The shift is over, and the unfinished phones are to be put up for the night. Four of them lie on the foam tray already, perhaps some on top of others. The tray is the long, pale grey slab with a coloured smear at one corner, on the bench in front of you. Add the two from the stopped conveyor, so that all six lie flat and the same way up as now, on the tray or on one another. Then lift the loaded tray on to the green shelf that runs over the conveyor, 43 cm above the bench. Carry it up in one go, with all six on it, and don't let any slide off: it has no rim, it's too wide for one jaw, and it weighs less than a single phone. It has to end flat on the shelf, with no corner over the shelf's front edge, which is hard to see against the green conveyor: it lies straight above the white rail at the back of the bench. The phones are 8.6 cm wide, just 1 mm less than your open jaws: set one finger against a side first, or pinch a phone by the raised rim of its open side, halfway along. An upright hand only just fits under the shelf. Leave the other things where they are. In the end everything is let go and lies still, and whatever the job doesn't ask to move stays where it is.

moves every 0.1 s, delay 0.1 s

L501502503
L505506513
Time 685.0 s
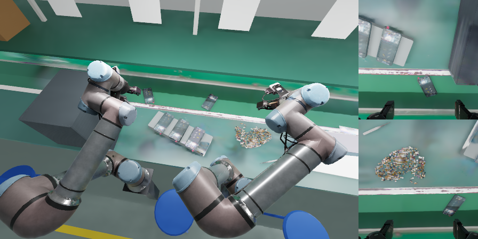C557 R614661369507588547402498518087 L432662398506588547401499514088

L510514527500499499500
L515525545500498498500
L519538562500497498500
L520552577500496497500
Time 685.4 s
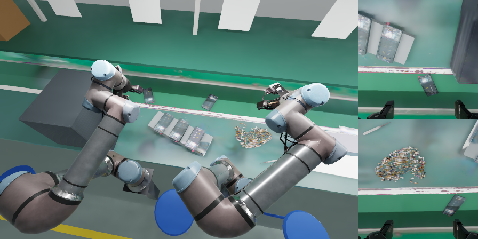C557 R614661369507588547402498518087 L435665405507588547401500513088

L520567587500495497500
L517582594500495496500
L511568573500496497500
L507579573500495497500
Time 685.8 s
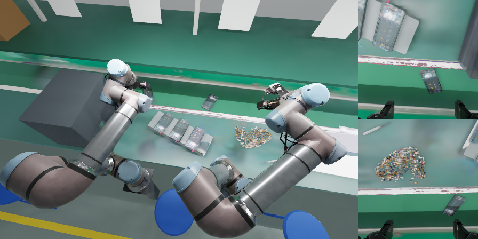C557 R614661369507588547402498518087 L440683428507588547400503509088

L501589571500495497500
L496604572501494497500
L495586556501496497500
L491594551501496497500
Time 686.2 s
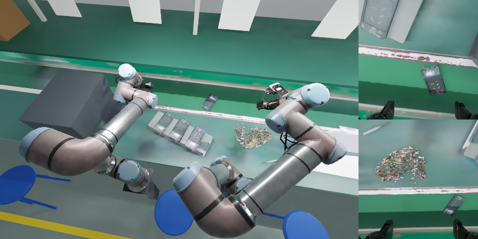C557 R614661369507588547402498518087 L440702443507588547400505505088

L486598545501496497500
L482606540500495497500
L478609534500495497500
L477604525500495497500
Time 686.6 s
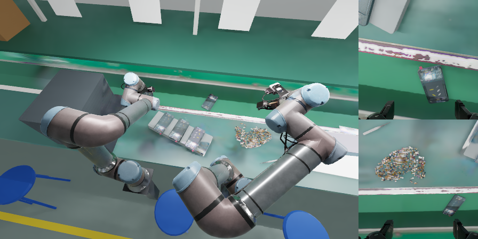C557 R614661369507588547402498518087 L437728455508587548400508501088

L477593517501496497500
L480577510501496497500
L484557505501497498500
L489537502
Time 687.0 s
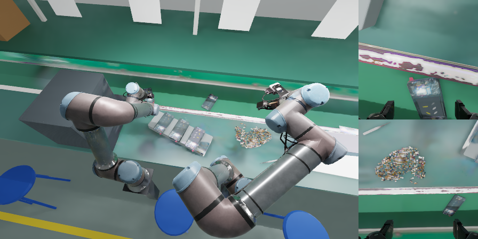C557 R614661369507588547402498518087 L432748458508587549401511498088

L493522501
L496511500
L498506500
L499503500
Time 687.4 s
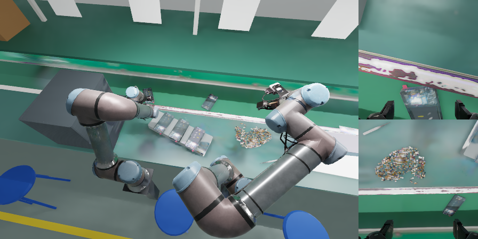C557 R614661369507588547402498518087 L431751458508587549401511497088

hold
hold
hold
hold
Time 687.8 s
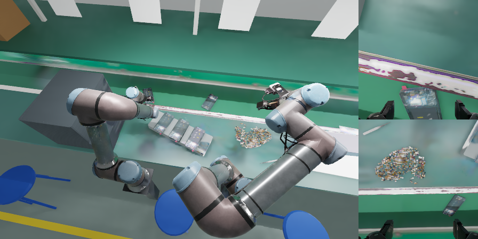C557 R614661369507588547402498518087 L431752458508587549401511497088

hold
L500500502499500500500
L499503508497499500500
L498507517493498500500
L496511527490497501500
L494515535486495501500
L491518541482493501500
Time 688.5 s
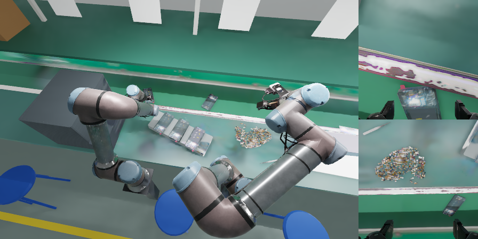C557 R614661369507588547402498518087 L430755464507590543401510494088

L488519545480492501500
L485519545478491501500
L483517543477491501500
L481515540476490501500
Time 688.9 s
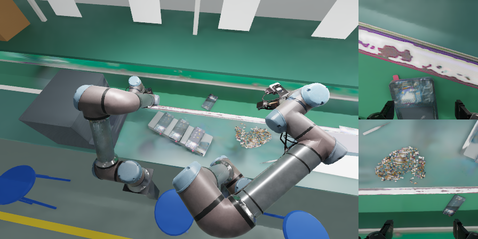C557 R614661369507588547402498518087 L427759474503596526401507485088

L481512534477490501500
L481509529478491501500
L482506522480492501500
L485503517484493501500
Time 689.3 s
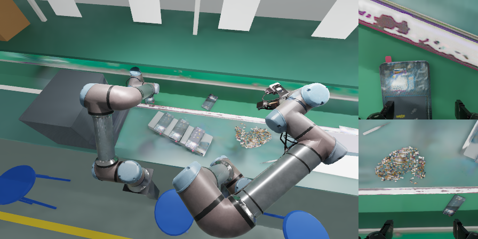C557 R614661369507588547402498518087 L422762482501600508403503477088

L488501511488495501500
L493500507492497501500
L496500504495498500500
L498500502
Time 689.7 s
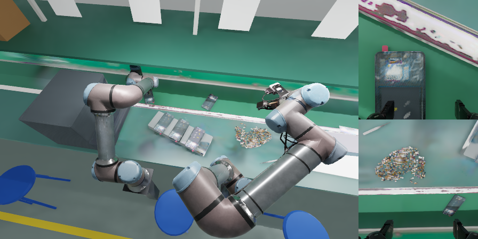C557 R614661369507588547402498518087 L420762484500600501404500474088

hold
hold
hold
hold
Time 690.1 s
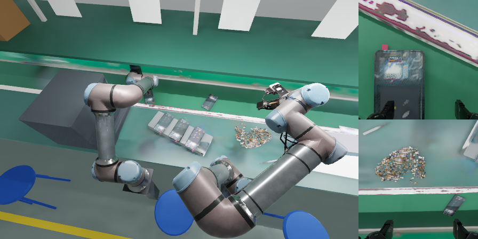C557 R614661369507588547402498518087 L420762484500600499404500473088

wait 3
R501501502
R504505508
R509512517499501501500
R513521529
R516531542498502501500
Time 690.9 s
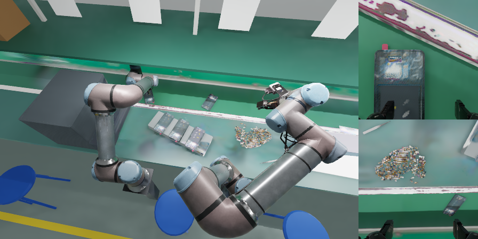C557 R616664372506588547402498518087 L420762484501600499404500473088

R516542554498503501500
R513553566498503502500
R507565576499504502500
R498576584499505502500
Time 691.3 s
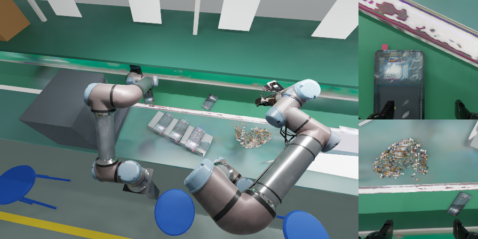C557 R619675387506589545402497521087 L420763484501600499404500473088

R486586589499505502500
R473595591500505502500
R474576569500504501500
R463581566501504501500
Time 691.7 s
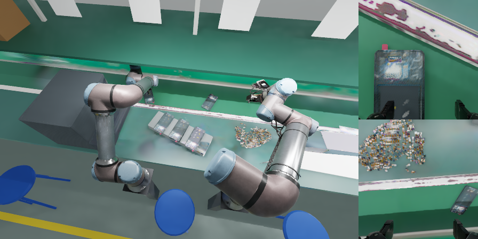C557 R615695407507589544403495525087 L420762484500600499404500473088

R452585562501505501500
R439595561502505501500
R449576547502504501500
R441580541502504501500
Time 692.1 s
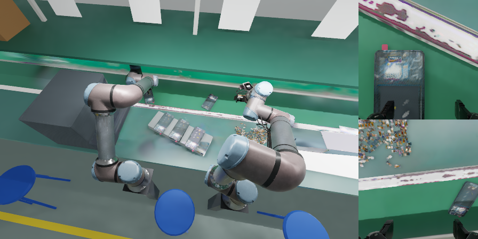C557 R605713421508589545404494528087 L420762484500600499404500473088

R436581534502504502500
R429584529503504502500
R425585523503505502500
R427579515504504502500
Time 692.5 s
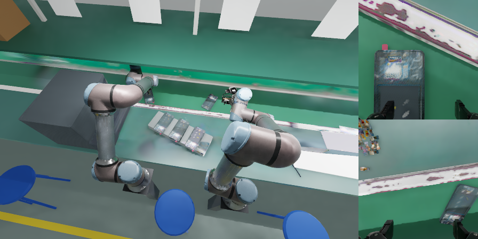C557 R590732429508588547405492531087 L420762484500600499404500473088

R434569508503504502500
R445557503503503502500
R459541500502502502500
R474527499
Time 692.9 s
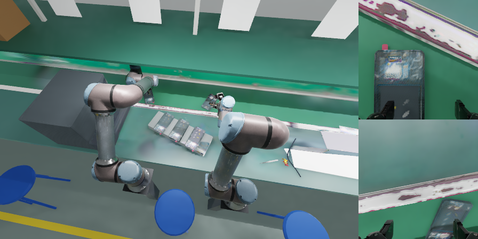C557 R574749431508587549406490534087 L420762484500600499404500473088

R485516499
R492509499
R496504500
R498502500
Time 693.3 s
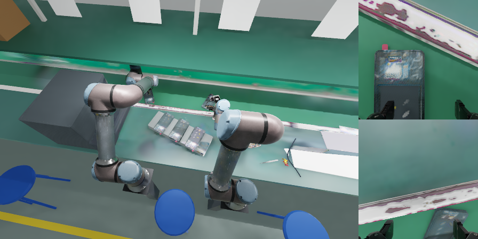C557 R572751431508587549407489534087 L420762484500600499404500473088

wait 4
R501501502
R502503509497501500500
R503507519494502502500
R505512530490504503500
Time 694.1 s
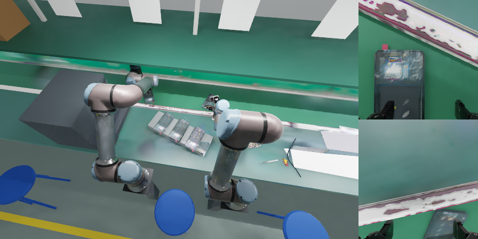C557 R572752433508588548407489535087 L420762484500600499404500473088

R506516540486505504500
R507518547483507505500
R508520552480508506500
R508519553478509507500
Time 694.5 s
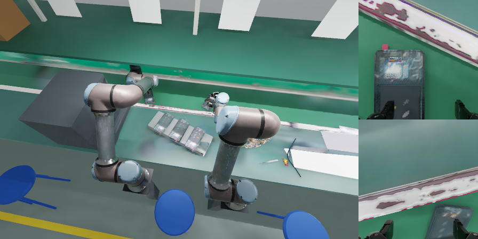C557 R573756442506592538409490540087 L420762484500600499404500473088

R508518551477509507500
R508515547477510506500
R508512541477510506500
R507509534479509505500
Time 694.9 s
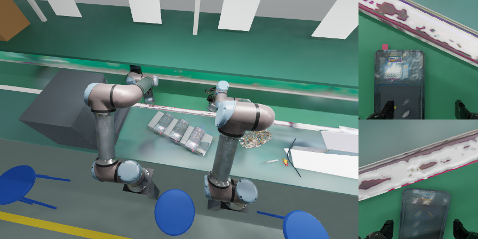C557 R575760454503598519413494548087 L420762484500600499404500473088

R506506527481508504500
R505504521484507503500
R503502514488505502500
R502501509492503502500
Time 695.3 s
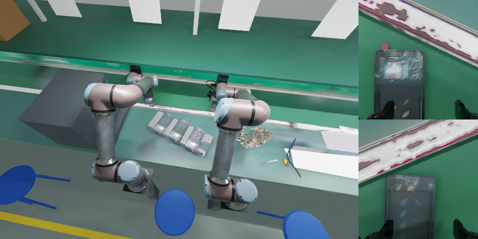C557 R576762461501600503416499555087 L420762484500600499404500473088

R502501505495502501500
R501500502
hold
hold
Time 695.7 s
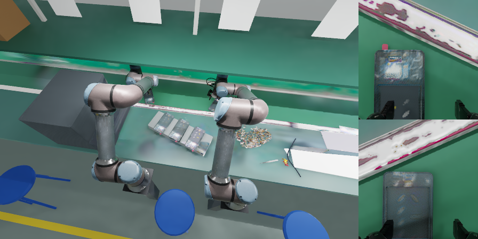C557 R576762462500600500417500556087 L420762484500600499404500473088

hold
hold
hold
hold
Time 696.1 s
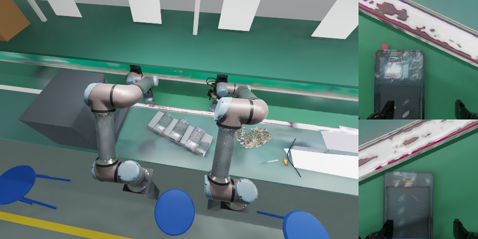C557 R577762462500600499417500556087 L420762484500600499404500473088

hold
R498501503500500500460 L500501500500500500460
R495501507500500500460 L500502501500500500460
R492502510500500500460 L500503501500500500460
R490502512 L500504502
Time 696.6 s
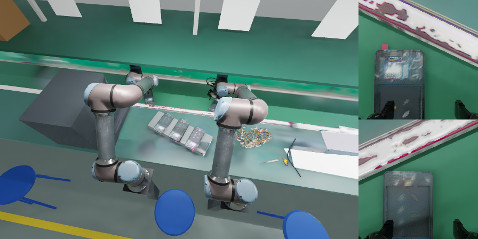C557 R576762463500600500417500556078 L420762484500600499404500473072

R491504509500500500460 L500505502500500500460
R494505506500500500460 L500506502501500500463
R496507504500500500469 L500507502501500500473
R497508502500500500473 L500508501501500500473
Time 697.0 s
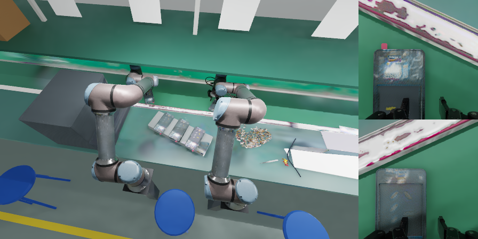C557 R575763465500600499417500556043 L420764485501600500404500473034

R498508501501500500477 L500508500500500500486
R498507502501500500489 L500508500
R499506501 L500507500
R499506500 L500506500
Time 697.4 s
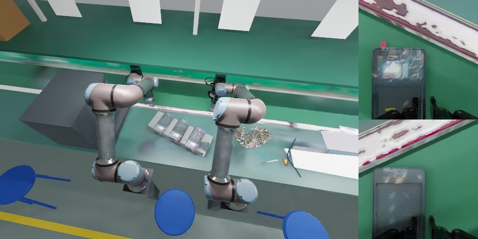C557 R575765465500600500417500556020 L420766485501600500404500473020

R499505500 L500505500
R499504500 L500504500
R499503500 L500503499
R499502500 L500502499
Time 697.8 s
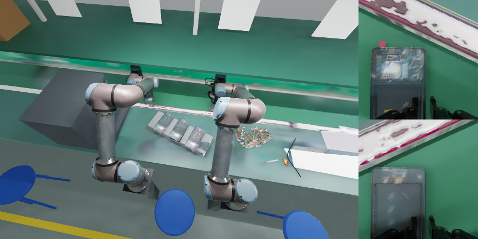C557 R574766465500600500417500556020 L420766485501600500404500473020

R499502500500500500480 L500502499500500500480
R499501500500500500480 L500501500500500500480
R499500500500500500480 L500501500500500500480
hold
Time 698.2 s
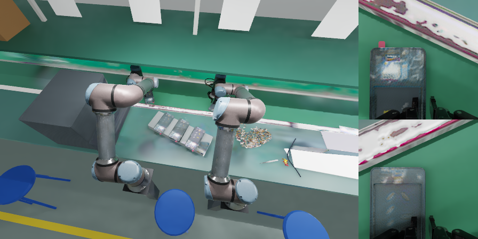C557 R575766465500600500417500556012 L420767485501600500404501473006

R499498499500500500488 L500500500500499500495
R500498498500500500495 L500500500500499501495
R500498498500500500495 L500500500500499501495
R500498498500500500495
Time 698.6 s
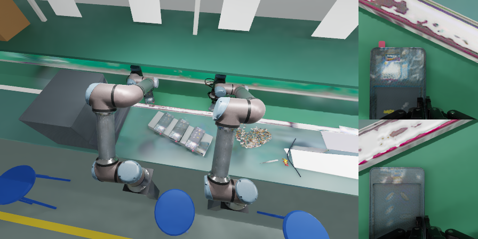C557 R574766465500600500417500556005 L420767485500600500404500472006

R500498498
R500498499
R500498499
R500498499
R500494499 L500496499
R500489500 L500492499
R501484500501500500495 L500487499501500499495
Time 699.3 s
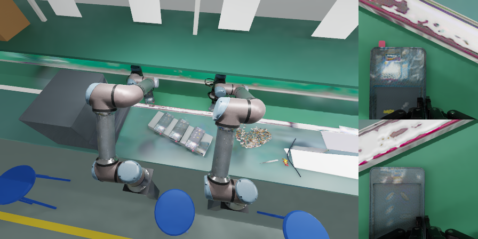C557 R574766465500600500417500556005 L420767485500600500404500472006

R501479502 L500482498
R501475503503500500495 L500478499503500499494
R501473503503500499495 L499476499503500499495
R501473502504500499495 L499476499503500500494
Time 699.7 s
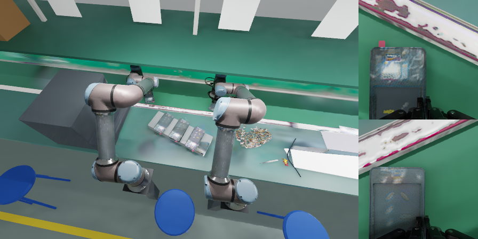C557 R574761465500600502417499556005 L420763484500600501404501472006

R501473500504500499495 L499475499503500500495
R501474497506500499495 L499475497504500499495
R500474495508500499495 L500476496505500499495
R500475493512500498495 L500476494508500499495
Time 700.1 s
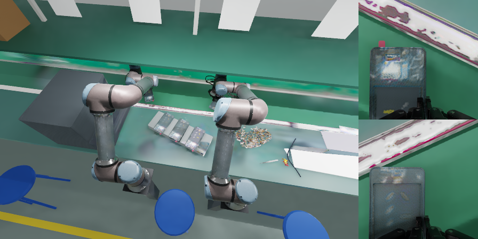C557 R574755464501600506417497556005 L420758483501600504404502472006

R499476490515500498495 L501477492511500498495
R499478488517500497495 L501478490514500498495
R498479486518500497495 L502479489516500497495
R498480485518500497495 L502480488518500497495
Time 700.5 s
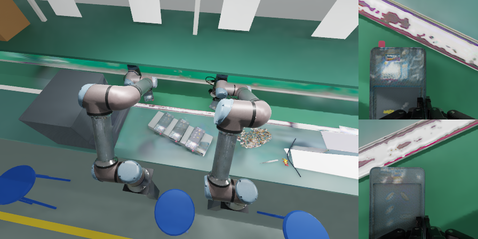C557 R574751461503598519417492556005 L420753481503599514404506473006

R498480484518500497495 L503481487518500497494
R498480485517500497495 L503481486518500497495
R498479485516500497495 L503481486517500497495
R498479486514500497495 L503481486514500498494
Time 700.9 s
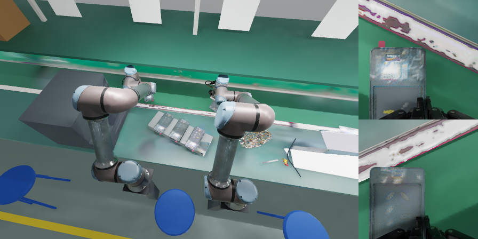C557 R573747458505595531417487554005 L421750478505596527404512474006

R499478486512500498495 L503481486511500498494
R499477487511500498495 L503482485507500499494
R499477488510500498495 L503482485505500499494
R499476488510500498495 L504482485503500500494
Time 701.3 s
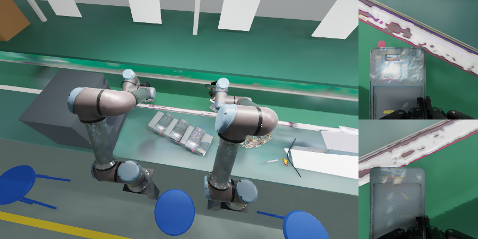C557 R573743455507592540417483553005 L421746475506594535404515475006

R499476489510500498495 L504482486
R499478490509500499495 L504483487
R499479491508500499495 L503484488
R499484494506500499495 L502488491
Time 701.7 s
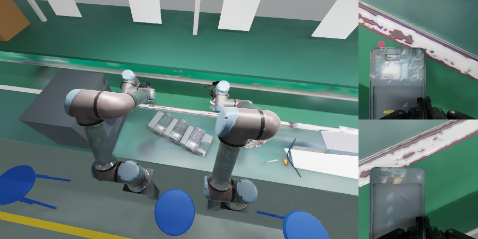C557 R572738452508588546416480551005 L422742471506593536404516475006

R500489496504500499495 L501491494
R500492498 L501494497
R500495500 L500496499
R501496500 L500497500
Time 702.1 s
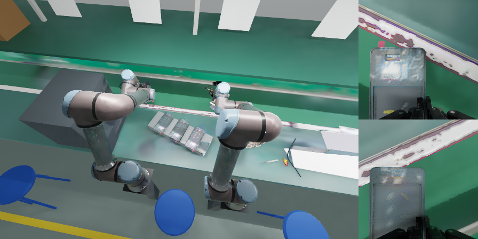C557 R572736451508587549416479551005 L423741470506593536404515475006

R501496501
R501497501
R501498501
R500499500
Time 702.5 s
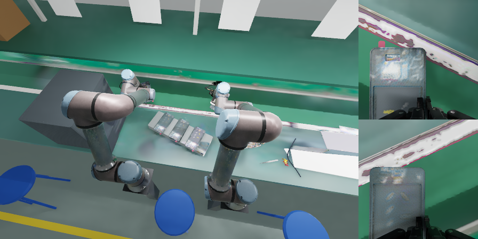C557 R572735451508587549416479551005 L423740470506593536404515475006

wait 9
L515499489498505501494
L549498458493518504494
L589498413485535508494
L582497417486533508494
L598498379480546511494
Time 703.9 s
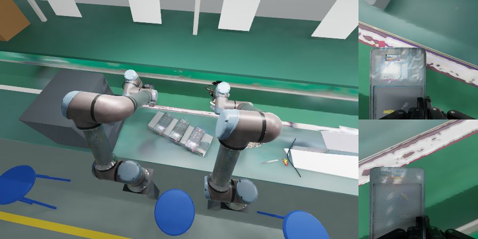C557 R572735451509587549416479551005 L436740459508596529401511491006

L571499403485536509494
L573501376482544512494
L551501403486534509494
L545503390485538510494
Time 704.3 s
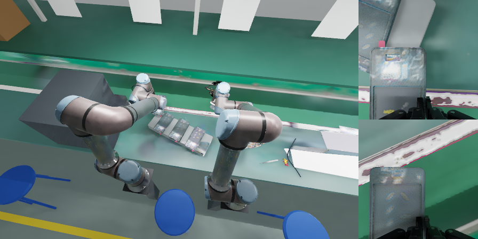C557 R572735451509587549416479551005 L454740433506599512403503523006

L532503404487533509494
L521502427490525507494
L512502452493517505494
L506501473496509503494
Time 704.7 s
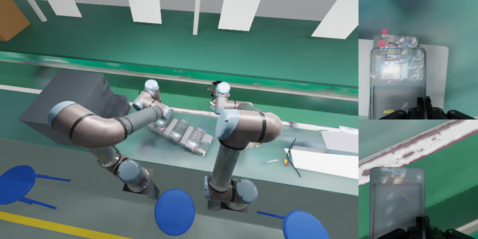C557 R572735451509587549416479551005 L462740412501600502411500546006

L502500486498505501494
L501500493
L500500496
L500500498
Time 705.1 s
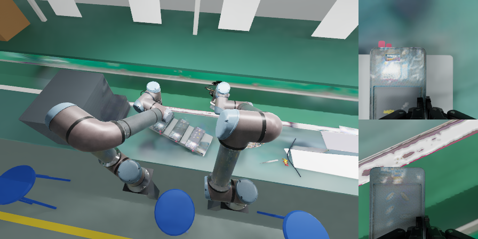C557 R572735451509587549416479551005 L462740409500600500413500550006

hold
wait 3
R494500496499500501495
R478500484496499502495
R454500464491498504495
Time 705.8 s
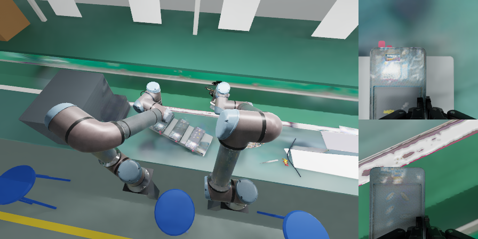C557 R571736451508587549416479551005 L462740408500600500414500550006

R429498439485497506495
R408498413480496507495
R423498424483496506495
R417498405480496505495
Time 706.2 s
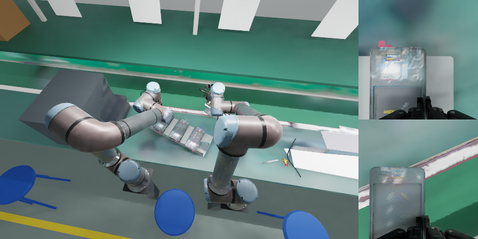C557 R554735436502593538416481551005 L462740409500600500413500550006

R416497388478496504495
R434497407482497502495
R433496391480497501495
R439496383479497500495
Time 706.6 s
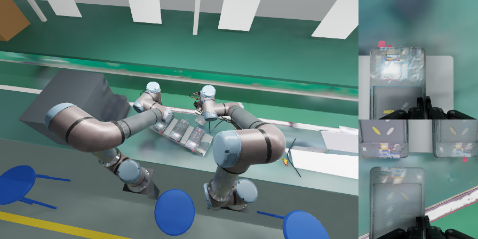C557 R536735413498597522415487551005 L462740409500600500413500550006

R454496406483497499495
R459496402483497499495
R468496411485498498495
R476496425488498498495
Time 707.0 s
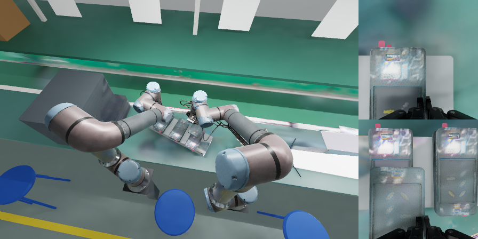C557 R523734387499600506414496550005 L462740409500600500413500550006

R484497446491499498495
R491498466495499499495
R496498482497499499495
R498499491
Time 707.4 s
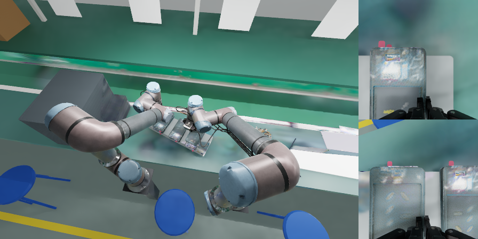C557 R520734377500600501413500550005 L462740409500600500413500550006

R499499495
R500499497
hold
hold
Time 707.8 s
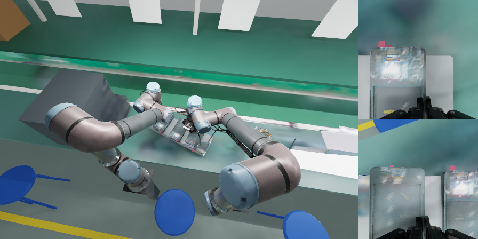C557 R520734376500600500413500549005 L462740409500600500413500550006

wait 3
R500505501 L500504500
R500509501 L500507500
R500514501 L500509500
R500517501 L500510500
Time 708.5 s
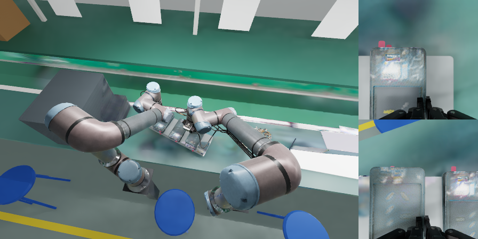C557 R520735375500600500413500549005 L462741409500600500413500550006

R500516501 L500508500
R500516501 L500507500
R500516501 L500506501
R500515500 L500506501
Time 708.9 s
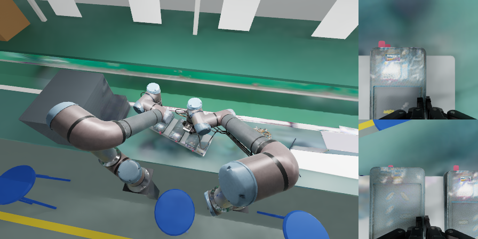C557 R520738375500600500413500549005 L462743409500600500413500550006

R500513500 L500505501
R499512500 L500505500
R499511501 L499504500
R499511501 L499504500
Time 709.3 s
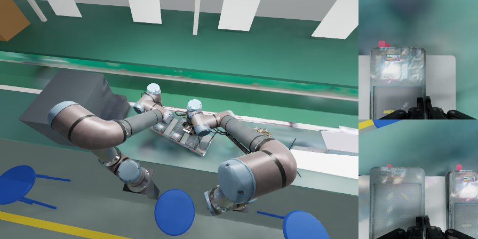C557 R520741375500600500413500549005 L462744409500600500414500550006

R499510501 L500504500
R500510501 L500504500
R500508501 L500503500
R500507501 L500503500
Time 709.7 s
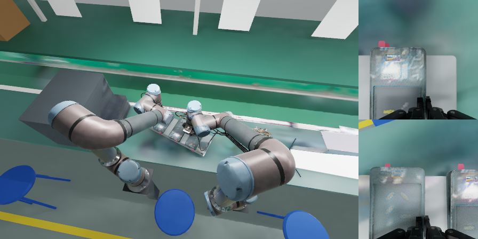C557 R520743375500600500413500549005 L462745409500600500414500550006

R500506501 L500503500
R500504501500501500515 L500503500500499500514
R500503501500501500515 L500502500500499500514
R500502501500501500515 L500501500500499500514
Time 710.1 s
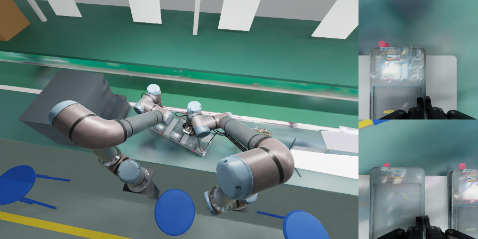C557 R520744375500600500413500549007 L462745409500600500413500550011

R500502501500500500515 L500501500500500500514
R500501501500500500510
hold
hold
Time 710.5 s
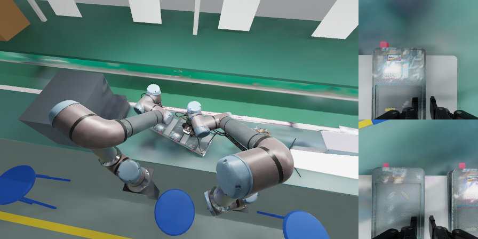C557 R520744376500600500413500549020 L462745408500600500413500550020

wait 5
R499497500 L500497500
R499494500 L500494500
R500490500 L500489500
R500487499 L500485501
R500489499 L500486501
R500492499 L500490501
R500495499 L500493501
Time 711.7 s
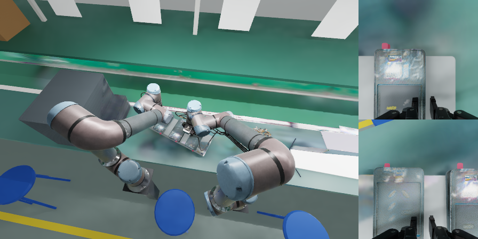C557 R520742376500600500413500549020 L462743408500600500413500550020

R500497499 L500496501
L500497501
L500498501
hold
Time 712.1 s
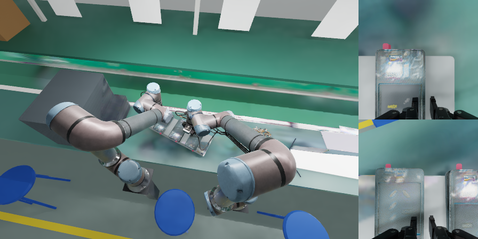C557 R520741375500600500413500549020 L462742409500600500413500550020

hold
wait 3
R503501498500504501500 L496500502499494500507
R507501496500507502500 L493500504498488499507
R512501493500512502508 L488501506497481499516
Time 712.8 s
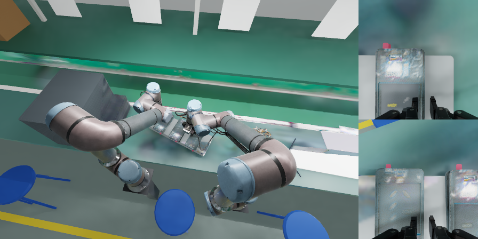C557 R520741375500600500414500552020 L461741409501600500411501546023

R516500492501515503508 L485501508496475498516
R519500490501518503512 L483501509496471497519
R520500489501519503512 L481501510496469497518
R521500489501520503513 L481501511496468497519
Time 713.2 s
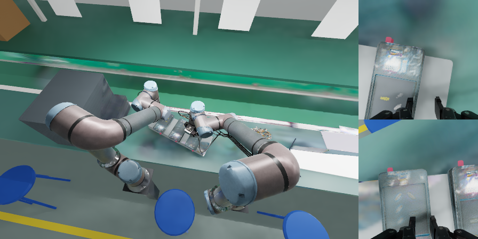C557 R524742373498600500421498561028 L458741411503600497404503529036

R521500489501520503509 L480501511496468497518
R521500489501520503512 L480501511496468497519
R521500489500520504510 L480501511495467497518
R521499489500521504512 L481502511495467497519
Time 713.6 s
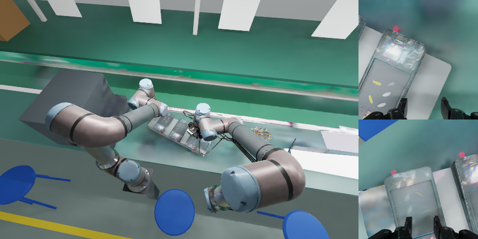C557 R529742370496600501432496573038 L453741414506600495400506502054

R521499489500521504509 L481502511495467497518
R521499488501521504511 L482504510496467497519
R522500488501520503509 L483505509496467497518
R522500488501520503511 L485507508496467497517
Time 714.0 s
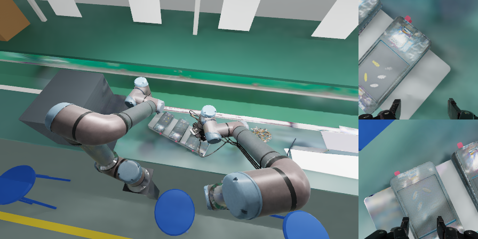C557 R534741367492600503448494585048 L448742417511599494405509471076

R522500489501520503509 L487509508496467496515
R521500489500520503512 L490512507496468496507
R521500489500521503510 L491514506496468496506
R521500489500521504512 L493516504495468497500
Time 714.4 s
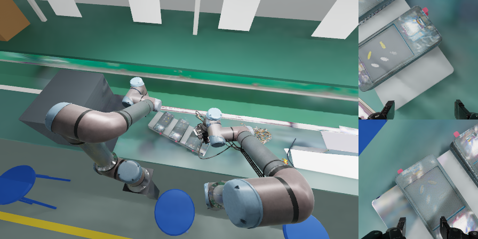C557 R539741365491599504461492592056 L446744419515599494414510449088

R521500488501521504510 L495519502495467497500
R521500488501520504511 L497521501495467497500
R521500488501520503509 L498522501495467497500
R522500489501520503511 L499522500496470497500
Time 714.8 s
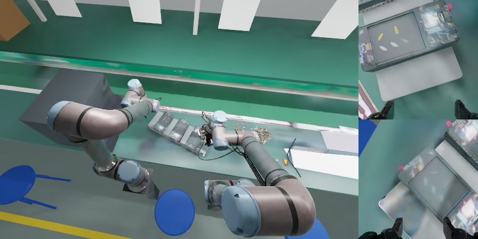C557 R544741362489599507477491597066 L445748419519598495431510428088

R522500489500520503509 L500521500496473497500
R522500489500521503512 L500516499497480498500
R521501488500521504510 L500511499498487498500
R520503488500522504513 L500507499499493499500
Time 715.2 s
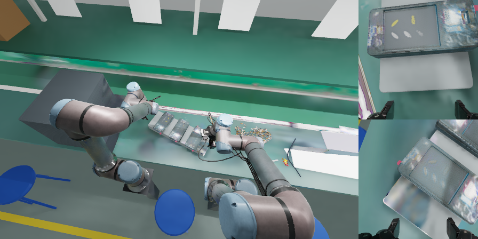C557 R550741359488599509496490599076 L445752420522597497449509415088

R519505488500522504511 L500504499499496500500
R515505491500519503508 L500503499
R513508492500518503508 L500502499
R511509494500518503505 L500502499
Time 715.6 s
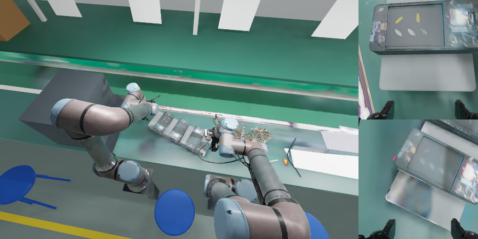C557 R554743356487598511513490599085 L445753419522597497451509413088

R510510495501518503500
R507508497501514502500
R505509498501512502500
R504509498500511502500
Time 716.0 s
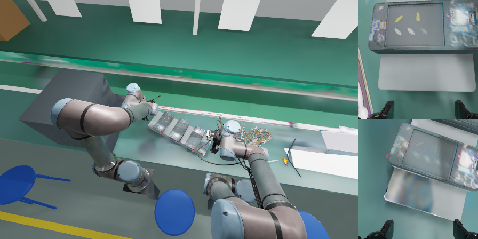C557 R555744355486598514525490596087 L445753419522597497451508413088

R503510499500511502500
R503510499500511502500
R502509499500509501500
R502508499500508501500
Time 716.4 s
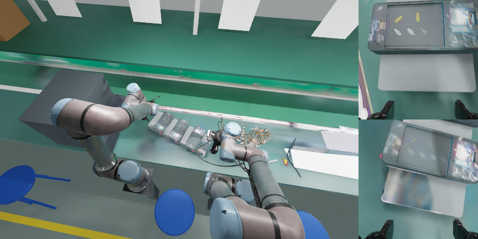C557 R556747355486598515534490594087 L445753419522597497451508413088

R501508500500507501500
R501508500500507501500
R501507500500506501500
R500507500500506501500
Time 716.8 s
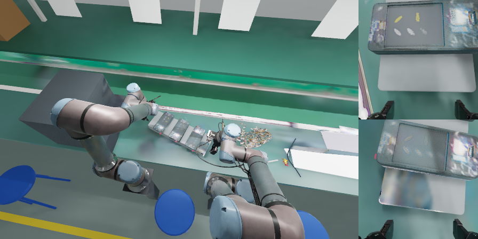C557 R556749355486598516539491592087 L445753419522597497451508413088

R500506500500505501500
R500506500500505501500
R500505500500504501500
R500505500500503501500
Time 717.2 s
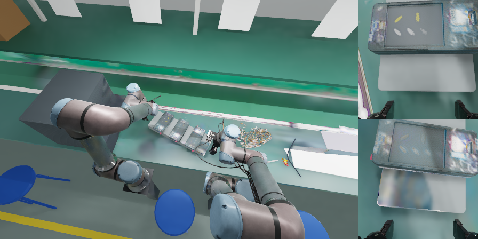C557 R556750355486598516543491590087 L445753419522597497451508413088

R501504500500503501500
R501504500500503501500
R501504500500504501500
R500505500500504500500
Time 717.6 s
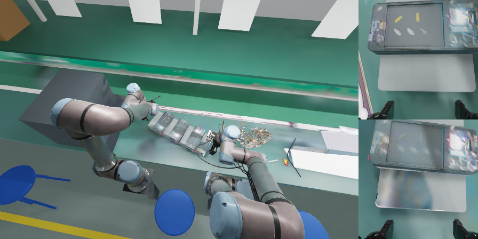C557 R556751355486598517545491589087 L445753419522597497451508413088

R500505500500504500500
R500505500500504500500
R500505500500503500500
R500504500500503501500
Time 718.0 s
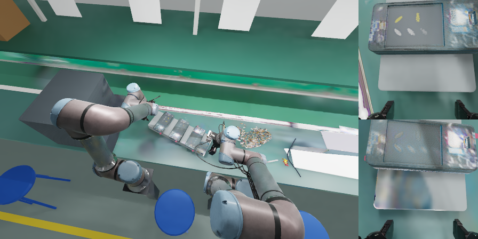C557 R556752355486598517548491587087 L445753419522597497451508413088

R500503500
R500502500
hold
hold
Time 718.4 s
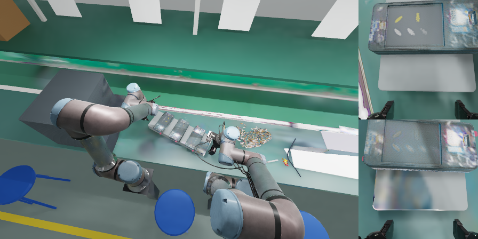C557 R556752355486597517549491587087 L445753419522597497451508413088

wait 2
R500505500 L500505500
R499510500 L500510500
R498515501 L501515499
R497519501 L502520498
R496520502 L504522497
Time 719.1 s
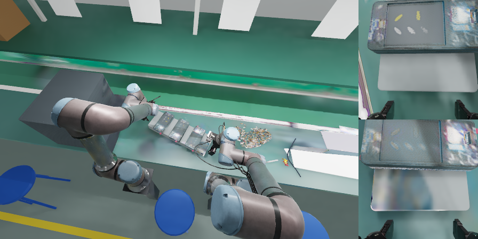C557 R556756355486597518550492586087 L445756419522597497451509413088

R495520502 L505522496
R493516503 L507519495
R492513504 L508515494
R492508504 L508510495
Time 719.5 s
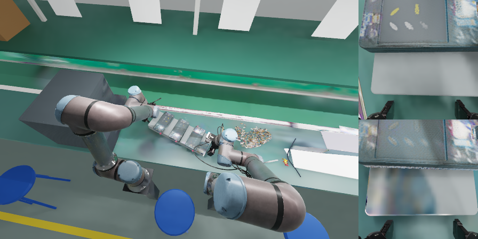C557 R555759356486597518550492586087 L446759419522597497451509413088

R493505504 L508507495
R494503503 L507504495
R494501504 L506503496
R495500504 L505502496
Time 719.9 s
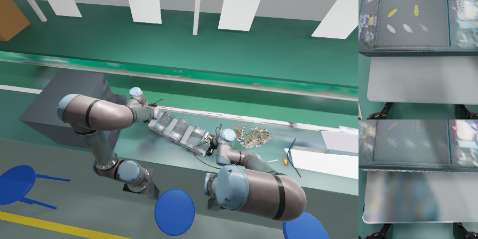C557 R553761357486597517550492586087 L448761418522597497451508413088

R495499504 L505501496
R496499503 L504501497
R497498502 L503500497
R497497502 L503499497
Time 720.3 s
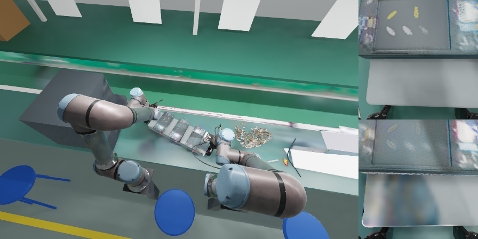C557 R553761357486598517550492586087 L448761418522598497451509413088

R497495502 L503498497
R497492502 L503495497
R497489502 L503492498
R498485502 L504487498
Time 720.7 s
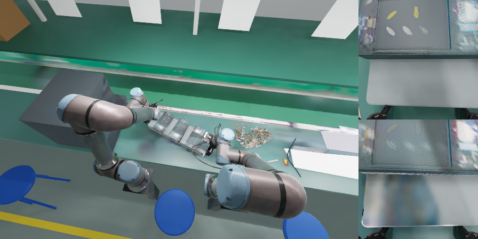C557 R553761357486598517550492586087 L448760417521598497451508413088

R498481503 L504484499
R498478502 L504481498
R498476502 L504479498
R498476502 L504479498
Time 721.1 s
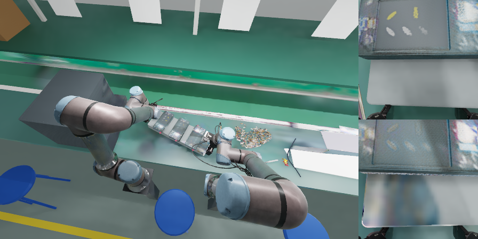C557 R553757357486598517550492586087 L448756417521598497451508413088

R498477502 L504479498
R498482502 L504484498
R497487502 L504489499
R497491502 L504494499
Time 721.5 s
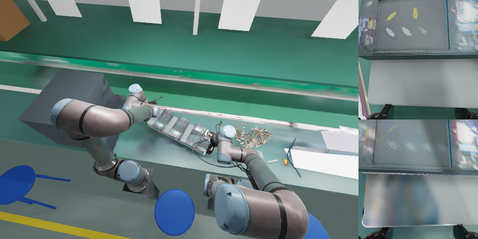C557 R553752357486598517550492586087 L448752417521598497451508413088

R497494503 L504497499
R497496502 L504498499
R498497502 L504499498
R498497502 L504499498
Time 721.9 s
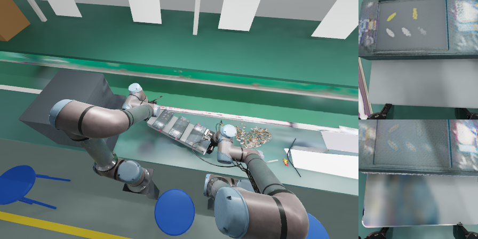C557 R553752357487598517550492586087 L448751417521598497451508413088

R498497502 L504500498
R498497502 L504500498
R498497502 L504500498
R497497502 L504500498
R497497502 L504500498
R497497502 L504500498
R497497502 L504500498
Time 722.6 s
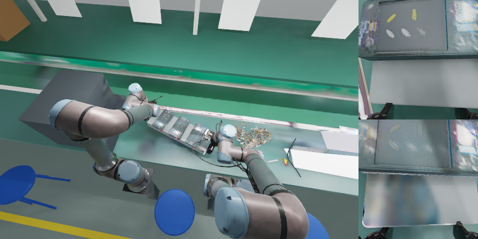C557 R553751357486598517550492586087 L448751417521598497451508413088

R497497502 L504500498
R498501502 L504504498
R498504502 L504507498
R498510502 L504513498
R498515502 L503518497
R497516502 L503519497
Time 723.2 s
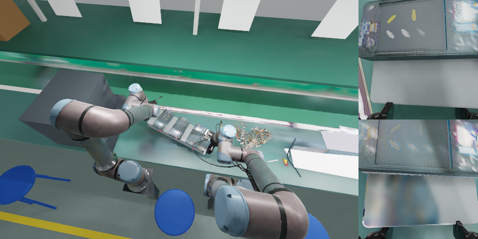C557 R553754357487598517550492586087 L448753417521598498451509413088

R497517502 L503519498
R498514502 L503517498
R498512502 L503516498
R498510501 L503514498
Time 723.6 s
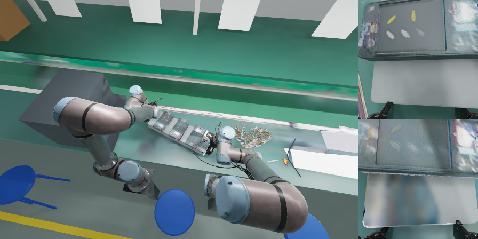C557 R553757357487598517550492586087 L448757418521598498451509413088

R498509501 L502512498
R499508501 L502511498
R499507501 L502509498
R499505501 L501508498
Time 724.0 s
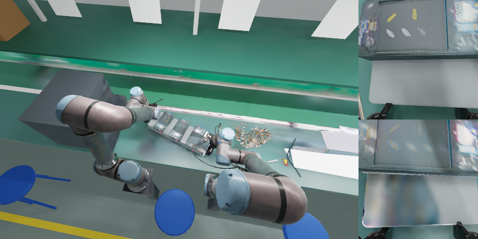C557 R553760357486598517550492586088 L448760418522598497451508413088

R500504501 L501507499
R501503500 L499506500
R503502499 L497504501
R504502498499499501500 L496504501498501500500
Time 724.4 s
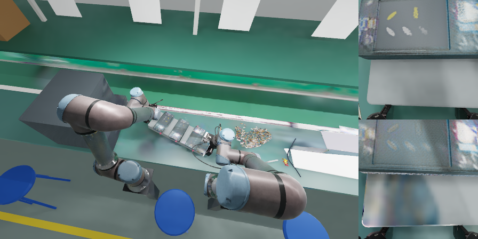C557 R553761357486597517550492586087 L448761418522597497451508413088

R505502497497498501500 L495503502497501501500
R503501498497498501500 L497503501497501501500
R500501499497498501500 L500503499497500501500
R497500502 L502502498
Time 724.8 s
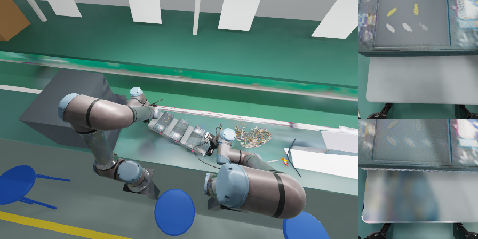C557 R554761356485598515549494587087 L447761418522598495451506413088

R495500503 L504502497
R494500503 L506501496
R494500503 L506501496
R495499503 L506501496
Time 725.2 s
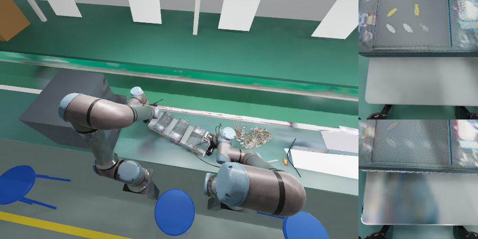C557 R553762357484598514548495587087 L448761417521598494451505413088

R496499503 L505501497
R496498502 L504500497
R496498502 L504500497
R496497502 L504499497
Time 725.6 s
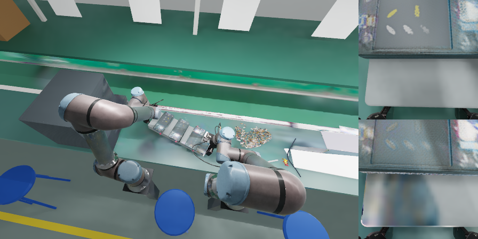C557 R553762357485598514549495587088 L448762417520598494451505413088

R496496502 L504497497
R496493502 L504494498
R496489502 L504491498
R496485502 L505487498
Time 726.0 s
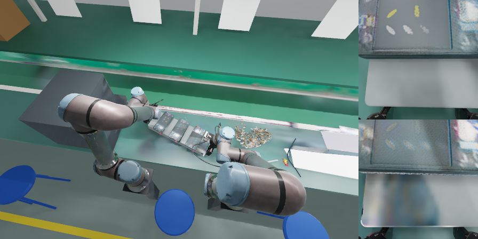C557 R553761357485598514549495587088 L448760417520598494451505413088

R496481502 L505483499
R496478502 L505481499
R496477502 L505479498
R496477502 L505479498
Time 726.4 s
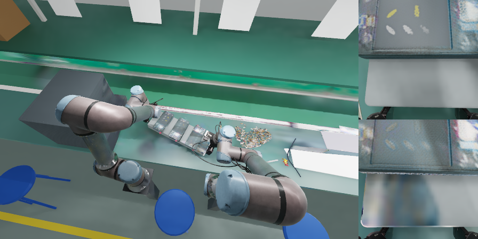C557 R553757357485598514549495587088 L448757417520598494451505413088

R496477502 L505479498
R496482502 L505484498
R496487502 L505489498
R496491502 L505493499
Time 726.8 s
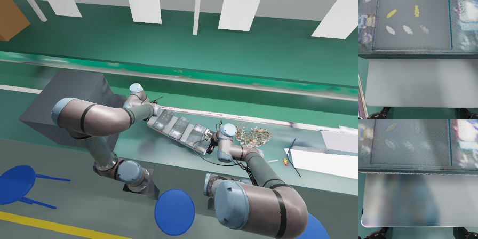C557 R553753357485598514549495587088 L448753417520598494451505413088

R496494502 L505496499
R496496502 L505498499
R496497502 L505498499
R496497502 L505499498
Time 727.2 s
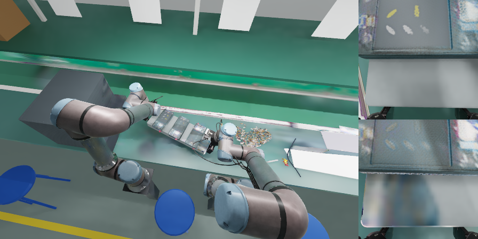C557 R553752357485598514549495587087 L448752417520598494451505413088

R496497502 L505499498
R496497502 L505499498
R496497502 L505499498
R496497502 L505499498
R496497502 L505499498
R496497502 L505500498
R496498501 L505500498
R496498501 L505500498
R496494502 L505496499
R497491503 L506493499
R498485505 L506487500
R499480506 L506483501
R500477508 L507479501
R500475508501498501500 L507478501500499499500
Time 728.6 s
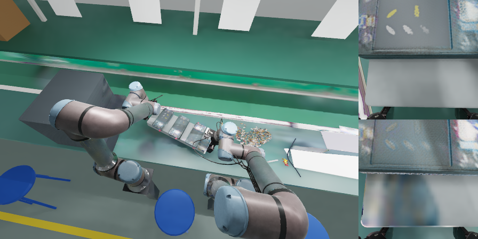C557 R553749358485598514548495587087 L448749417520598494451505413088

R500474509 L507476501
R500475509 L507477501
R501474509 L506477500
R500474510501497501500 L506477500500499499500
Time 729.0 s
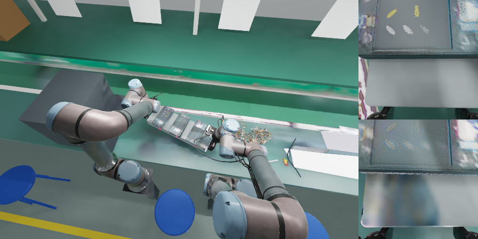C557 R554743360485598514548495588087 L448743418520598495452505412088

R501474510501497501500 L505477499
R501474510501497501500 L505477499499498500500
R501475511501497501500 L505477498
R501475511501497501500 L505477498499498500500
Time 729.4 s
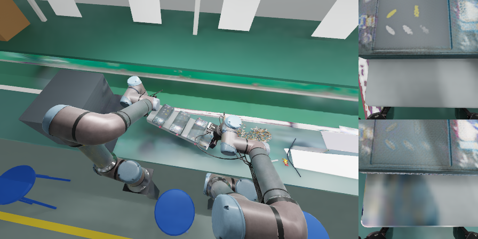C557 R555738362485598513546495589087 L449737418520598495454505412088

R502475512501496501500 L505477497499498499500
R502475512501496501500 L505477497500497499500
R502474512501496501500 L505478497500497499500
R502475512501496501500 L505478497500497499500
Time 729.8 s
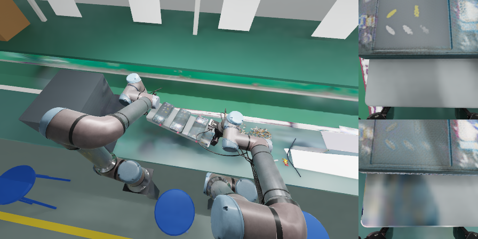C557 R557732364484598513544495590087 L448732418520598496456505410088

R502475512501496502500 L505477497499497498500
R501475512501496502500 L504477497499497498500
R501475512501496502500 L504477496499497498500
R501475512501496502500 L504478496499497497500
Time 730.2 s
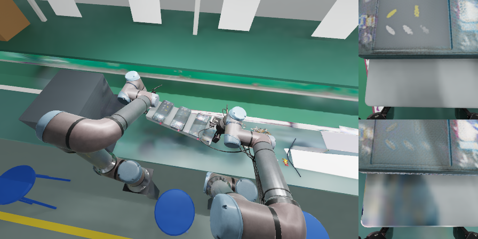C557 R558728366484598513542495591087 L449727418521598496458505409088

R501476513501495503500 L504478495499497497500
R501476513501495503500 L504478495499497497500
R501476513501495503500 L504478495499497497500
R501476513502495503500 L505477495499497497500
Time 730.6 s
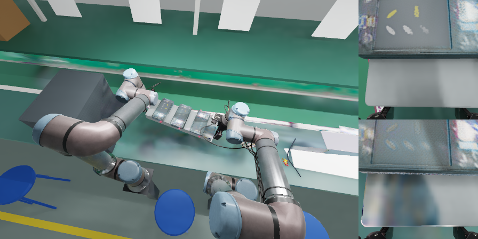C557 R559722369482597513539495592087 L448722417522597496461505408088

R501476513502495503500 L505477495499497497500
R501477513502495503500 L505478495499497497500
R501477513502495504500 L505478495498496496500
R501477513501495504500 L505478495498496496500
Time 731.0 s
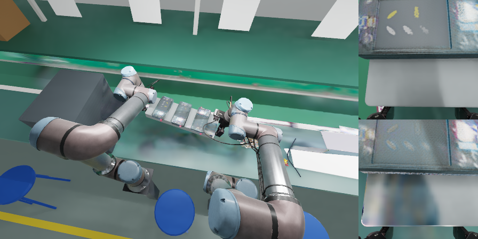C557 R560717372480597513535495593087 L448717416524597496464505407088

R501477513501495504500 L505478495498496495500
R501477513501495505500 L505478495498497495500
R500476513501495505500 L505478495499497495500
R500476513502495505500 L505477495499497495500
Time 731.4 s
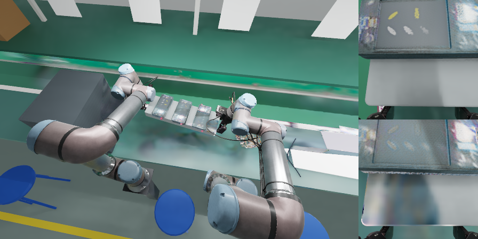C557 R562712375476596513532495595087 L448712415527596496468505406088

R500476513502495505500 L505477495499497495500
R500477512502495504500 L505478495499497496500
R500477512502495504500 L505478495499497495500
R500477512501495505500 L505478495498497495500
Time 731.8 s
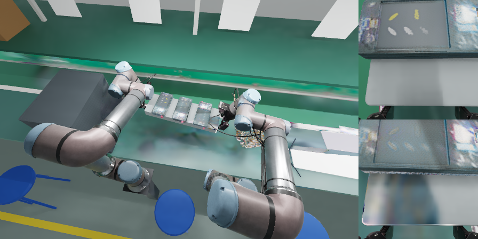C557 R563707378473595513529495596087 L448707414530595496470505405088

R500477513501495505500 L505477495498496495500
R500477513501495505500 L505477496498496495500
R500477513501495505500 L505477496499497495500
R500476512502496505500 L506477496499497495500
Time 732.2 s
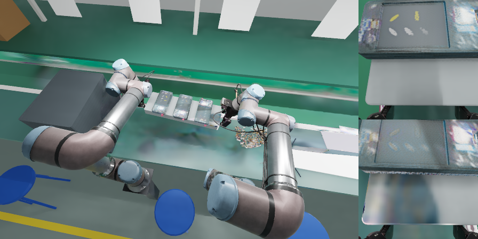C557 R564702381470594513526495596087 L449702413533594496474505404088

R500476512502496506500 L506477496499497494500
R500476511502496506500 L506477496499497494500
R499476511501496506500 L506477496499497494500
R499476511501496506500 L506477497499497494500
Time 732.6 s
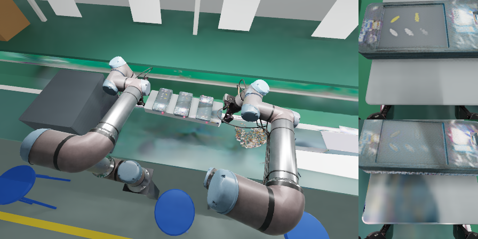C557 R565697384466593513523495597087 L449697413537593496476505403088

R499476511501496506500 L506476497499497494500
R499476511501496506500 L506476497499498494500
R499476511501496506500 L506476498499498494500
R499475510501496506500 L506476498499498494500
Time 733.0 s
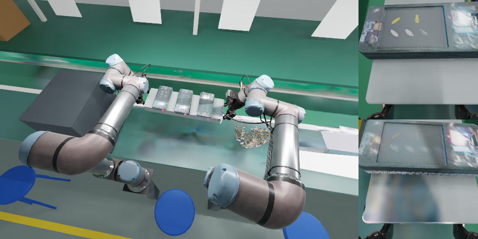C557 R566691387461591513520495598087 L450691412541591496479505402088

R499475510501496506500 L506476498499498494500
R499475510501496505500 L506476498499498494500
R499475509501497505500 L506475499499498494500
R498475509501497505500 L507475500499498494500
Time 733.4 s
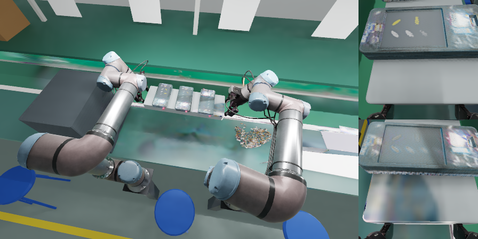C557 R566686389458590512518495598087 L450687412544590496481505402088

R498475508501497506500 L507475500499499495500
R498475508501497506500 L507475500499499495500
R498474507501498506500 L507475501499499495500
R498474507501498506500 L507474502499500494500
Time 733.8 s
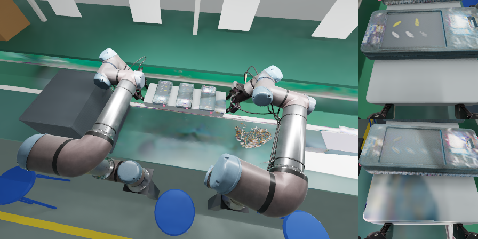C557 R567680391454588512516495599087 L451680412548588497483505402088

R498473506501498505500 L507474502499500494500
R498474506501498505500 L507475503499500494500
R498474506501499505500 L507475503499500495500
R498474505501499505500 L507475504499500495500
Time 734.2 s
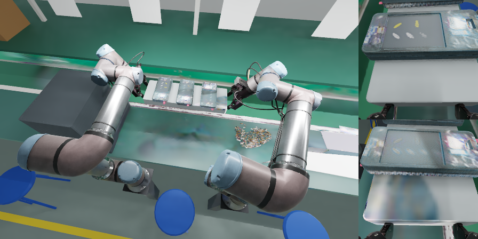C557 R567675393451586512516495599087 L452675413551586496484505401088

R498473505501499504500 L507475504499500496500
R498473505501499504500 L508475504499501496500
R498473505501499504500 L508475505499501496500
R498473505501499504500 L508475505499501496500
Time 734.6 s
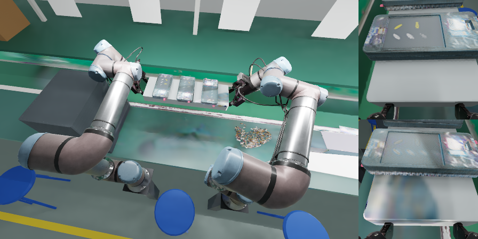C557 R568669394448584513516495599087 L453669414553584496484505401088

R498473505501499504500 L508475505499501496500
R498473504501499504500 L507475504499501496500
R498474505500499503500 L507475505499501496500
R498474506500500503500 L507475506500500497500
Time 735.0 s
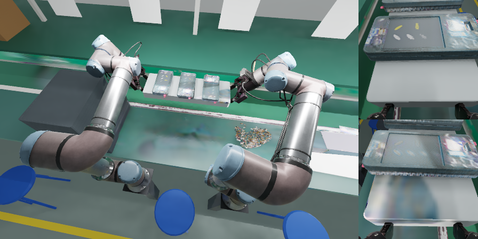C557 R569663395446583513515495599087 L453664415555583495484505401088

R498474506 L508475507
R499474507 L508476507500500498500
R499475508 L508476509
R499476509 L508477510
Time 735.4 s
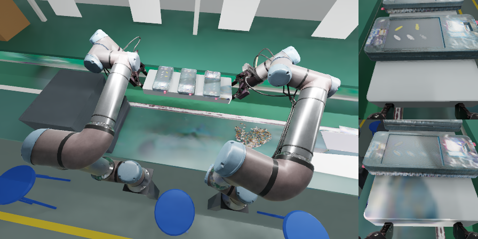C557 R569657397445583513516495599087 L454657417556583496484505401088

R500477511 L509478512
R500478513 L509479513
R500479515 L509481515
R500481516 L509482516
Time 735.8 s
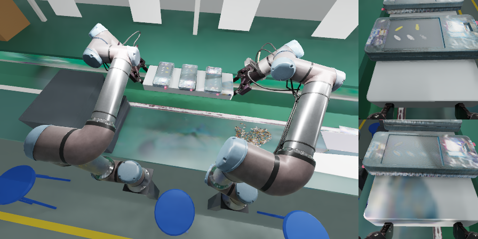C557 R571652401445583513516495599087 L455652420556582495484505401088

R500483517 L509484518
R500484519 L509486519
R500486520 L509488521
R500488521 L509489522
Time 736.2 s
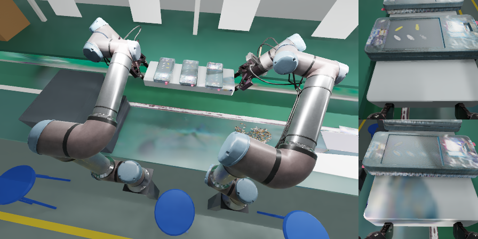C557 R572649405445583513516495599087 L456649425556582496484505401088

R500490522 L509492523
R500492522 L509494523
R500494523 L509496523
R500495523 L509497523
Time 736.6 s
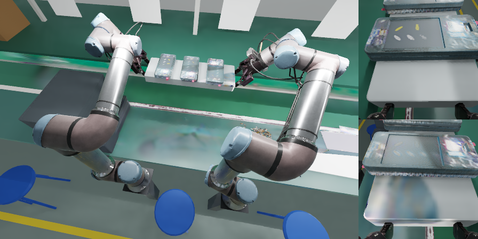C557 R573648410445582513516495599087 L458647429557582495484505401088

R500496523 L509498524
R500497524 L509499524
R500498524 L509499524
R500498524 L509500524
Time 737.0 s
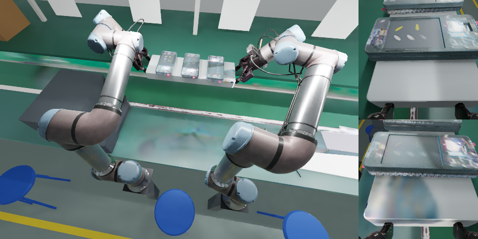C557 R574647416445582513516495599087 L459647436557582495484505401088

R500499524 L509501524
R500499524 L509501524
R500499524 L509501524
R500499524 L509501524
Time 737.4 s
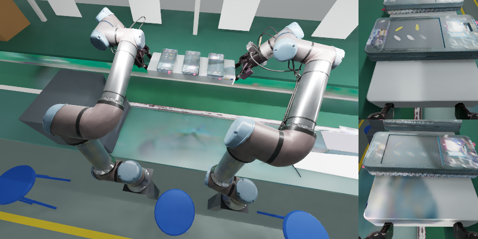C557 R575648422445582513516495599087 L460647442557582495484505401088

R500499524 L508501524
R500499524 L508501524
R500499524 L508502524
R500499525 L509502524
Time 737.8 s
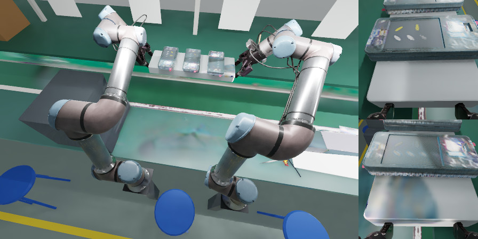C557 R576648427445582513516495599087 L461648447557582495484505401088

R500499525 L509502524
R500500525 L509502524
R500500524 L509502524
R500500524 L509502524
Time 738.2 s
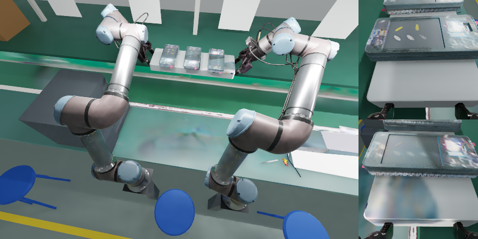C557 R577648433445582513516495599087 L462648453557582495484505401088

R500500523 L509502524
R500499523 L508502524
R500499523 L508501524
R500499523 L508501524
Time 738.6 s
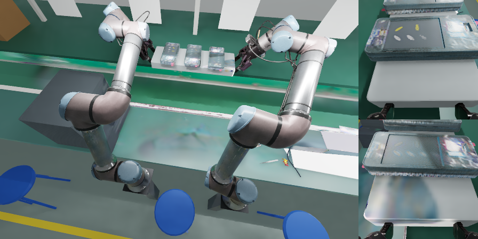C557 R578649439445582513516495599087 L463648458557582495484505401088

R500500524 L508501524
R500500524 L509502524
R500500524 L509502524
R500500523 L509502524
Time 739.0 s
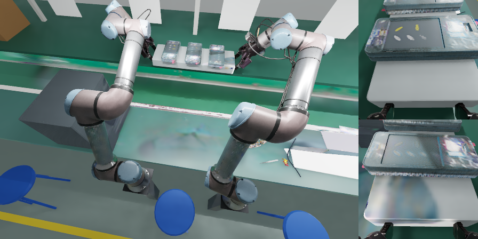C557 R580649446445582513516495599087 L465649465557582495484505401088

R500500523 L508502523
R499500521 L508502522
R499499520 L508502520
R499499518 L507502519
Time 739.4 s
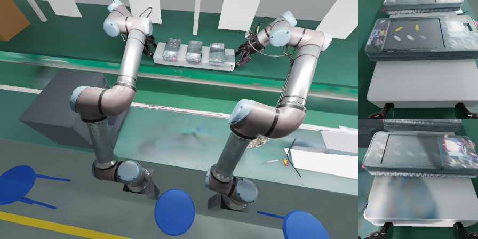C557 R581649450445582513516495599087 L465649470557582495484505401088

R499499516 L507502517
R498499514 L507501515
R498499512 L506501513
R498500511 L506502512
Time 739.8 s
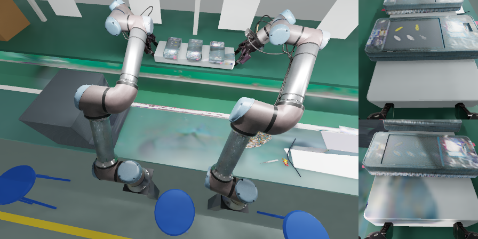C557 R581650454445582513516495599087 L466649474557582495484505401088

R497500510 L506502511
R497500509 L506502510
R497499508 L506502509
R497499506 L505501507
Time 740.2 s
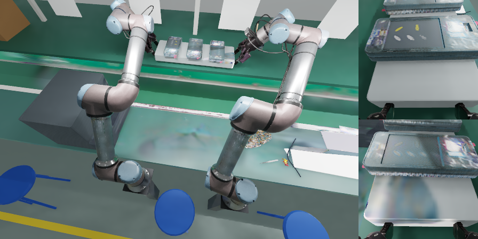C557 R582650457445582513516495599087 L467650477557582495484505401088

R496500505 L505503505
R496501503 L504504504
R496502503 L504505503
R496503502 L504505503
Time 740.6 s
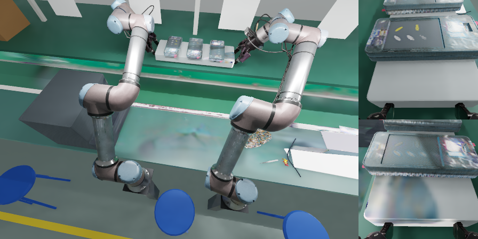C557 R582651458445582513516495599087 L467650478557582495484505401088

R496503502 L504505503
R496503502 L504505502
R496502502 L504505502
R496502501 L504505501
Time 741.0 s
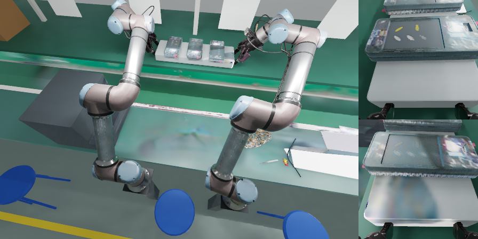C557 R582651459445582513516495599087 L467651478557582495484505401088

R496502501 L504505501
R496503500 L504505500
R496503500 L504505500
R496502500 L504504500
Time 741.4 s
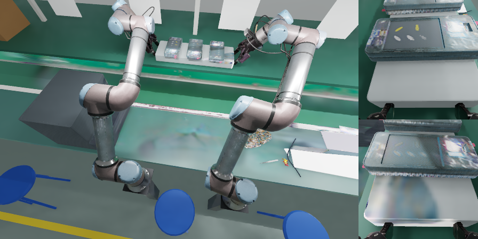C557 R582653459445582513516495599087 L467653479557582495484505401088

R496500499 L504502499
R495499499 L504502499
R495500499 L504502499
R495500499 L504502499
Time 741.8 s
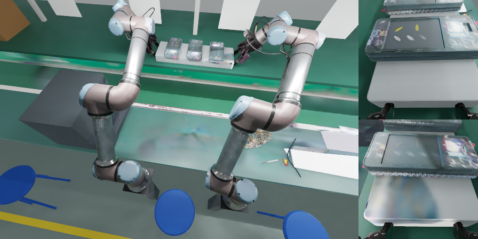C557 R582654459445582513516495599087 L467653479557582495484505401088

R495500499 L504502499
R495499499 L504501499
R495498499 L504501499
R495498499 L504500499
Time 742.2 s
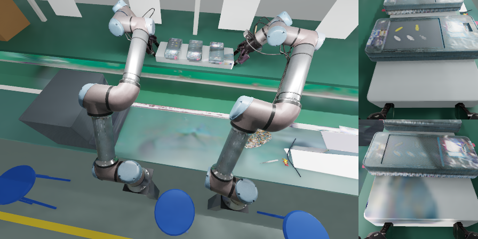C557 R582654459445582513516495599087 L467654479557582495484505401088

R495498499 L504500499
R495498499 L504500499
R495498499 L504500499
R495498499 L504500499
R495498499 L504500499
R495498499 L504499499
R495498499 L504499499
R495498499 L504499499
R495498499 L504499499
R495498499 L504500499
R496498499 L503500499
R497498499 L502500500
R498498498 L501500500
R499498498 L500500500
R501498498 L498500500
R504498497 L496500501
R508497497 L491500502
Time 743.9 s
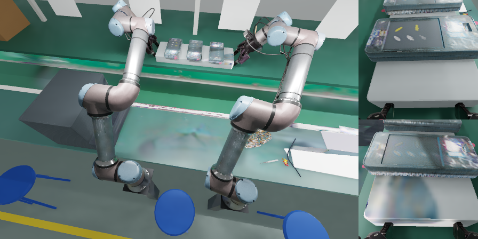C557 R582654459444582513516495599087 L467654478557582495484505401088

R513496496 L487499502
R515494494 L483497501
R516493492 L481495499
R514491489 L483493495
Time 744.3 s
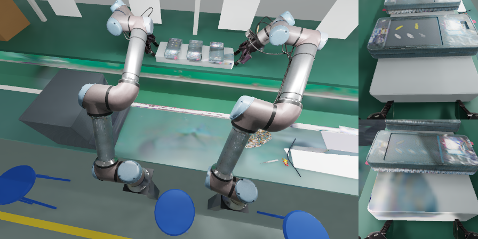C557 R586653458444582513516495599087 L463652479557582495484505401088

R512489486 L484491492
R508488484 L487490489
R505485482 L489488486
R503483480 L491485485
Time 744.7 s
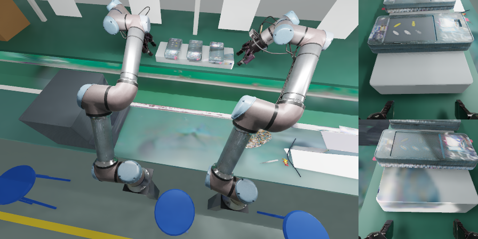C557 R589651455444582513516495599087 L460651477557582495484505401088

R502484480 L491486484
R501484479 L492486483
R501484479 L492486483
R501484479 L492486483
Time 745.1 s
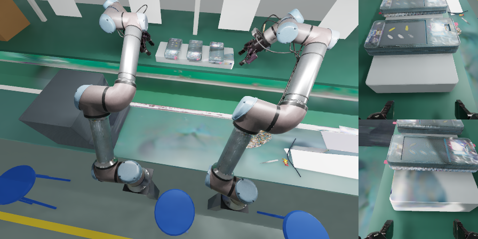C557 R589647450444582513516495599087 L458647473557582495484505401088

R501484480 L492486483
R501484480 L492487483
R501484480 L492487483
R501484479 L492487483
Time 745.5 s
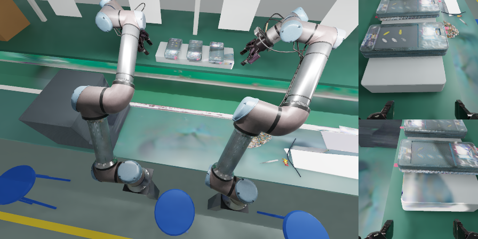C557 R590644446444582513516495599087 L456643469557582495484505401088

R501484479 L492486483
R500484480 L493487483
R500485480 L493487484
R500488485 L495490487
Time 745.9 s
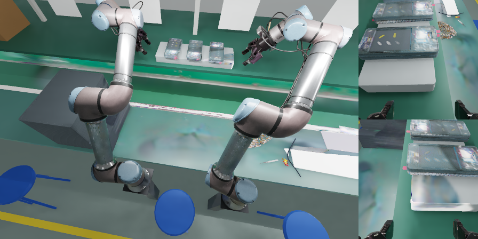C557 R590641442444582513516495599087 L454640465557582495484505401088

R499491489 L496493491
R499494493 L498496495
R499496495 L499499497
R499497496
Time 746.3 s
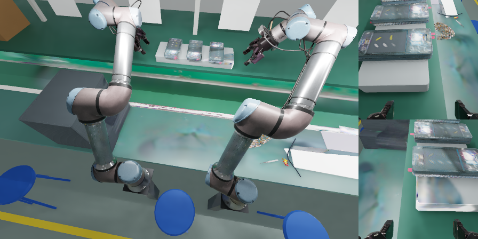C557 R590639440444582513516495599087 L453639463557582495484505401088

R499497497
R499498498
hold
hold
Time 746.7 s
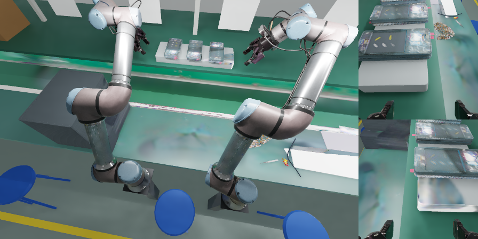C557 R590638439444582513516495599087 L453639463557582495484505401088

hold
hold
hold
hold
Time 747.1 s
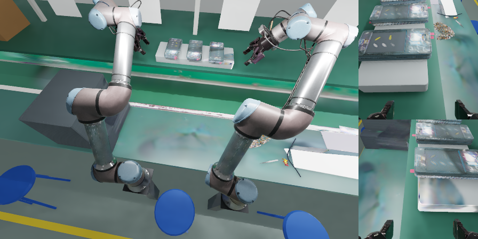C557 R590638439444582513516495599087 L453639463557582495484505401088

hold
hold
hold
hold
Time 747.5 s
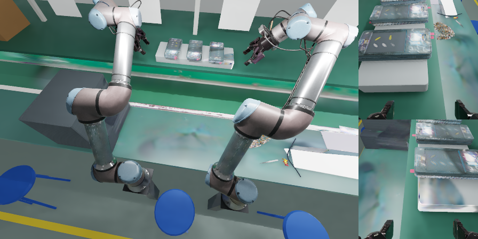C557 R590638439444582513516495599087 L453639463557582495484505401088

hold
hold
hold
hold
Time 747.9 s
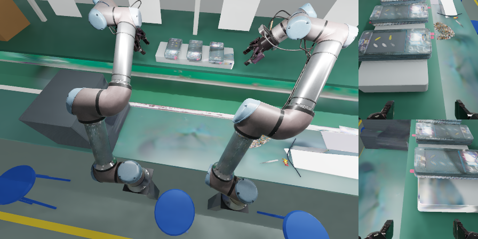C557 R590638439444582513516495599087 L453639463557582495484505401088

done
